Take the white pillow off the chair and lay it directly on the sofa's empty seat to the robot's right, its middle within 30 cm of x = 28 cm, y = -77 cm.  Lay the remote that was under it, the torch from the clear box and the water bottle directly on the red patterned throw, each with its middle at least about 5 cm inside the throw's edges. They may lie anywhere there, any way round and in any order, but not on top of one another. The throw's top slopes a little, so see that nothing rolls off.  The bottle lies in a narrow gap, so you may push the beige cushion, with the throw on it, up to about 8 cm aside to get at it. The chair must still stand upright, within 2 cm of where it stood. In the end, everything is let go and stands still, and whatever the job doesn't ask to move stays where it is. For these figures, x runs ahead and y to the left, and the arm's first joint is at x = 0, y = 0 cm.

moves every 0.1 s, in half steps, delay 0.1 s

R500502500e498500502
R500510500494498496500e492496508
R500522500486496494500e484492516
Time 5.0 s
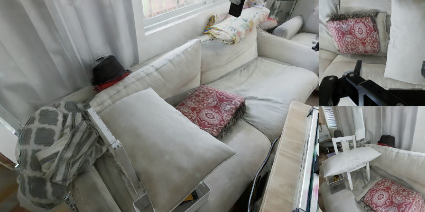C545 R542529343507596527423523440088e651470287

R502538498476492488500e474486528
R504552498466488484500e462482540
R504564496456486483500e451478553
R502574492446482481500e439478565
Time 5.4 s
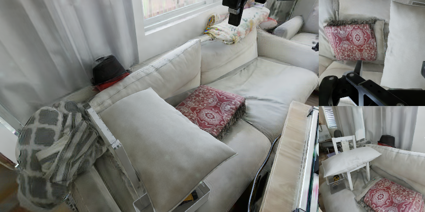C545 R543535343511598519427521435088e648469290

R500580488438480481500e429478575
R500584484430478481500e417480587
R498584480424478483500e407484597
R494582478418478487500e397492605
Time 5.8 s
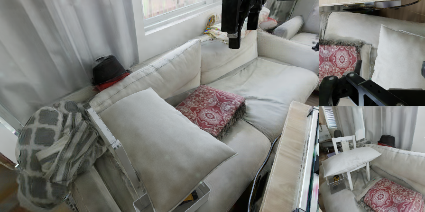C545 R545548341521597492435507424088e639466299

R490582476412480491500e389500613
R488580476408482495500e383510619
R486580478404484501500e377522623
R482578482404488507500e373536627
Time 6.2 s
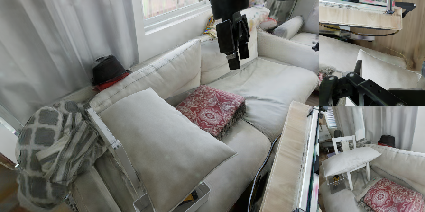C545 R546562337528585454443476422088e626466314

R478578486404494513500e373550625
R474578492406500521500e373566625
R474578502408508527500e377580625
R474580514412516533500e383594623
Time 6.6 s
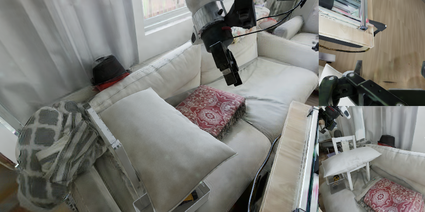C545 R546576334525556421448439440088e609472330

R474582524416524537500e389606619
R474588534424532539500e395620613
R478596542432538543500e403630607
R485604550444542543500e413638597
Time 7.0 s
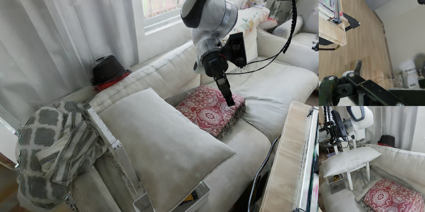C545 R545587334510527404455415472088e596483344

R491610556455546545500e423646589
R499616560463550544500e435650579
R509618564472552542500e445652571
R519622564482552540500e455652561
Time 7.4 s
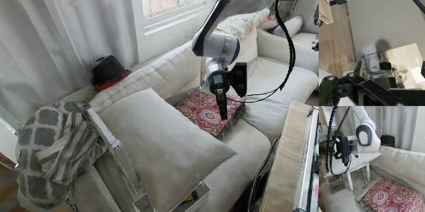C545 R545606341481499402474404506088e584504358

R529622564490552538500e465650552
R537618564498548536500e473646544
R545614559504546534500e480642536
R549608557510542530500e488634528
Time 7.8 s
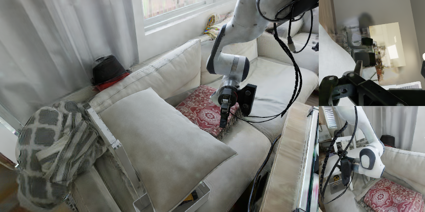C545 R550625348456490410494401514088e579524366

R553602551514538528500e494626522
R553592547516534524500e500616516
R552582541518528522500e502606512
R548570537518524520500e506594508
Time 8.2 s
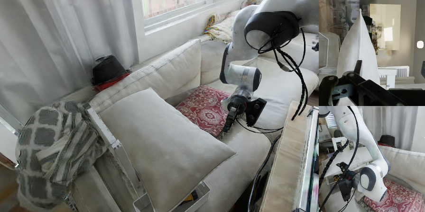C545 R559640354441491420507400506088e577541369

R542560534516520518500e506582506
R534546528514516514500e508568504
R526534524512512512500e506554502
R516520520508508510500e506538502
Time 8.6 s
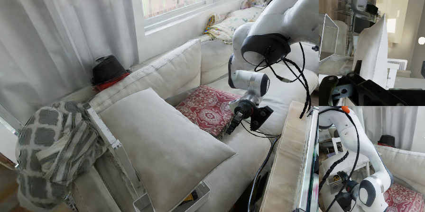C545 R566650357433493426514401496088e578551370

R506508518504504508500e504524502
R498502516502502506500
R496498514
R496496514
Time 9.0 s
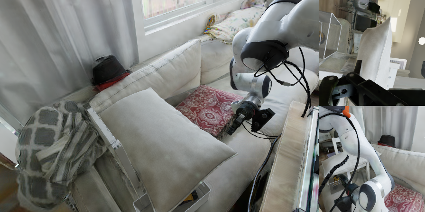C545 R568652358432494426516401494088e578555370

R496496512
R496496512
R498498510
R500498506
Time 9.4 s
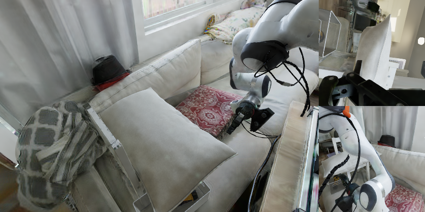C545 R568652359432493427517402494088e578555370

hold
hold
hold
hold
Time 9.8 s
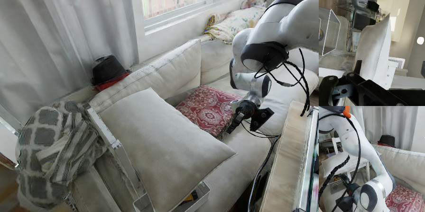C545 R568651359432493427517402493088e578555370

hold
R486500490500504502500
R474502478500506504500
R454502459500512508500
R439504439500514512500e488482490
R429502425500518512500e484478488
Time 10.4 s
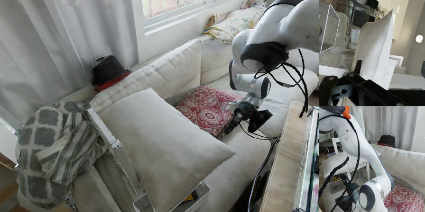C545 R564652358430491429520402493088e578556369

R423502421500518512500
R435500437502516506500
R433496439504514504500
R433492443504512502500
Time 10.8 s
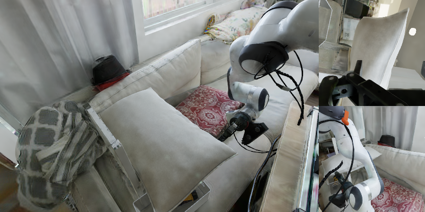C545 R555653348426483435528404493088e576557367

R439490449504510502500
R443488449504508500500
R449490453504506498500
R456490459504504496500
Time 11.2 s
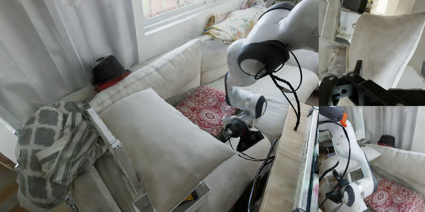C545 R547653342423480439531405491088e573556364

R462490464504504496500e492456496
R468490468504502494500e494456498
R472488472504502494500
R474488476504502494500
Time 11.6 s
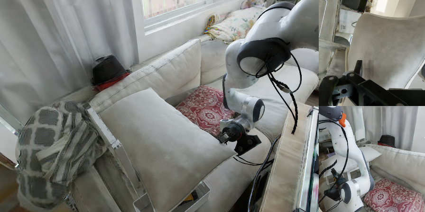C545 R542653337423480440532406491088e572555363

R476488478504502494500
R478490478504502494500
R480490476504500494500
R480492474502500494500
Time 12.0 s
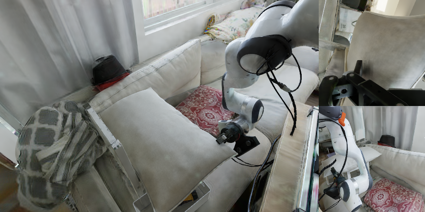C545 R540653336422480440532406490088e571553363

R484492478502500494500
R486492480504500494500
R490494484504500492500
R490494484504500492500
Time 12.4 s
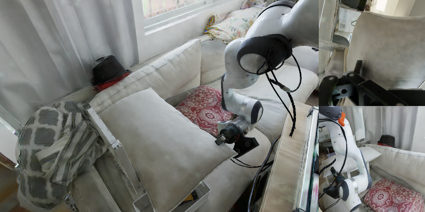C545 R538652335422479440532406491088e571553362

R492492484504500492500
R492492484502500494500
R492490486
R494492492
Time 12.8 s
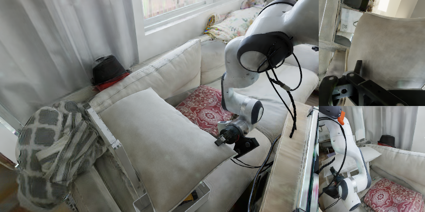C545 R538652334422481440531405490088e571551362

R498496496
hold
hold
hold
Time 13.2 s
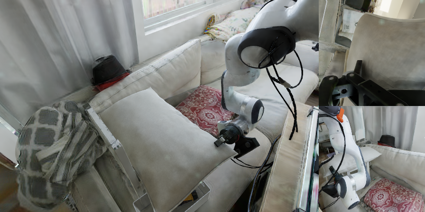C545 R537651333422483440529405489088e570549362

hold
R500502502500500500460
R500502502500500500460
R500502502498500500460
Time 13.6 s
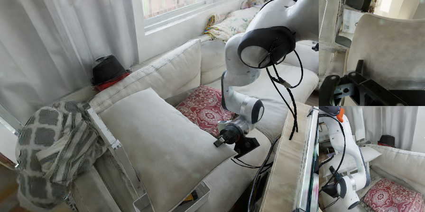C545 R537652333422483440529405488081e570549362

R500498500498500502460
R500496500498500502460
R500496500498500502460
R500488500498500502460
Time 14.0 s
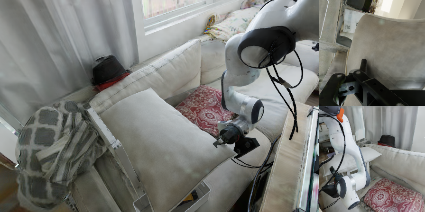C545 R537652333422484440529405488076e570548362

R502480502
R504462504500500500490
R506446506
R512426510502500500490
R516408514506502500490
R522390520508502500490
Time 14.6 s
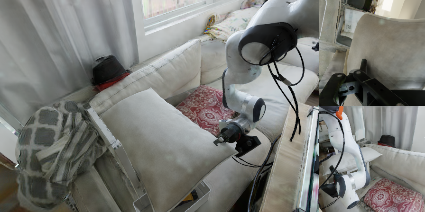C545 R538649334421485441526404489075e570545362

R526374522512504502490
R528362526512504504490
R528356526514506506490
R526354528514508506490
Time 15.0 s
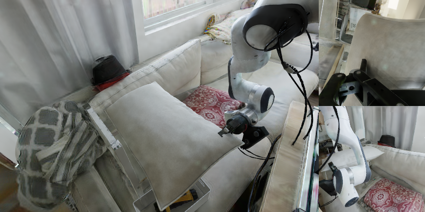C545 R542639338419490442521403487075e571533360

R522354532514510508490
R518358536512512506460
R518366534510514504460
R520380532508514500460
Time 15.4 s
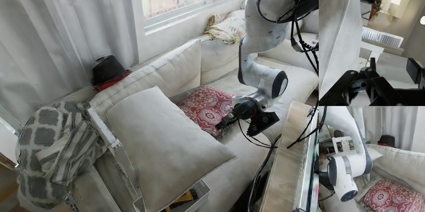C545 R546621344416491447522404481048e575517359

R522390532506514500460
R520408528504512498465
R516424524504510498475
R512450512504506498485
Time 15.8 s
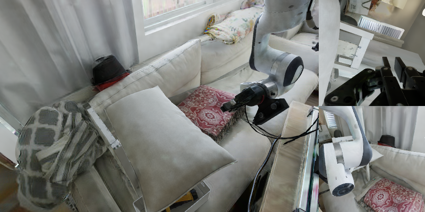C545 R548607350411491454521405478010e582503356

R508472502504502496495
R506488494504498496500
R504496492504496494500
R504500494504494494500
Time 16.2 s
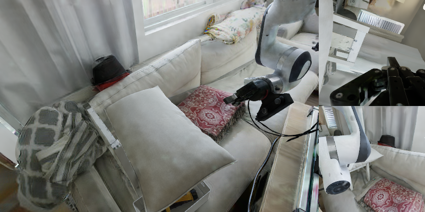C545 R549602352410490458521405477000e585498354

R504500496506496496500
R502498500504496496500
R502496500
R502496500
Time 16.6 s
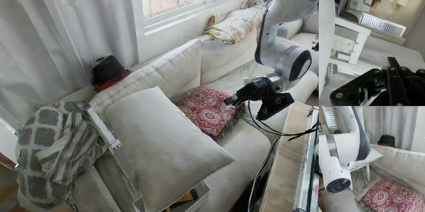C545 R549602351411493456520405476000e585497353

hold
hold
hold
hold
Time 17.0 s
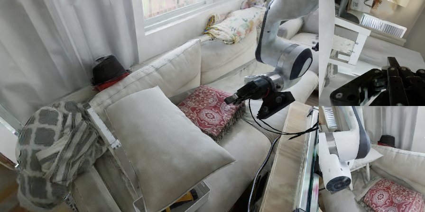C545 R550601351411493456519405475000e586495353

hold
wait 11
R504524500498496500514
R508544498496490498514
R512572498492484496536
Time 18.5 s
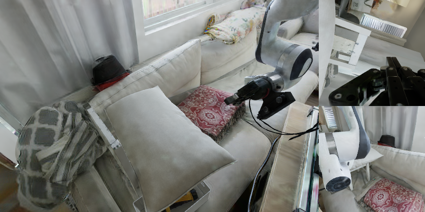C545 R550602351411493456519405476003e586496353

R516590498490478496526
R516584502490480498525
R518588502488478500540
R520590502486478500535
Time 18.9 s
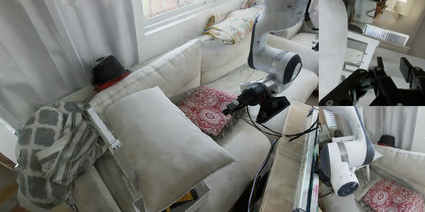C545 R551613350415497448516403480036e581506357

R520592502486478502526
R520596502486478502533
R520598500484480502524
R520596500484480502514
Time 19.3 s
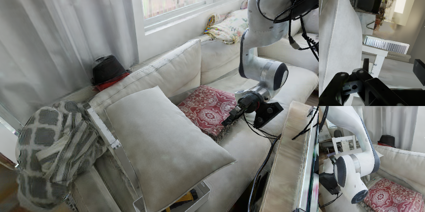C545 R554627349421497439515402486074e577520362

R518588500486482502510
R516576500486484502500
R512562502488488504500
R510548502488490504500
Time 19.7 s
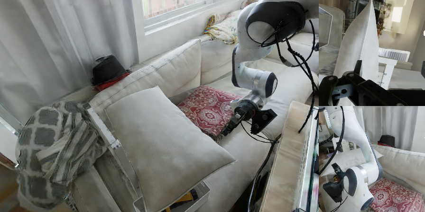C545 R556639348426496433513401491088e575533366

R506534504490494504500
R506526504490496504500
R504520504492498506500
R504516504492498506500
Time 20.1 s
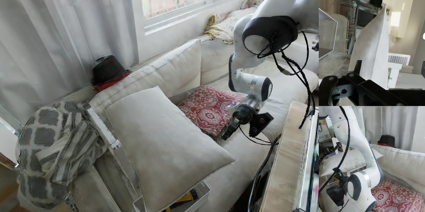C545 R558647348429496430512401494088e575542367

R504514504492498506500
R504512502492498506500
R502512502492498504500
R502510502492500504500
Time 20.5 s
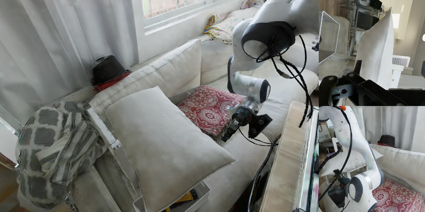C545 R558650348430495429513401494088e576545368

R502504502492500504500
R500500504492500506500
R500496504492502506500
R500494504494502506500
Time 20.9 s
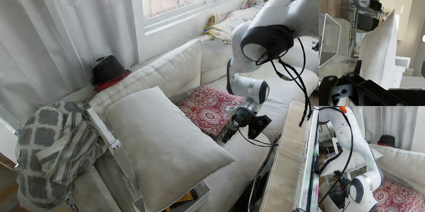C545 R558652347431495428512401495088e576547368

R500492504494502506500
R500492504494502506500
R500494504494502504500
hold
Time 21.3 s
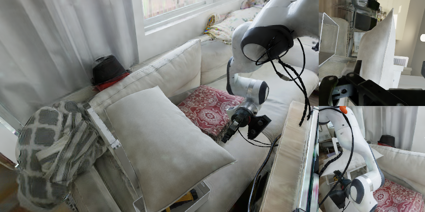C545 R558651348431493428514401497088e576547368

hold
hold
hold
hold
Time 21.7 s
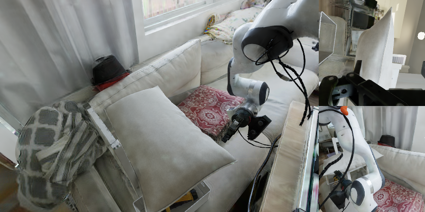C545 R559651348430491429515401498088e578548369

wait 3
R488500488500504502500
R474502478498510504500
R454504461494520506500
R437508451492528508500
R427510443492532506500
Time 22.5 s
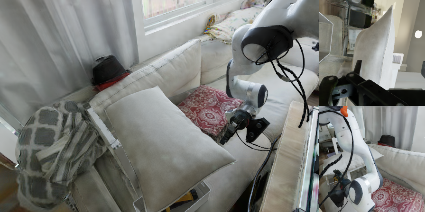C545 R555651345429487431517401501088e577549369

R429512445494532506500
R443512457498528504500
R452510465502522500500
R458510474504518498500
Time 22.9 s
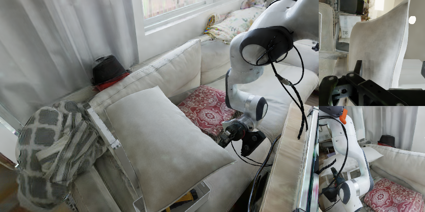C545 R544651336423479440522403506088e575551367

R462510478506514496500
R468510480508512496500
R472510482508508496500
R476510484508508494500
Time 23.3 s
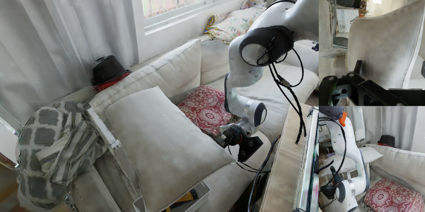C545 R539651333420477444524403506088e575552366

R478508484510506494500
R478508486510506494500
R482506488510506494500
R482506490510506494500
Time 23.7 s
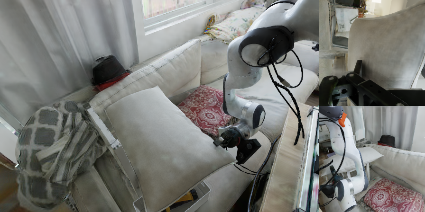C545 R536651331420476444524403506088e574552365

R484506490510506494500
R486506492510506492500
R490506494508506492500
R492506496508506492500
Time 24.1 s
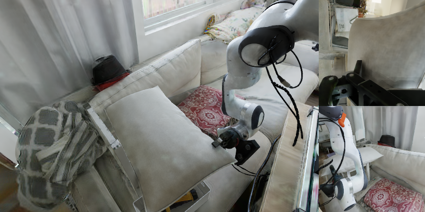C545 R535651330420476444524403506088e573551365

R494506496508506492500
R494506498508506492460
R494506498508506492460
R494502496508504494460
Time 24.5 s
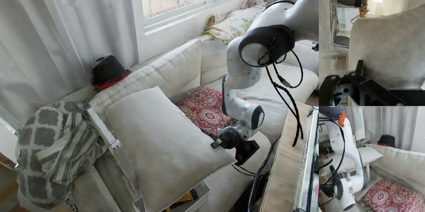C545 R535651330419478445523403505081e573551364

R496498498506504496460
R496500500506502498460
R496502502506502500460
R496504504504502502460
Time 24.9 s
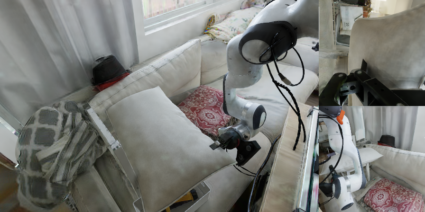C545 R534651329418481446521402504073e572548364

R498506506
R498506506
R498504506
R498504506
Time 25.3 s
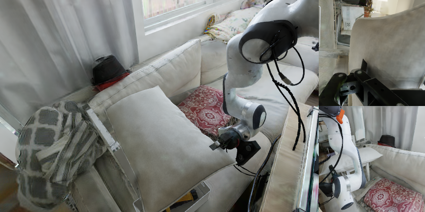C545 R534651329418481446521402502073e572548363

R500504504
R500502504
hold
hold
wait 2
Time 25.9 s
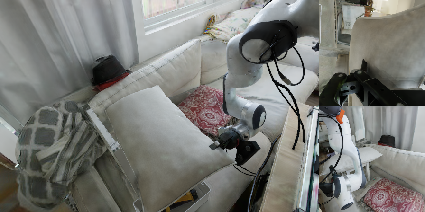C545 R534651329418482446521402501073e572548363

hold
hold
hold
hold
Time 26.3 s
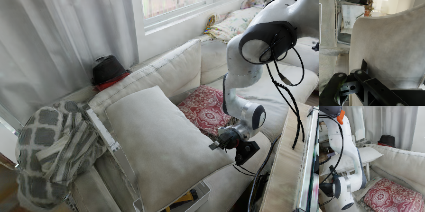C545 R534652330418481446521402501073e572549364

R502496498
R502496498
R502496498
R504494500
R506492500
R510488502
R514484504
R518474506
R520466506500498498490
R520456504
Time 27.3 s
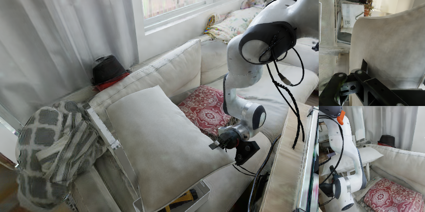C545 R534652331417481447522402501073e572549364

R520444502
R516434500
R514428498
R508426494
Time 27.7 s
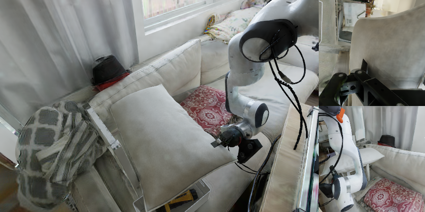C545 R536651332416483448520402501073e573547365

R506426492500494502490
R504434490500494502490
R504442488500492502490
R502448486500492502490
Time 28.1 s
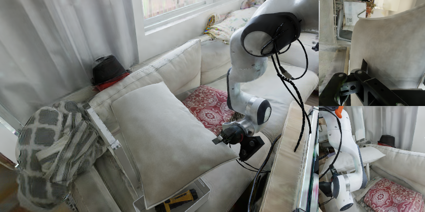C545 R537647333416484448519402500073e573543365

R502454486500492502490
R502456484500492502490
R502458484500492502490
R500460488500494502490
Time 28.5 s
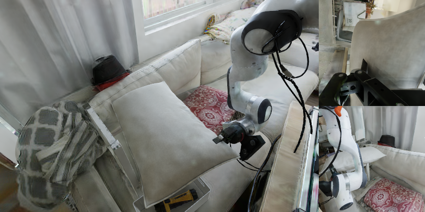C545 R537645332417484447519402500073e573541364

R498468494
R498480498
R500492502
R502502504
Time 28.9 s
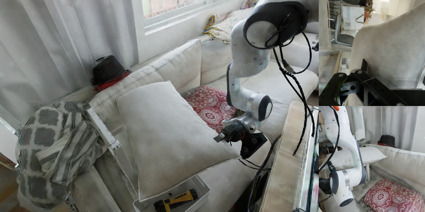C545 R537640331418483445520402500073e572537363

R502506502
R502508502
R502508502
R502508502
R506496506
R510484508500502498490
R518464514502502498490
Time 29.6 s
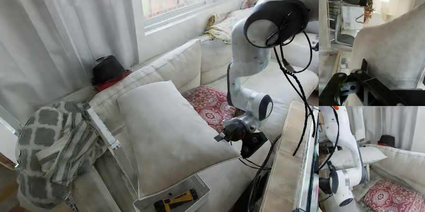C545 R537640331418483445520402500073e572536363

R524442520504504496490
R528418524506506494490
R528400528508508494490
R528386530508508494490
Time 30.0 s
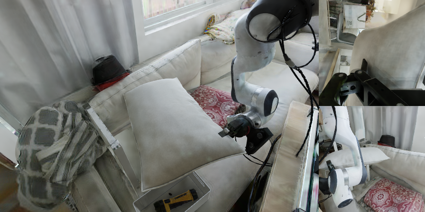C545 R542635334417486447517402499073e574531363

R528380530508510492490
R526376532508512492490
R524374536508516492490
R521376546508522490490
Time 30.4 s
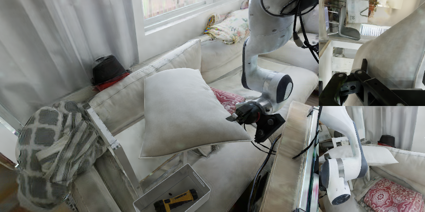C545 R546623339414490450514401496073e577517362

R519378554508526490490
R517384574508532490490
R517386590508536490490
R515402596506538490490
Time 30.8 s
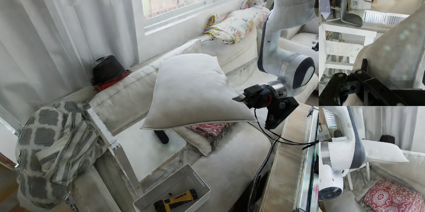C545 R551606349408494462509401493073e587498356

R513414596504538492490
R511426594504538494490
R503446574504530496490
R505450578504532496490
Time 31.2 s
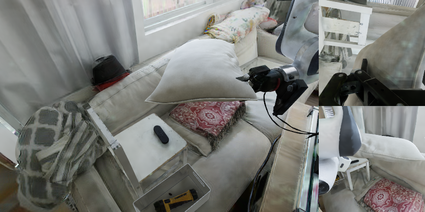C545 R555595361403498476504401491073e600484350

R509452586504534496490
R515448598504538496490
R511454586504532498490
R515448590504534498490
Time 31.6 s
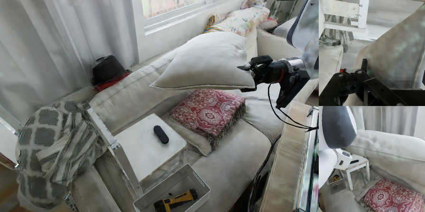C545 R558590370401500489501400490073e610477346

R519448594504536498490
R523444602502542498490
R519450586502534500490
R523446588504536502490
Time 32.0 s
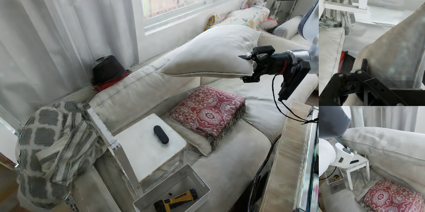C545 R561586380400502502498401490073e620472340

R527446592504540502490
R533446602504544500490
R541440608504548500490
R547436609504548502490
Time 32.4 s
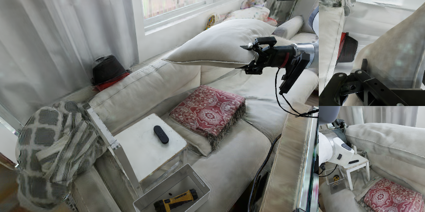C545 R565582390402504517495401490073e631469333

R551434605504548504490
R555436605504548504490
R559442605502550502490
R555448595502546500490
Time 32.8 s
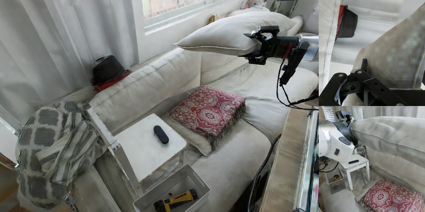C545 R571576403407504537493401491073e644467325

R555452595500546500490
R557456595500546500490
R553460589500542500490
R557468593498542498490
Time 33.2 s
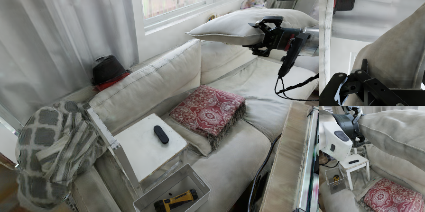C545 R578572415417504555492400495073e652468319

R559474599496542496490
R555478595496538496490
R557486599494538496490
R559494603490538498490
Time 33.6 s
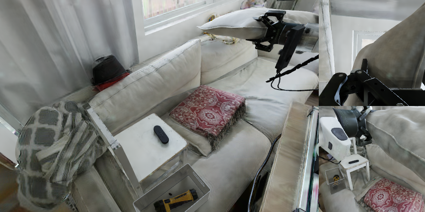C545 R585570424427505568494400501073e654468317

R553500597488536498490
R553516599484534498490e454494539
R551528601478534502490
R547534597478530502490
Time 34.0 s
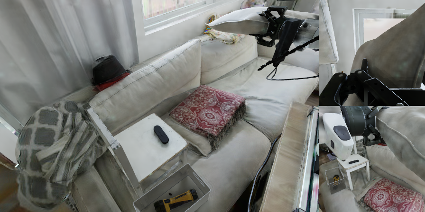C545 R593570435441507580498400507073e651467319

R549542599476530504490
R549550601474530506490
R547550599474528506490
R545558599474526506490
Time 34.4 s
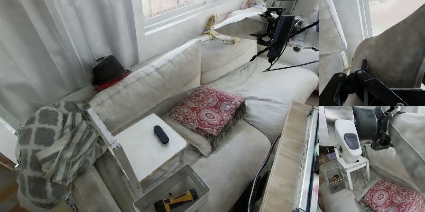C545 R600575445451513586505402518073e643467326

R545564599474526508490
R545568599474526508490
R543576598474524508490
R541580596476522508490
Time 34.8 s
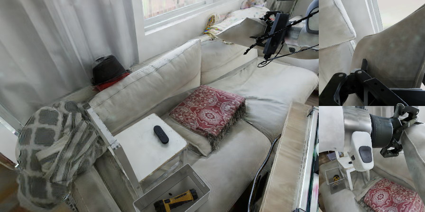C545 R607583454459521589515406529073e629469335

R537580598476520508490
R529562582482516504490
R531564582486514502490
R535568582486514502490
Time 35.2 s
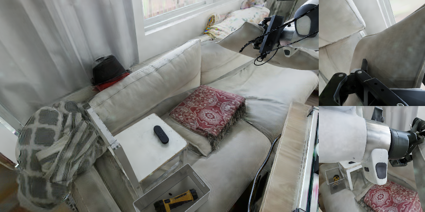C545 R611593462464529589523410538073e615475344

R541574586486516504490
R535562576488514502490
R535568574490512500490e465566572
R535572574490510500490e473570574
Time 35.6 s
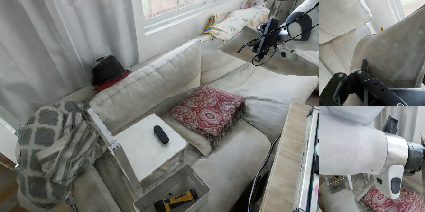C545 R616602469466534588526414543073e608482353

R541578576490510500490
R537564568492508500490
R537570566492506498490
R535576564492502498490
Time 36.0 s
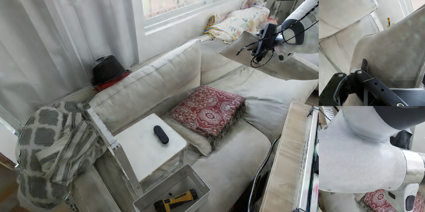C545 R621612476468537587528416546073e605490362

R535584566492500496490
R529572558494500496490e507568560
R533578556494498494490e513570560
R535580554494498494490
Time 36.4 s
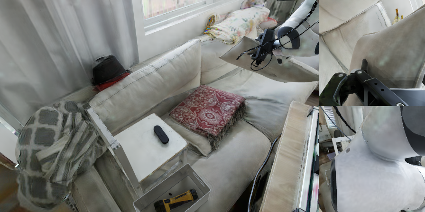C545 R625622481469541586526417549073e604499370

R543584556494496492490
R535568550496498492490
R537574548496496490490
R537580546496496488490e521576546
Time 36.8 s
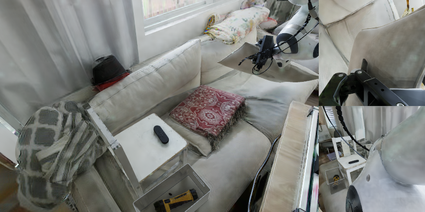C545 R630630485468544584523417552073e606507376

R541588548496494486490e527582548
R534574542496496488490
R542576542496496484490
R546578539498496482490
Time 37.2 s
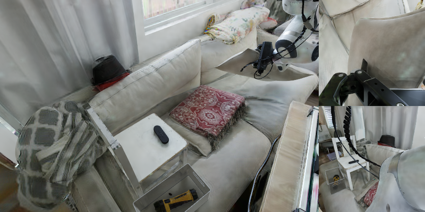C545 R636642488467547582516418554073e609517382

R550586539498496478490
R544574533496498482490e530568530
R550582529494498480490e532570528
R558588527492500478490
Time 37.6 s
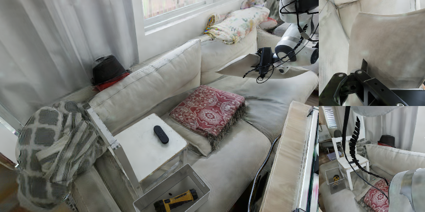C545 R641650492467550580506416555073e611526386

R566598525492500476490
R556590519492502480490
R558596517490502480490
R562602513488502478490e532586518
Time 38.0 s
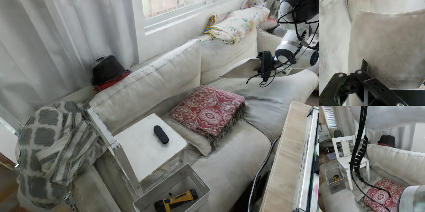C545 R647658494469553579496416555073e614533388

R572608513486502476490e536594516
R564594511488504482490
R566598509488504482490
R568602505488504480490
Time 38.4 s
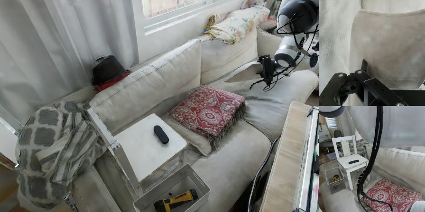C545 R655668496473558576483419556073e618542390

R568604503486504480490
R554588503488506486490
R550582501488508488490e536572500
R546576499488508488490e538564500
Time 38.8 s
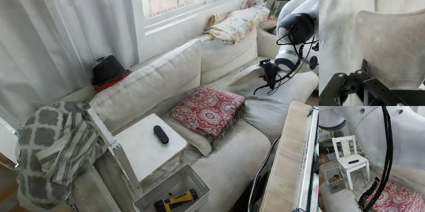C545 R661676496475562575475422557073e621550391

R546572497488508488490
R544568497490510490490
R542572492488510490490
R536574486488510490490
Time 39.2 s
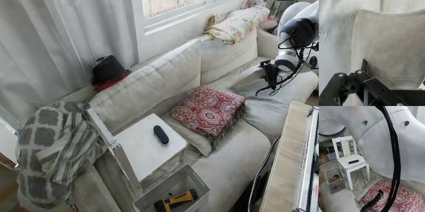C545 R666679499477564574470423557073e625555391

R534576480488508490490e534550496
R532580476486508490490e534548496
R532582474486508490490
R530582474486508490490
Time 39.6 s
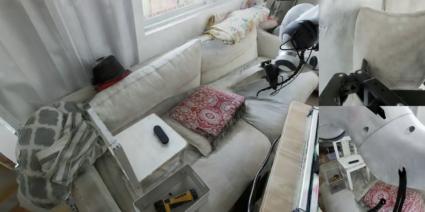C545 R668681500478564574468424556073e628557391

R524580472486508490490
R518576470486510492490
R512574468486510492490
R510572468486510494490
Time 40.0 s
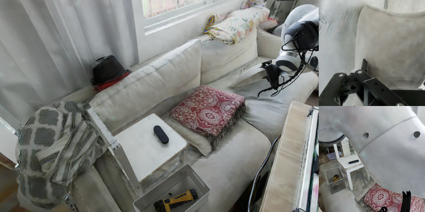C545 R671682501479564574466425556073e631558391

R508572468486508494490
R508572468486508494490
R508572466486508494490
R508572466486508494490
R506572466486508494516
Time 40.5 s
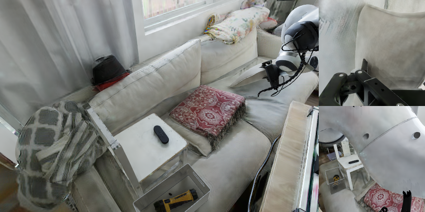C545 R671682501479565574466425557072e631559391

R506572466486508494516
R506570466486508494516
R504564472488508496509
R500540488494508500500
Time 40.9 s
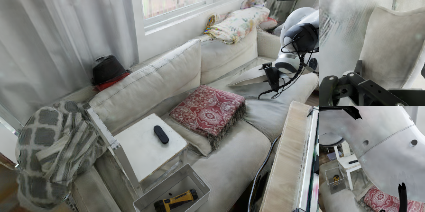C545 R672686498481567571465427559088e631560391

R504512504498508500500
R508492514502506502500
R510482514502506502500
R508484510
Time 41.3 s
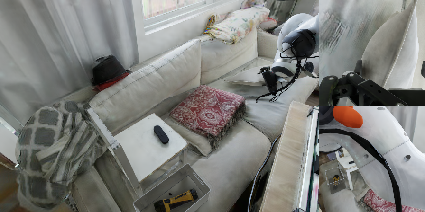C545 R671693496483570569465430562088e631565390

R506490502
R502496494
R498508486
R494518480496500500500
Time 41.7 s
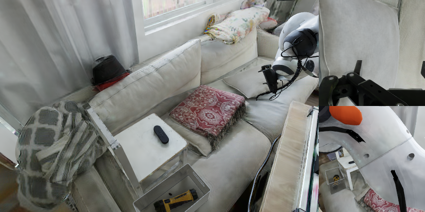C545 R673690498484569571467429562088e632564390

R496532474494500498500
R496546470492500498500
R494554460490500496500e512518496
R491558456490500496500e512516496
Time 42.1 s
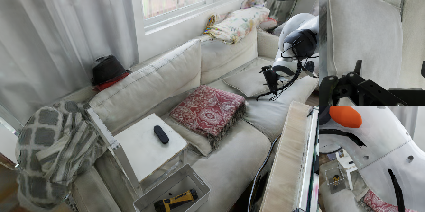C545 R673693496485570570467430563088e632565390

R487544444488500496500
R487524436488500496500
R481496416484500496500
R471468400480502496500
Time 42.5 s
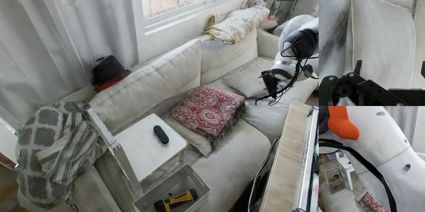C545 R673698490487574566468434568088e632564390

R451432403480504496500
R433404407480506496500e440336507
R413380421482506498500e436324497
R401364431484508500500
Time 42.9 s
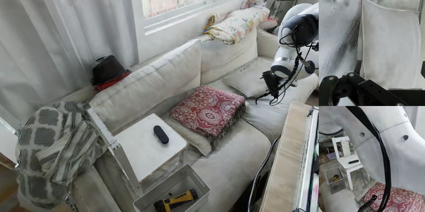C545 R670692481492579561470439574088e626552391

R423394443488504502500
R423394445488506502500
R425392445488508504500
R421386447486512504500
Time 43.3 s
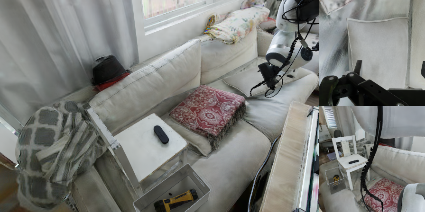C545 R659675478495581558473443578088e619534389

R415376451488512504500
R421388455488510504500
R433404455490508504500
R458442458492504504500
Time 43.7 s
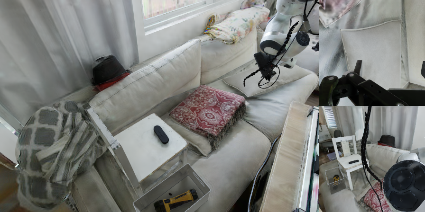C545 R648659476499583555479446581088e615519385

R478472460494502502500
R490494464494500502500
R494506468494498502500
R494508472
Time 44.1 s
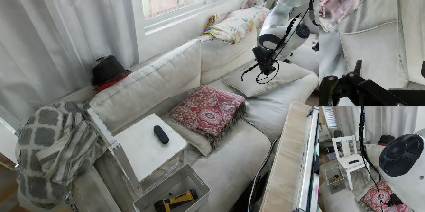C545 R645653474500584554481447582088e614513382

R492506476
R492502482
R492498488
R494494496
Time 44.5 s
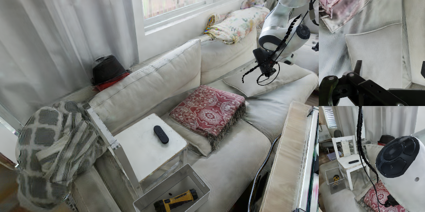C545 R645654471499585552480449584088e614512382

R498494500
hold
hold
hold
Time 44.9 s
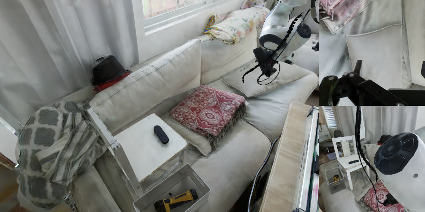C545 R644653471499585552480449584088e614511381

R500504502
R500504502
R502504502
R502504502
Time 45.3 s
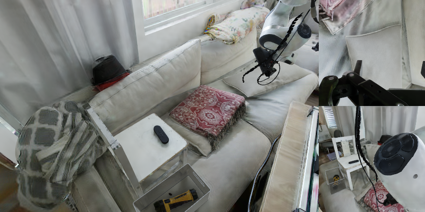C545 R644653471498585552480448583088e614511381

R502504502
R502504502
R502504502
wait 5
R498504502e496504502
R490502504500498500500e496504500
R476502504500494500500e492502500
R458504506498490502500e488502498
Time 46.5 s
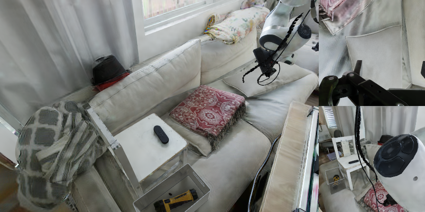C545 R644653470498585552481448583088e614511381

R438504507496484502500e484502496
R418504507494480504500e480500494
R402504505494476504500e476500492
R386504503492472506500e472500490
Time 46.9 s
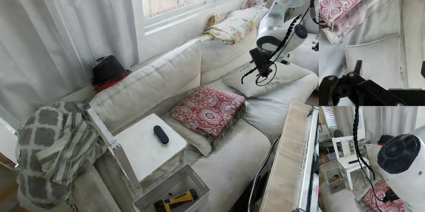C545 R637654471493586551476449583088e613511381

R374502501492470506500e472498490
R362502496490468506500e470496488
R350500490490466506500e470496486
R340500482488462506500e468494484
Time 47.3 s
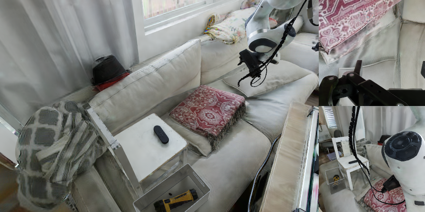C545 R617656470481588544463452580088e609512379

R332498472486460506500e466492482
R326496462486458506500e466490480
R319492450484456506500e466488478
R317490438484454504500e466486476
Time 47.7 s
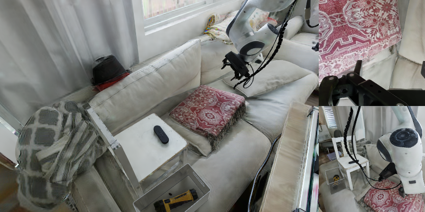C545 R594658466471590533449456574088e604512378

R315486426484452502500e466486474
R317484414484452500500e464484472
R321482402484450498500e464484470
R327482390484450496500e466484470
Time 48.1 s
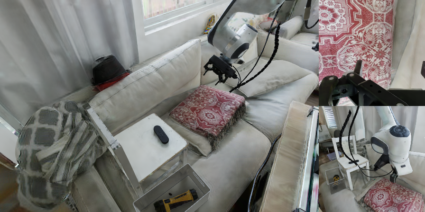C545 R562659454462592513430462561088e598511375

R335480380484450494500e466482468
R344478372486450492500e468482468
R356476366488450488500e468482466
R366474362490450486500e470480466
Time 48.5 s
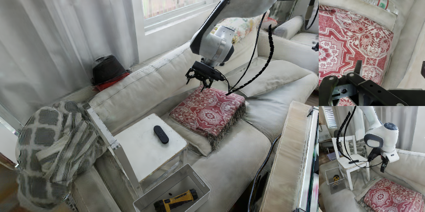C545 R536658435464593495414469542088e593510371

R378474359494452484500e470480464
R390472359496452484500e472480464
R404472361500454484500e472480462
R416470363502456484500e474478462
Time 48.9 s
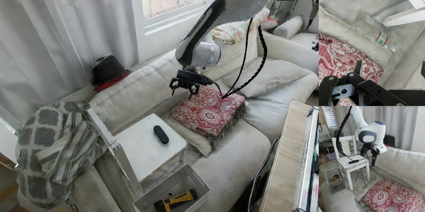C545 R518656416473595484405476521088e588510367

R426470369506456482500e476478462
R437470373508458482500e478478462
R445468381510460484500e480478462
R453468389512464486500e482478464
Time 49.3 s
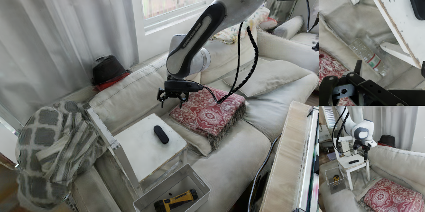C545 R503654393486597481401485494088e583509362

R459468398514466488500e484478464
R465468406516468488500e486478466
R471470414518470490500e488478466
R473470420518472492500e488478468
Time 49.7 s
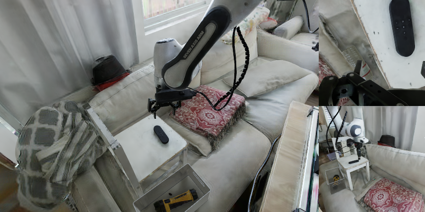C545 R494651378495599485404491475088e580508358

R477470428518474494500e490478468
R481472438518478494500e492478470
R485472446516482494500e494478472
R489474454514484496500e496480476
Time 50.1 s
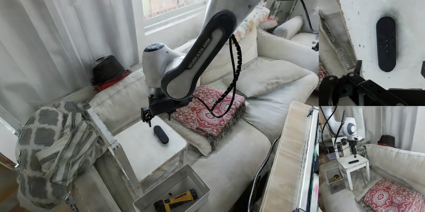C545 R489649367498600493408496461088e578507355

R494476464512488498500e498480478
R498478474510490498500e500482482
R502482482508494498500e502482484
R506484488506496498500e502484486
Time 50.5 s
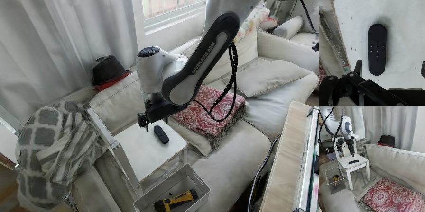C545 R487647362499600497411498455088e577506353

R508484492
R510486494
R510486494
R510486492
R508486494
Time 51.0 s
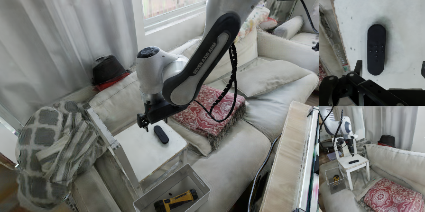C545 R487647361499600498411499454088e577506352

R506490496
R504494498
hold
R502504504
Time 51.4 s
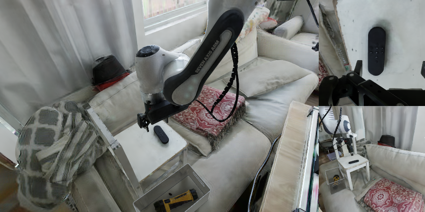C545 R487645360500600500411500453088e578504351

R500504506
R498504504
R496504502
R494502500
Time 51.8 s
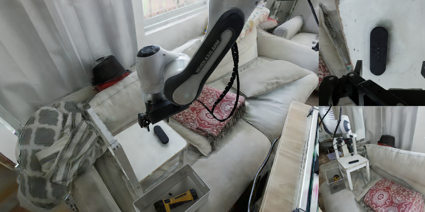C545 R488645361500600500411500454088e578504351

R494502498
R494502500
R494502500
R496502502
R496502502
R496502502
R494502500
R494502500
R494502500
R496502500
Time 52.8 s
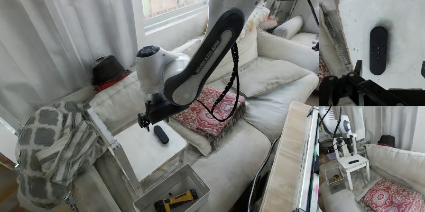C545 R488645361500600500411500454088e578504351

R496504498
R498504498
R498504498
R502518502500500500494
R504532506500502500494
R510554512500502500486
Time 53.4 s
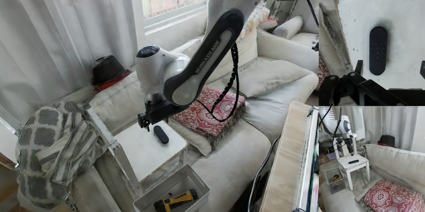C545 R488645361500600500411500454084e577504351

R512572516500502500490
R512582516500502500486
R508584514500502500493
R504572510500502502494
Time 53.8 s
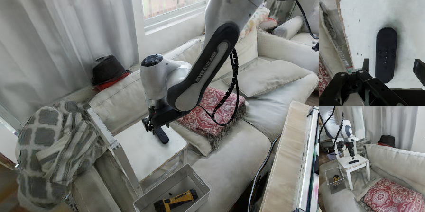C545 R490653363501600500411501454070e575508353

R498560506
R494540504
R494526502
R492512502
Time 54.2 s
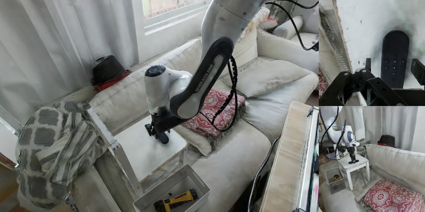C545 R492664363500600499411500454064e573515354

R494504502
R496500504
R498500504
R500500504502502500460
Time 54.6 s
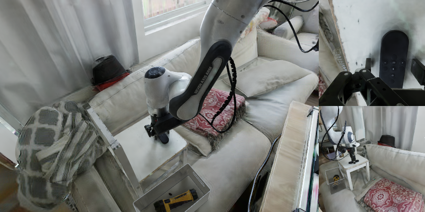C545 R491665363500600499411500454064e572517355

R500500502502502500460
R500498500500502500460
R500500498500502500460
R502502496500502500460
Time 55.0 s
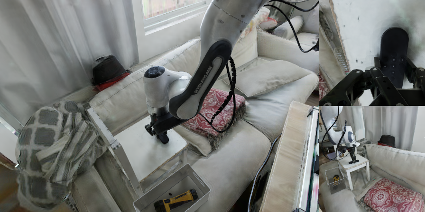C545 R490665364500600500411500454038e572516354

R504502496500500500465
R504492496500500500465
R506480498500500500465
R512460504
R520438508
R528418514
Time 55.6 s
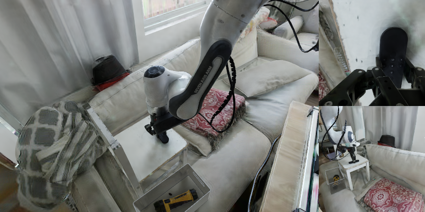C545 R490664365500600501411500455036e572516354

R540404518
R550404515
R556410513496498496490
R552432503496498494490
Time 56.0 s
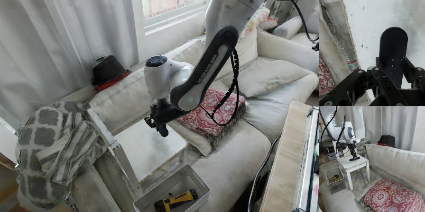C545 R491655369497600502410499456036e576510355

R544452495494498494490
R534468488494498494490
R528476484494496494490
R526478484494496494490
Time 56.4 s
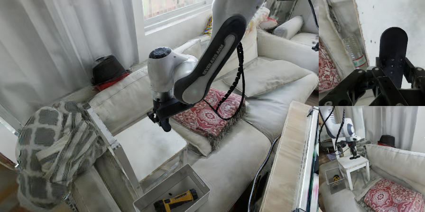C545 R494650370498600503410499456036e579505355

R524478488494496494490
R520478492496498496490
R514482498
R508488500
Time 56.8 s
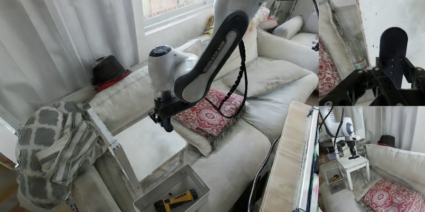C545 R496649369500600500411500455036e581503355

R504496498
hold
R496504498
R496504500
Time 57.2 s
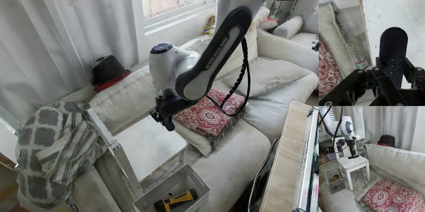C545 R498647368500600500411500454036e582502354

R494504502
R494504502
R494504502
R494504502
R494504502
R494504502
R494504502
R494504502
R494504502
R496504502
R496504500
R498504500
hold
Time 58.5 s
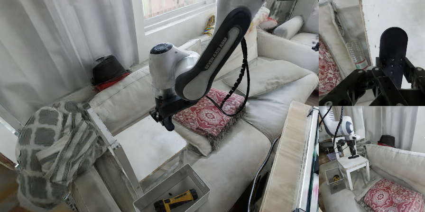C545 R497647369500600500411500454036e582502354

hold
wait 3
R516502512502492500490
R532506524502484498490
R556512541504474498490
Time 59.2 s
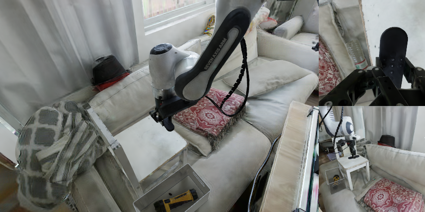C545 R497648369500600500411500454036e581502355

R579514555504466498490
R581514553506466498490
R585514553506464498490
R587514549506462498490
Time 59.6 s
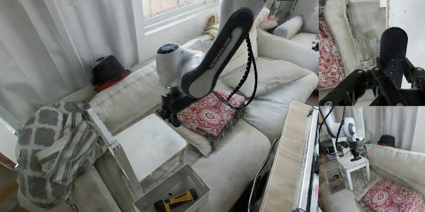C545 R505651376502600501418502443036e584502358

R585514545506460498490
R587520545506458498490
R587526545506458498490
R581530543506458498490
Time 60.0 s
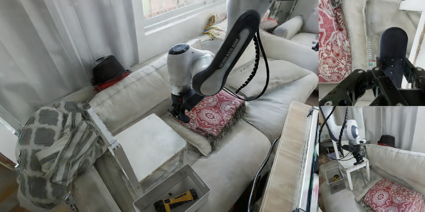C545 R516655384503600504429505430036e588503362

R578540539506458498490
R574548537506458500490
R570554533504460500490
R570558533504458500490
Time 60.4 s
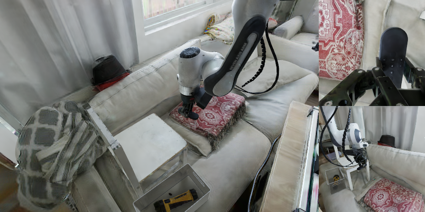C545 R527661391504600508444509418036e590504365

R568560533504458498490
R566560533504458498490
R564560535502458498490
R562560539504458500490
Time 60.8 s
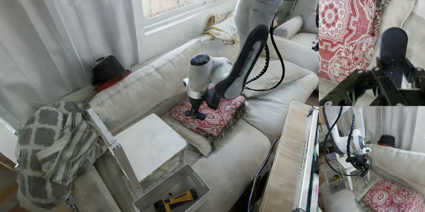C545 R537670396505599511460512409036e590509368

R558560541504458500490
R559562543504458500490
R559564543504458500490
R554564541504458500490
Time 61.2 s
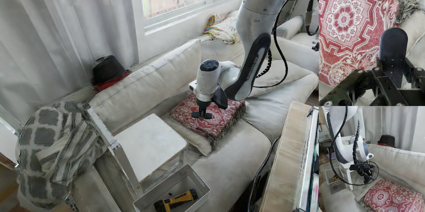C545 R547678402504599513477514404036e590515372

R554566541504460500490
R552568541504462498490
R550568539504464498490
R548572537502468500490
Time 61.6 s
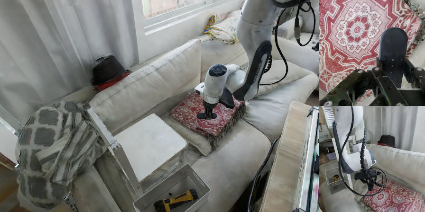C545 R557687409503599516494516401036e590524375

R546576537502472500490
R538566530502478502490
R530562524500484502490
R522560520500488502490e496570508
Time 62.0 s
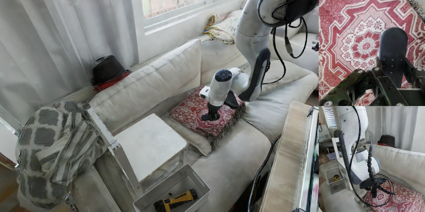C545 R565697414502598517506517402036e588533377

R510548512500492502490
R504536506500494502490
R500522502
R498510500
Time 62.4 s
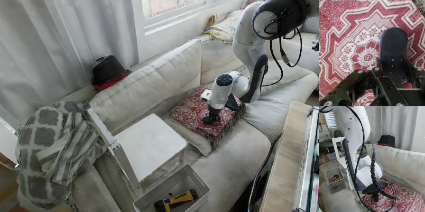C545 R567704416502598518509518402036e588541377

R498502500498496504523
R500500500498498502523
R502500498498498502523
R504500496498498502515
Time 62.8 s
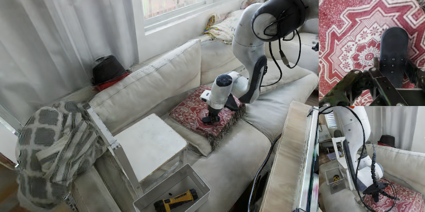C545 R566704416501598518509518402048e588542377

R502480492498500502507
R500460492
R488426488498510504507
R478394480496518504506
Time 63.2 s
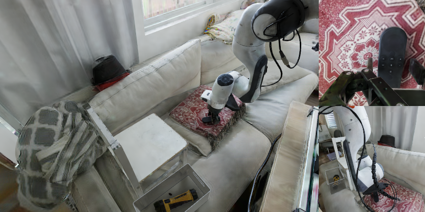C545 R566703416500599517509517402060e588540378

R466368472492530508515
R460354464490538508510
R474364462488536506513
R488380460488532502506
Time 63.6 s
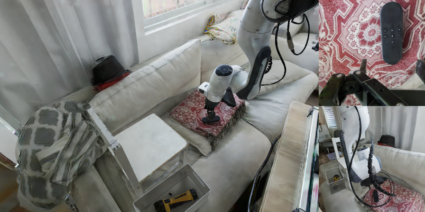C545 R558692416495599516497516401076e591531378

R506416462490520498500
R518446464492510494500
R524468468494504492500
R522480472496502492500
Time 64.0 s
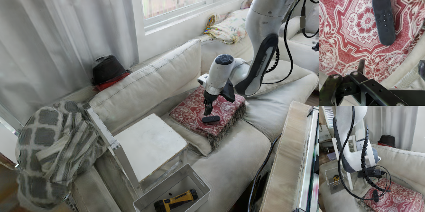C545 R554679414492599513483512402081e598519378

R520484476496502492500
R518482480496502492500
R514482484498500494500
R510484488
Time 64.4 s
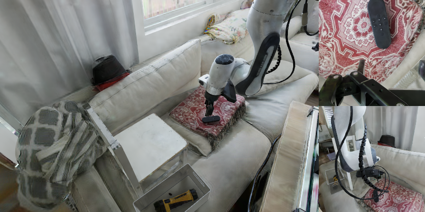C545 R555678412494599512483511402081e599517378

R508490494
R506496498
hold
R498504502
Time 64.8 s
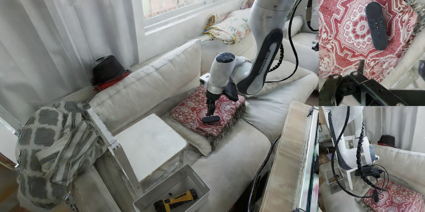C545 R557676411496599512483511402081e599514377

R498506504
R498506504
R498506504
R498506504
R498506504
R498506504
R498506504
R498506504
R496506504
R496506502
R496504502
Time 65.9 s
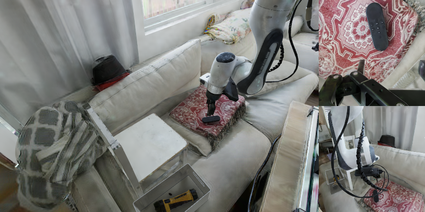C545 R557676411496599512483511402081e600515377

R496504500
hold
hold
hold
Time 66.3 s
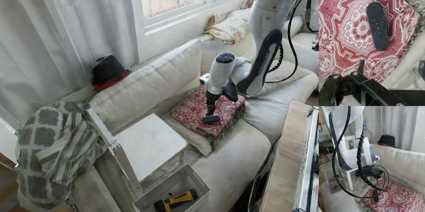C545 R557677411496599512483511402081e599515377

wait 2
R480512496498506504500e492514502
R432548491494526510500e470554506
R372596480488552520500e442610509
R319646458482574526500e420668501
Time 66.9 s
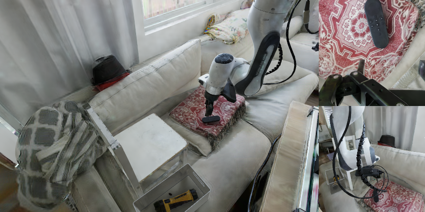C545 R553679411494599511476509403081e597519377

R299680436478586530500e410704489
R351646450482564522500e434666489
R377636453484560520500e450658481
R416598475488548516500e474620484
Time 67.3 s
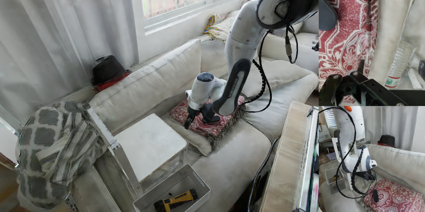C545 R530696403486599505447497416081e587537376

R446560495492536512500e490578492
R468532504496522508500
R482512508498512504500
R490502506500508502500
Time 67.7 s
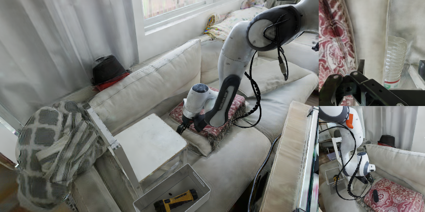C545 R521709399481598504432490427081e583551374

R492498502498506502500
R494498500
R496500498
hold
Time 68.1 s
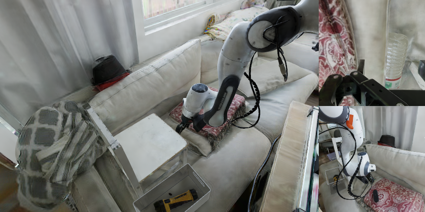C545 R520709400480598504431489428081e583552374

hold
hold
hold
hold
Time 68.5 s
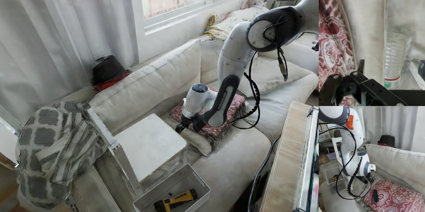C545 R520709399480598504430488429081e583552374

hold
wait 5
R498510482
R494518466
R487532442
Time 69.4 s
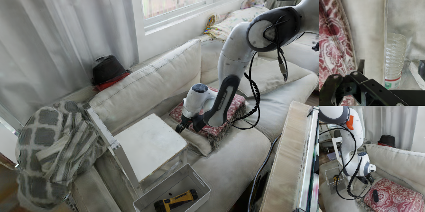C545 R520709399480598504430488430081e584552374

R483542426502502500500
R483538436504504502500
R481546440504506502500
R479552448504506502500
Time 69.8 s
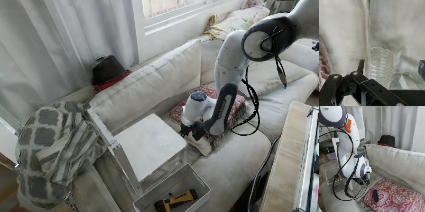C545 R518715388481598502431488429081e578556369

R482542468504506504500
R482550482506504504500
R480560494506504506500
R484562508506504506500
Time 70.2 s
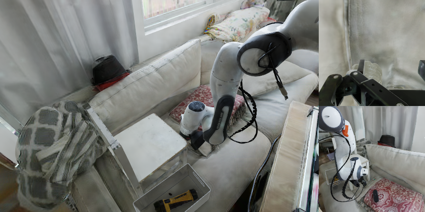C545 R516722380482598502430489429081e574562363

R488564516504504506500
R500552528504504504500
R508538536
R519522544
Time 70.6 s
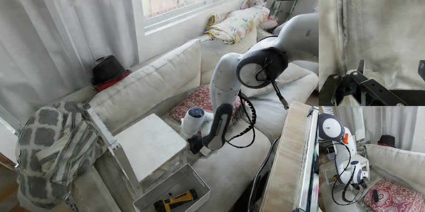C545 R516730381481598503430489430081e575571361

R527510546
R535506550
R547506559
R553506561
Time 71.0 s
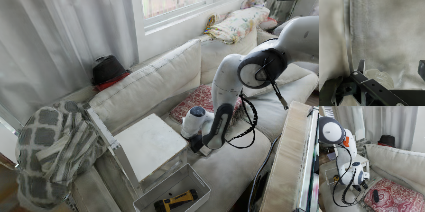C545 R517731384480598503428487431081e578573363

R557508559
R549508549
R538510540
R518510528
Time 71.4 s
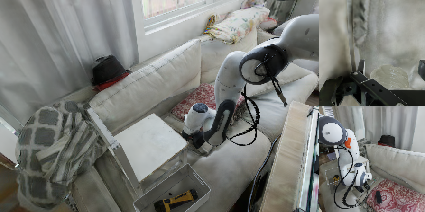C545 R520731389479598504428487431081e581573366

R502510518
R486510520
R472510524
R470510524
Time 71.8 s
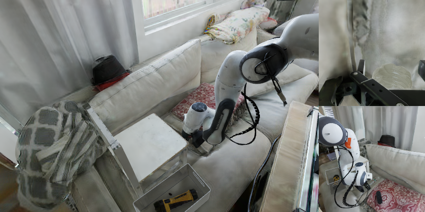C545 R520731390481598503428488431081e581573367

R472510526
R478512524
R482510522
R484510522
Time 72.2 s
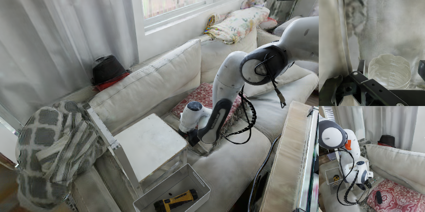C545 R515731393481598504429489431081e582575366

R488508520
R490506520
R490506520
R490506520e500514492
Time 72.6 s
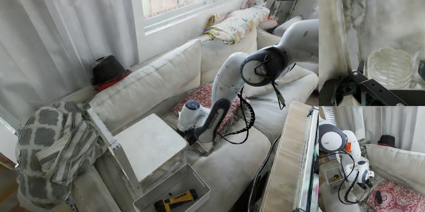C545 R513731395481598504429489431081e583577366

R492506518e498512492
R496506512
R498506508
R500506506
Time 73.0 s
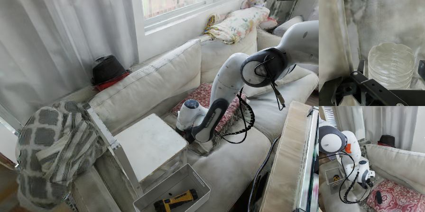C545 R512731397480598504429488431081e583578366

R500506506
R500506504
R502504504
R502504504
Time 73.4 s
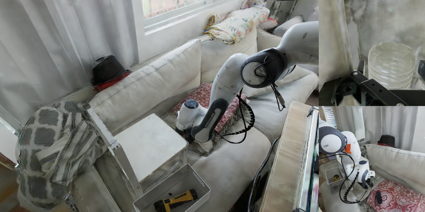C545 R511732397480598504429488431081e583579366

R504502504
R504502504
R504502504
R504500504
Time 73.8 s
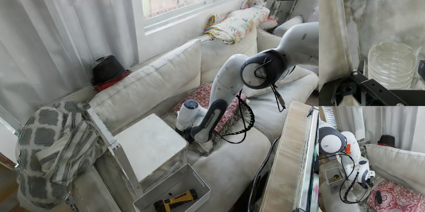C545 R511732397480598504429489430081e583579365

R504500504
R504500504
R504500504
R504500504
R504500502
R504500502
R504500502
R504500502
R504500502
R504500502
R504500502
R504500502
R504500502
R504500502
R504500502
R504500502500500500460
R504498502500500500460
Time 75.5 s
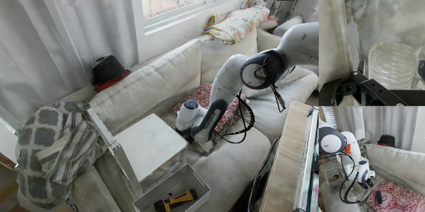C545 R511732397480598504429489430079e583579365

R504498502500500500460
R500498496498500502460
R496496492498500502460
R496496492498500502460
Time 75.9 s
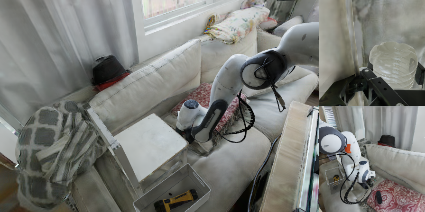C545 R512732398481598505429490430058e583579365

R496496492498500502460
R496496492
R500484492
R502470492
R506448492
R512426490e476406522
R520398494e474372530
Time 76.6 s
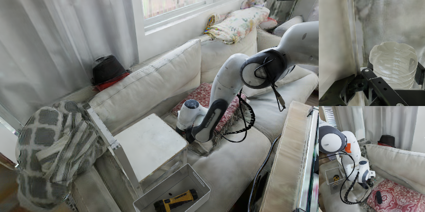C545 R513731399480598505430490430058e583577366

R528376494
R538356494
R546342491
R552338489
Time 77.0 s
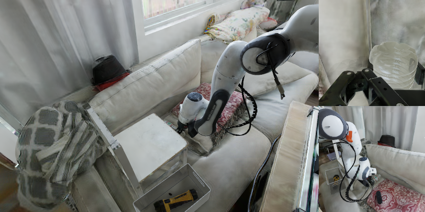C545 R515722402480598507429490430058e581567369

R556340485494500500490
R550358479494500500490
R544376473494498502490
R528408466494496502490
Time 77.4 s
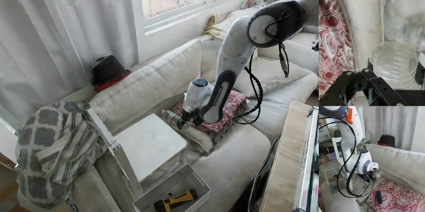C545 R523703407481598507428491432058e582547373

R514436464494494504490
R504456462496494504490
R496466464496494504490
R490470466496494506490
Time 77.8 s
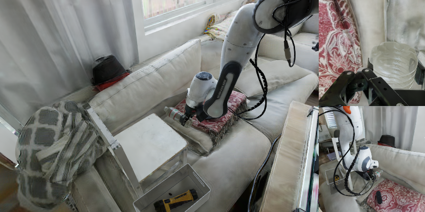C545 R526697407482598506427491432058e584539374

R488468470498494506490
R490470474498494504490
R496478480
R500486488
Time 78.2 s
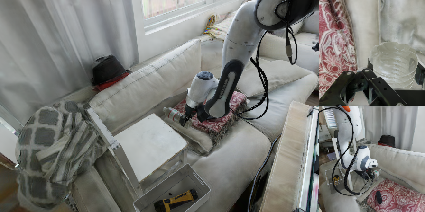C545 R525694404481598505429490430058e584536374

R502496496
hold
R500506502
R498506502
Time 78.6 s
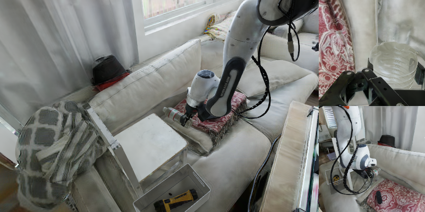C545 R525692402480598505430489430058e585534374

R496506502
R494506502
R496506502
R496506502
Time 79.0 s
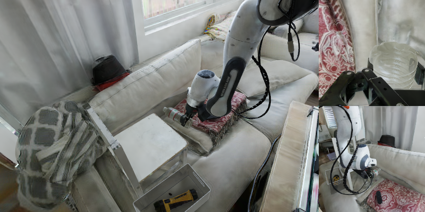C545 R526692402480598505429489430058e585534374

R496506502
R496506502
R496506502
R496506502
R496506502
R496504502
R498504502
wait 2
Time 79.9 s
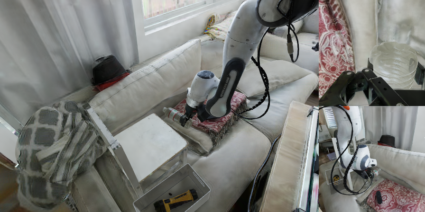C545 R525693403480598505429489430058e585535374

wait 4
R514486516498498498490
R524474530498494498490
R541462550496488496490
R555450565496484494490
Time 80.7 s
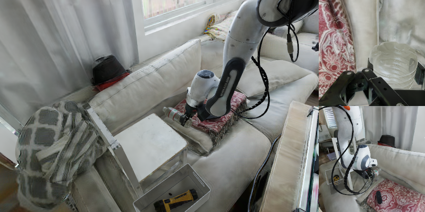C545 R526693404480598504430489430058e587535376

R557446563496484494490
R561448565496482494490
R563454561494482492490
R563460559494480492490
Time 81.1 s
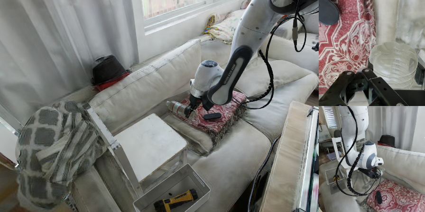C545 R533688415482598502434490426058e598532382

R563468563494480492490
R565474565494478492490
R565480567494478492490
R545486545494482496490
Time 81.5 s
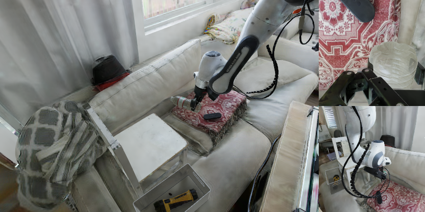C545 R542685425485599500438490422058e608531386

R543490546494484496490
R543496548494482496490
R549498557494480496490
R537500544494484498490
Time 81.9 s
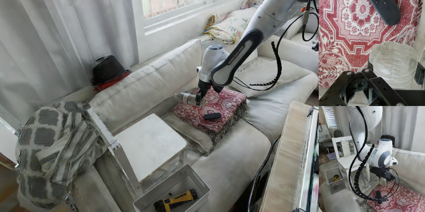C545 R551682435489599497445492417058e616531388

R539500548492486498490
R541502552492484498490
R547502559492482498490
R533500546492486500490
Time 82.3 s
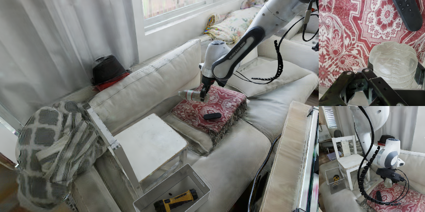C545 R559682443493600496450493414058e620533390

R535502548492486500490
R537502550490486500490
R543502560490484500490
R529500544490488502490
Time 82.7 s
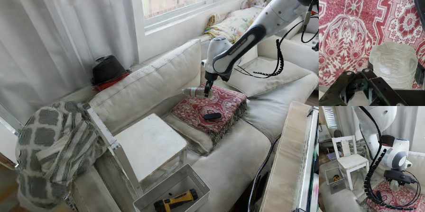C545 R567682452496600495455494411058e624537390

R531508548490488504490
R531516548490486504490
R535522554490486502490
R537536558490488504490
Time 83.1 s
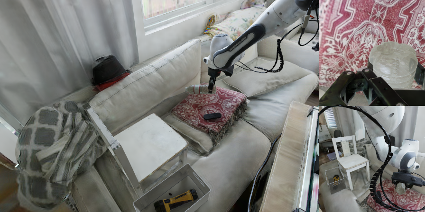C545 R574683461499600493460493408058e626541391

R535548558490490504490
R521546544490492506490
R510550532492494508490
R502552524492494508490
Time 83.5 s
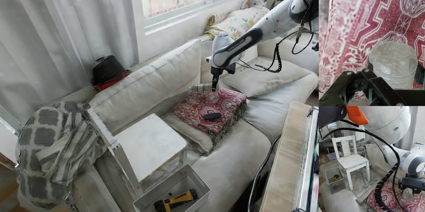C545 R581687469502600492464493407058e626550391

R492542514494496508490
R486532508494496506490
R482520502494498506490
R484512496494498506490
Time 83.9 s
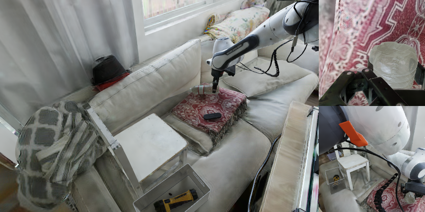C545 R583693472501600491465492407058e625559390

R486508494494498506525
R488506490494498506525
R488504490492498506525
R488502490492496506518
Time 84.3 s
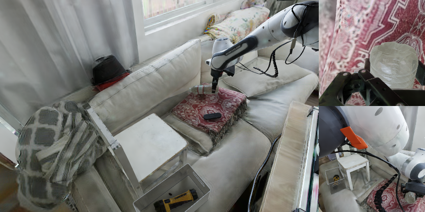C545 R583694473501600491465492407070e624561390

R490484492494496504508
R490468494496498504500
R492440484496498504500
R496414474496498504500e518390512
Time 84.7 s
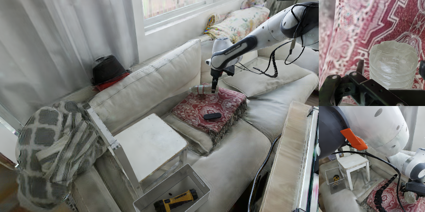C545 R582693473500600491466491407083e624560390

R499388448494504504500e532348512
R507372426494510502500
R521368400494520500491
R529370380494528498491
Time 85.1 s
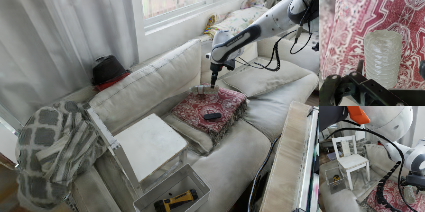C545 R579683473498600491465491407083e626550391

R531404392494524498487
R533406382496528498494
R531402376496536500495
R528398372498540500494
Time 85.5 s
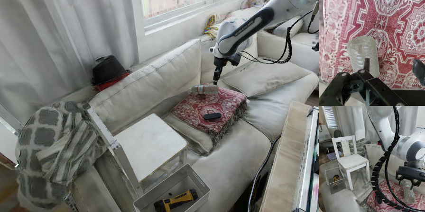C545 R580668462496599490452490413067e631528389

R530392372498542500494
R531400384498536498493
R529410394498532498500
R523436418498522500500
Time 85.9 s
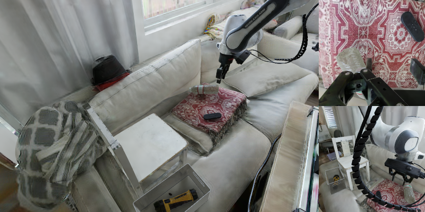C545 R582656450495599491437489423060e634512384

R517458438498514500500
R513474456498508502500
R510484466
R508486472
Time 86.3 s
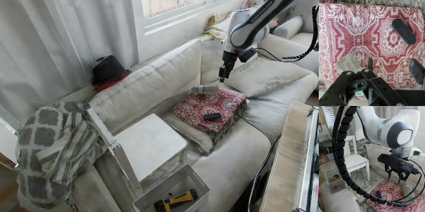C545 R584651445495599491432490427059e634504380

R506486476
R506486478
R504488482
R502494488
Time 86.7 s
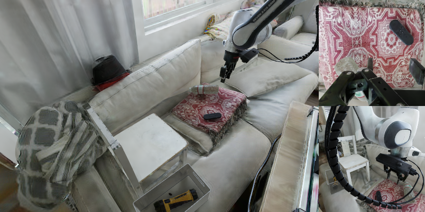C545 R585650442494599490431489429059e635503379

R500498494
hold
R498504502
R498504504
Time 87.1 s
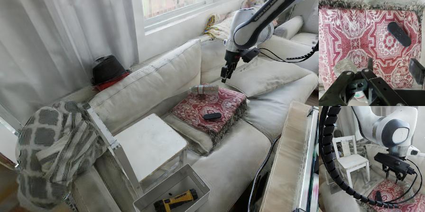C545 R585649441494599490431489429059e635501378

R498504504
R498504504
R498504504
R498504504
R498504504
R498504504
R498504504
R498504504
R498504504
R498504504
R498504504
R498504504
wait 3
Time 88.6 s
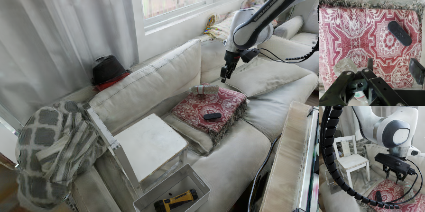C545 R585649441494599490431489429059e635502378

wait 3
R492500478500508498500
R481502456500516496500
R471506428500526496500
R467506408500532494500
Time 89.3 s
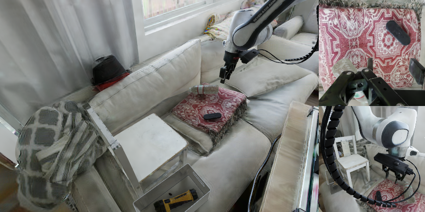C545 R582650440493599490429488431059e634502378

R475502404502534492500
R481494402502536490500
R485488402502538488500
R487486400502540488500
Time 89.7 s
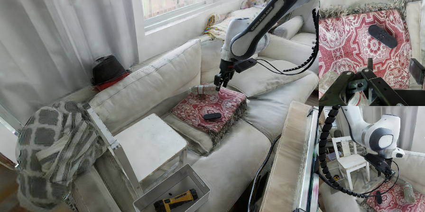C545 R575654427493599490419488442059e629500377

R495484424504532490500
R495484422504532492500
R493486420504534492500
R489488410502538492500
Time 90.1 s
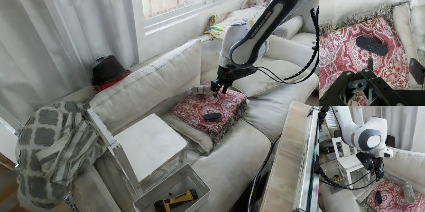C545 R570655416495599491411491455059e622497374

R495486426502530492500
R491486422502532492500
R491486422504534492500
R487488412504538492500
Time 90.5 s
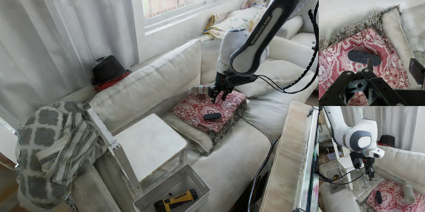C545 R566656406496599491406493466059e616495371

R493486426504530492500
R491486424502532492500
R489486422502534492500
R487488414504538492500
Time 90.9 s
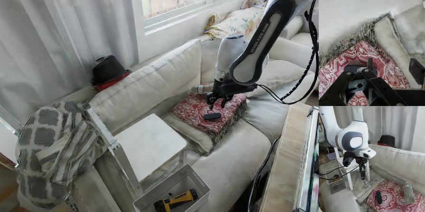C545 R561657394497600491402496482059e608494366

R493486430504532494500
R491486426504532494500
R489486424502534494500
R487488416502538494500
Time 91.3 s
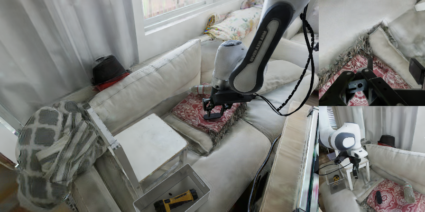C545 R557658383499600492400498496059e600493361

R491488432502530494500
R489488430504532494500
R489488428504534494500
R485490418504538494500
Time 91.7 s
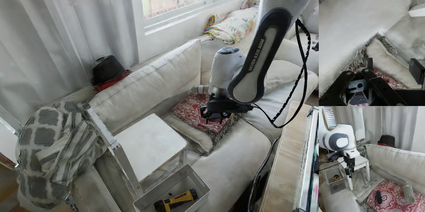C545 R552659372500600492401501511059e593493356

R491488434502530494500
R489490430502532494500
R487492430502534494500
R483494422502538494500
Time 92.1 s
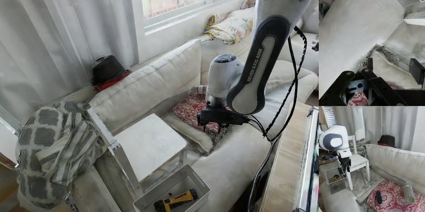C545 R548660361501600492403503525059e587492349

R489494438502530496500
R485498436504532496500
R481502434504534494500
R475508426502538494500
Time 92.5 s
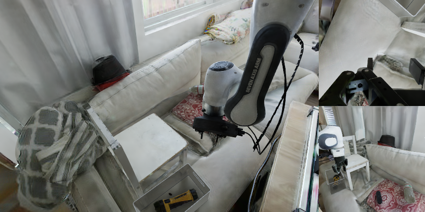C545 R543660351502600492408505538059e582492342

R481508440502530494500e474506460
R473514442502532494500
R465518444502534494500
R457522436502538494500
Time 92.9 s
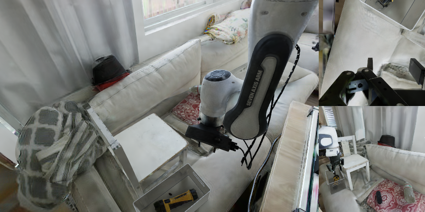C545 R538660340503600492414507551059e577493335

R467520448500530494500
R465522444500530494500
R463524442500534492500
R455526435500538490500
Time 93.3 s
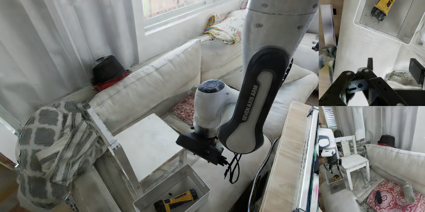C545 R532663331503600492423507563059e573496330

R465520444500530492500
R461524444500528492500
R461526444500530492500
R455530441500532490500
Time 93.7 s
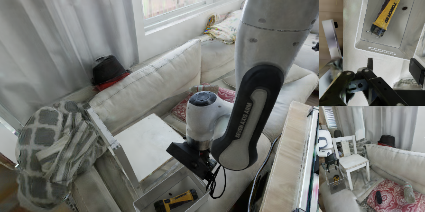C545 R526665323503600491431508572059e569499324

R465526454500526492500
R463530456500522492500
R464530462500518492500
R464530466502516492500
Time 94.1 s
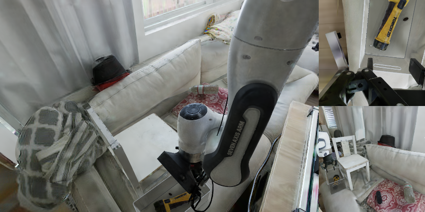C545 R518669313504599490440510580059e565503318

R466528470502514494500
R476524476502512494500
R482522482500510494500
R486520488500508494500
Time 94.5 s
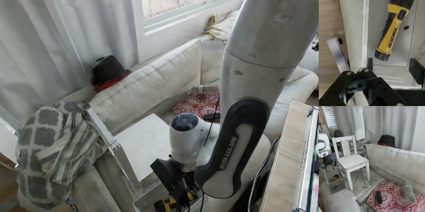C545 R513672308504599490444510582059e562507314

R488516492500506494500
R490514492500506496500
R490512490502506496500
R492512490502506496500
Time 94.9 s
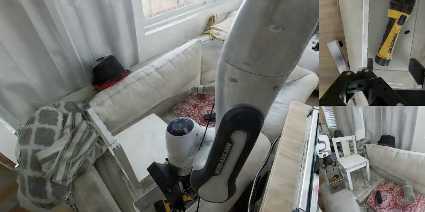C545 R510675307504599490445511583059e561510313

R492512490502504494500
R496510492500504494500
R500506498500506494500
R502504502500506496500
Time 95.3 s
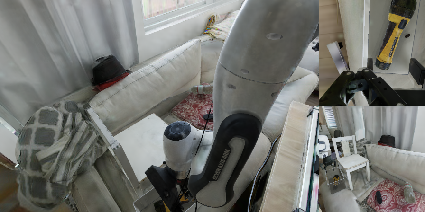C545 R509676305505599490444511583059e560512311

R506502502500506496500
R506500502500506496500
R506500502500506496500
R506500502
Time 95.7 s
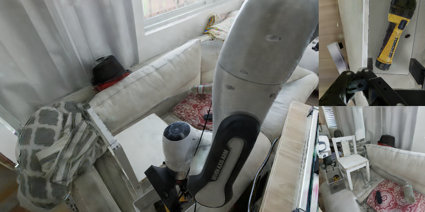C545 R509676305505599490445511583059e560512311

hold
hold
hold
hold
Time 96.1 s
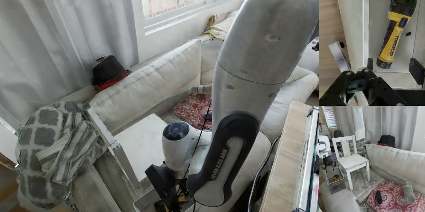C545 R509676305506599490447512584059e559512311

hold
R494516500
R490532502
R484562504502500500500
R480586506504500502500
R482576506
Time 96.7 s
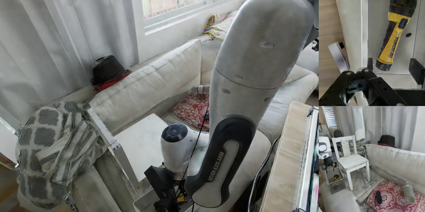C545 R508680305507599490447512584059e558515311

R480586504
R478590504
R476576506502502506500
R478582506502502506500
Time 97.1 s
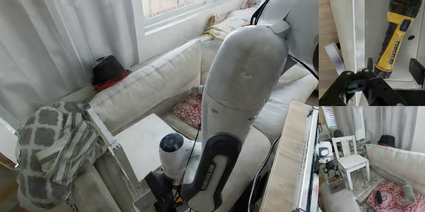C545 R508691306508599491448512584059e555525310

R482584504502500506500
R484584502502500506500
R484582502502500506500
R486576502502500506500
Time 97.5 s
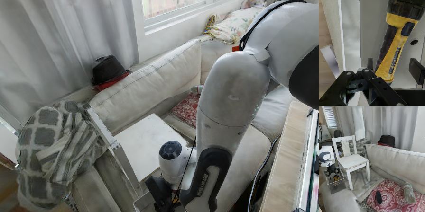C545 R507700306508599491448512585059e553534310

R486570500502500506500
R486564500502500508500
R488560500502500508500
R488554500502500506500
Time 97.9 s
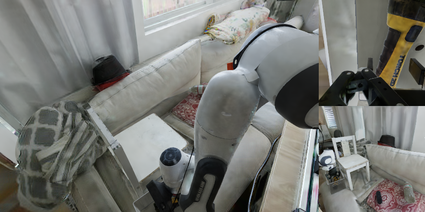C545 R507710306508599491448512585059e552544310

R488548500502500506500
R490540498502498506500
R490534498
R492524498
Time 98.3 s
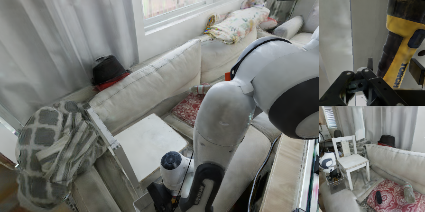C545 R507716306508599492448511585059e552550310

R494518498
R494512498
R496508498
R496506500500500504460
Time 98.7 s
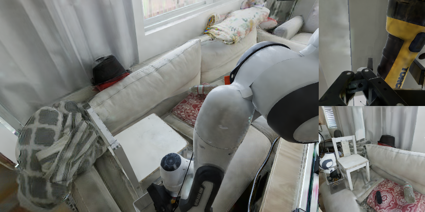C545 R506718306507599492448511585059e552552309

R496506500500500504460
R496506500500500504460
R498504498500500504460
R498504498500500504460
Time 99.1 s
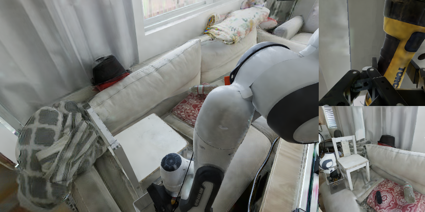C545 R506718306507599492448510585047e552552309

R498504498500500502460
R498492498
R498482498
R500462498
R500440498
R504406498
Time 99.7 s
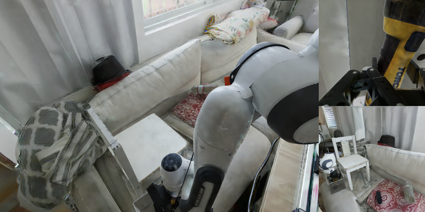C545 R505718306506600492448510585047e552552309

R506376496
R510342496
R518322494
R524352496
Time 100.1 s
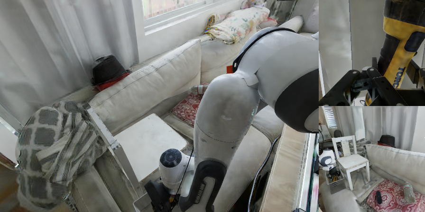C545 R503710306504600493448508585047e552545309

R540348498
R552344497498498494490
R566332499498498494490
R558360499498500494490
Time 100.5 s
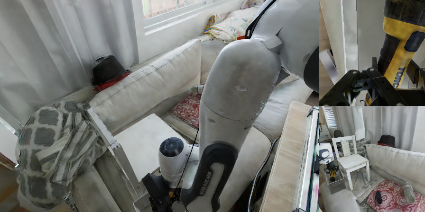C545 R504691306503600493448508585047e555527309

R564350501498500494490
R568350501498500494490
R574342501498500494490
R564372501498500494490
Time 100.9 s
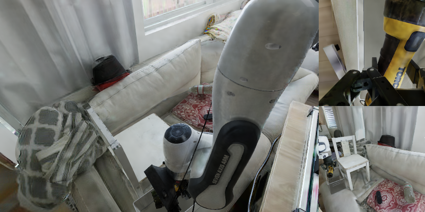C545 R508675306503600493448508585047e560512309

R560384501498500494490
R556396503
R546418503
R538436504
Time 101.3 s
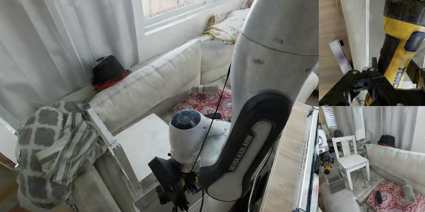C545 R513663306503600492447508585047e566500310

R530452502
R526462502
R522466502
R520466502
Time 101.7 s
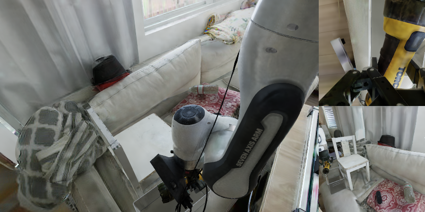C545 R515660306504600492447509585047e569497310

R514466502
R506470502
R500478500
R498490500
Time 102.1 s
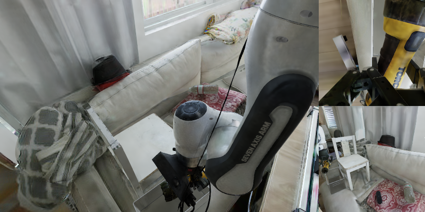C545 R517657306506600492448510585047e571494310

hold
R498506500
R498510500
R496508500
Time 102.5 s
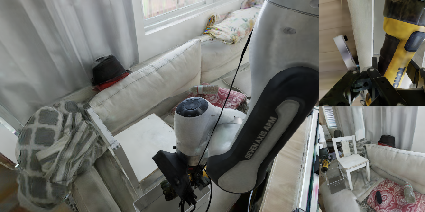C545 R518655306506600492448510585047e572493310

R496508500
R496508500
R496508500
R496508500
R494508500
R492506500
R492504500
R492502500
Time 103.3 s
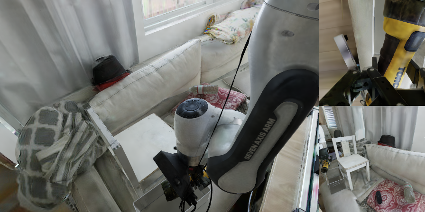C545 R518656306506599492448510585047e572493310

R494500500
R496500500
hold
hold
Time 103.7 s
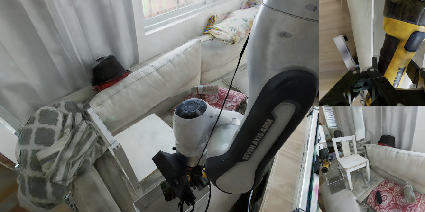C545 R517656306506600492448510585047e572494310

hold
R516496518
R532492534
R553486555502498498490
R571480569
R579472575
R581464575
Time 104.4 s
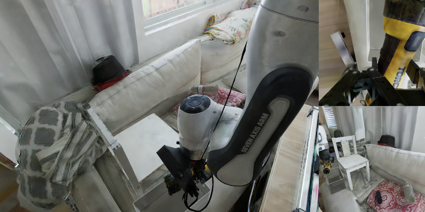C545 R522657313506600493449509586047e572493312

R583458573
R585456571498494498490
R571458551498494498490
R567462553498492500490
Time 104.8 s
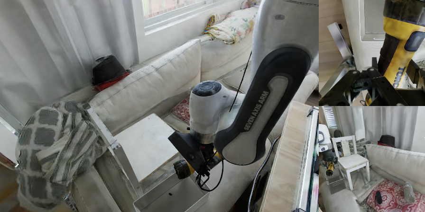C545 R531656325507600493449510586047e576490318

R567466557500492500490
R571468567500492500490
R561472555500494500490
R557478561500492500490
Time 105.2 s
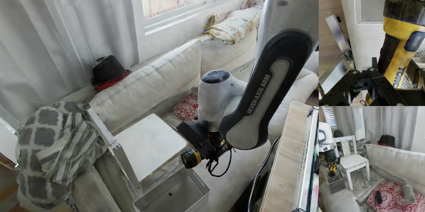C545 R539654334508599493449510586047e579487322

R555482567500492498490
R555486577500492498490
R547486561500492498490
R545490565500492500490
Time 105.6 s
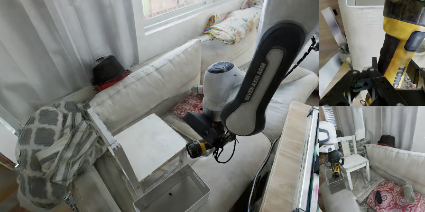C545 R545653344509599494449510585047e581486327

R545496567498492498490
R547500575498492498490
R541502566498492498490
R541506570500492498490
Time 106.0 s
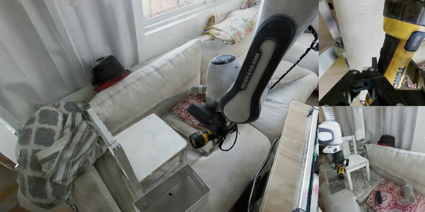C545 R550654355509599494449510585047e583486332

R539510574500490498490
R539516582500490496490
R531514568498492498490
R529520572498492496490
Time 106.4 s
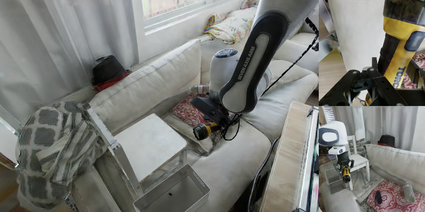C545 R555655365509599495448509585047e585487338

R527524576498492496490
R529530584498492496490
R525526566498492496490
R523532568496492496490
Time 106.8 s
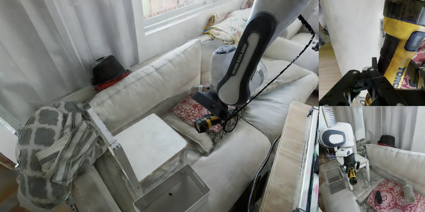C545 R558657375509599496448508585047e585490343

R517538570496492494490
R515544578496492494490
R513538564496492494490
R513542566496492494490
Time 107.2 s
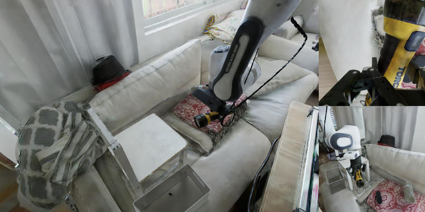C545 R560662387510599497447508585047e583496350

R511546568496492494490
R509552576496492494490
R509544562494492494490
R511548566494492494490
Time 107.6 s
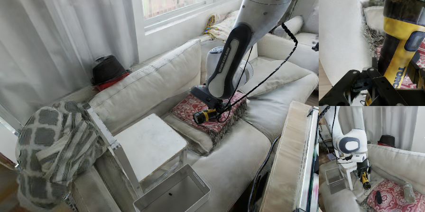C545 R560668398511599498447508584047e582502355

R511550570494492494490
R511554578496492494490
R511546566496492496490
R511548568496492494490
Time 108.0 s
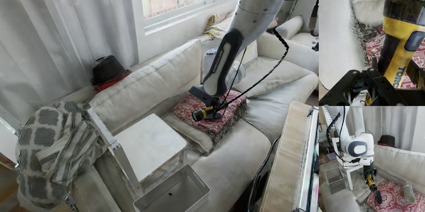C545 R560674408512599498446508584047e581510361

R511550570494492494490
R511554578494492494490
R511544566496492494490
R515548568496494494490
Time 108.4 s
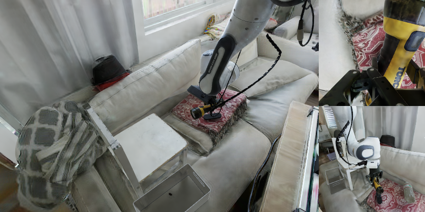C545 R561679416512599498446509584047e581517365

R519552570496494494490
R521556578496492494490
R519548564496492496490
R525552568494494496490
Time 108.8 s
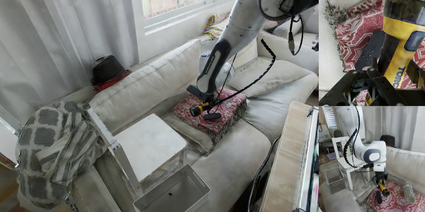C545 R561687428513599499446508583047e582527370

R529556568494494494490
R529554568494494494490
R527556562496494496490
R527558556496494496490
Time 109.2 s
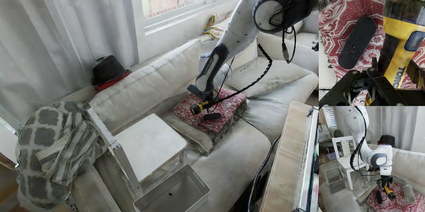C545 R564693437514599498446509583047e584536374

R522548538496494496490
R516540522494494496490
R512524510494494496490
R510514504494494496490
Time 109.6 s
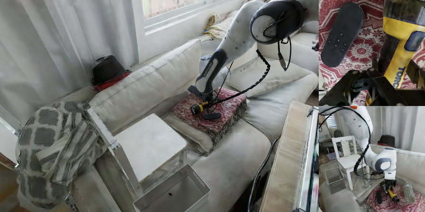C545 R566699443514599499445508583047e586544377

R510508502496494496517
R512508500496494496517
R514508498494494496517
R516508496494494496510
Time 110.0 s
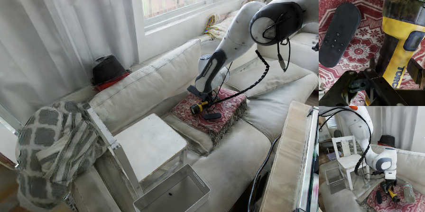C545 R565699444514599499445509583058e587545377

R514492494494496496500
R508474494
R500440490
R498408486
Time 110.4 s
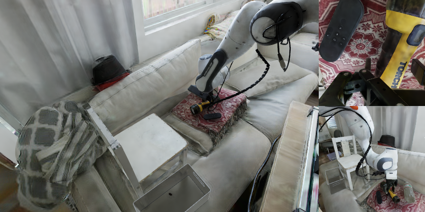C545 R567699444516599498443511582064e587544377

R504372474
R514348460
R521342448
R527342440
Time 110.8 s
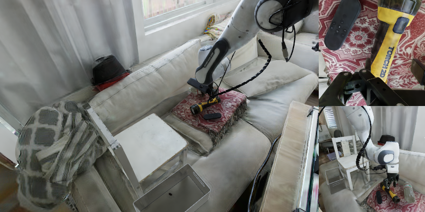C545 R565686447515599499443509582064e588534376

R531362438
R531382440
R527420446
R523450454
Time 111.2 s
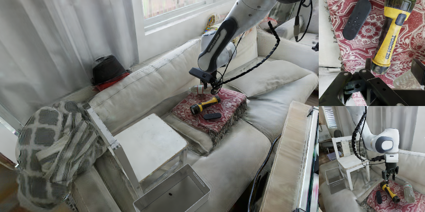C545 R567668443514599498443510582064e590517373

R522474462
R518484470
R514490476
R510492484
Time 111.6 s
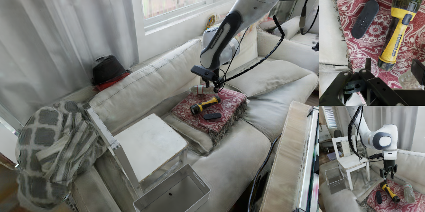C545 R569664440515599497443512582064e591512370

R506496492
hold
hold
R498504504
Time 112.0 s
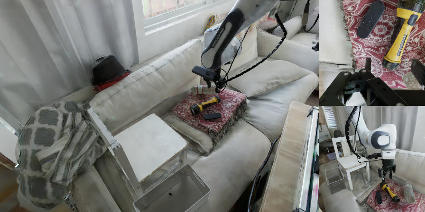C545 R570663438516599496443513581064e591510369

R496504504
R496504504
R496504504
R498504504
R498504502
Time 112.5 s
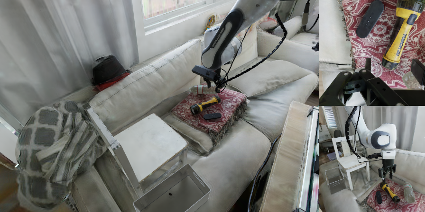C545 R570663438516599496443512581064e591510369

R498504502
R498504502
R498504502
R498504502
R498504502
R498504502
R498504502
R498504502
R498504502
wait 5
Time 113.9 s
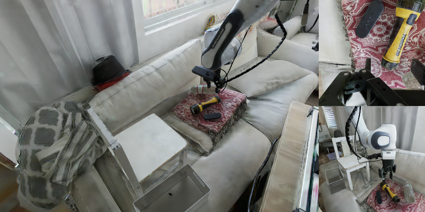C545 R570663438516599497443512581064e591511369

hold
hold
hold
hold
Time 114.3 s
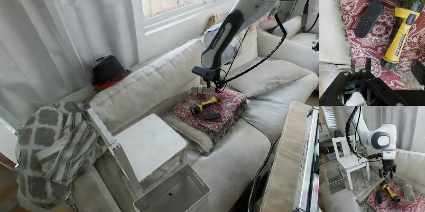C545 R569663438516599497443512581064e591511370

hold
hold
hold
hold
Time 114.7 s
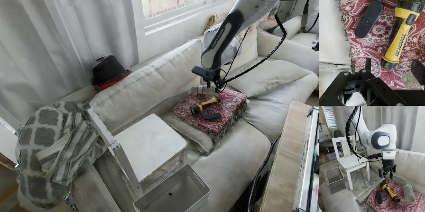C545 R569663438516599497443512581064e591511370

hold
hold
hold
hold
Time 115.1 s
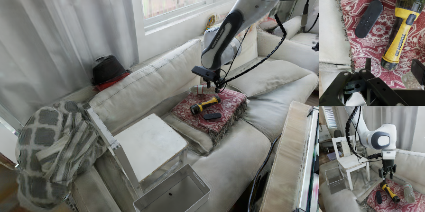C545 R569663438516599497443512581064e591511370

done
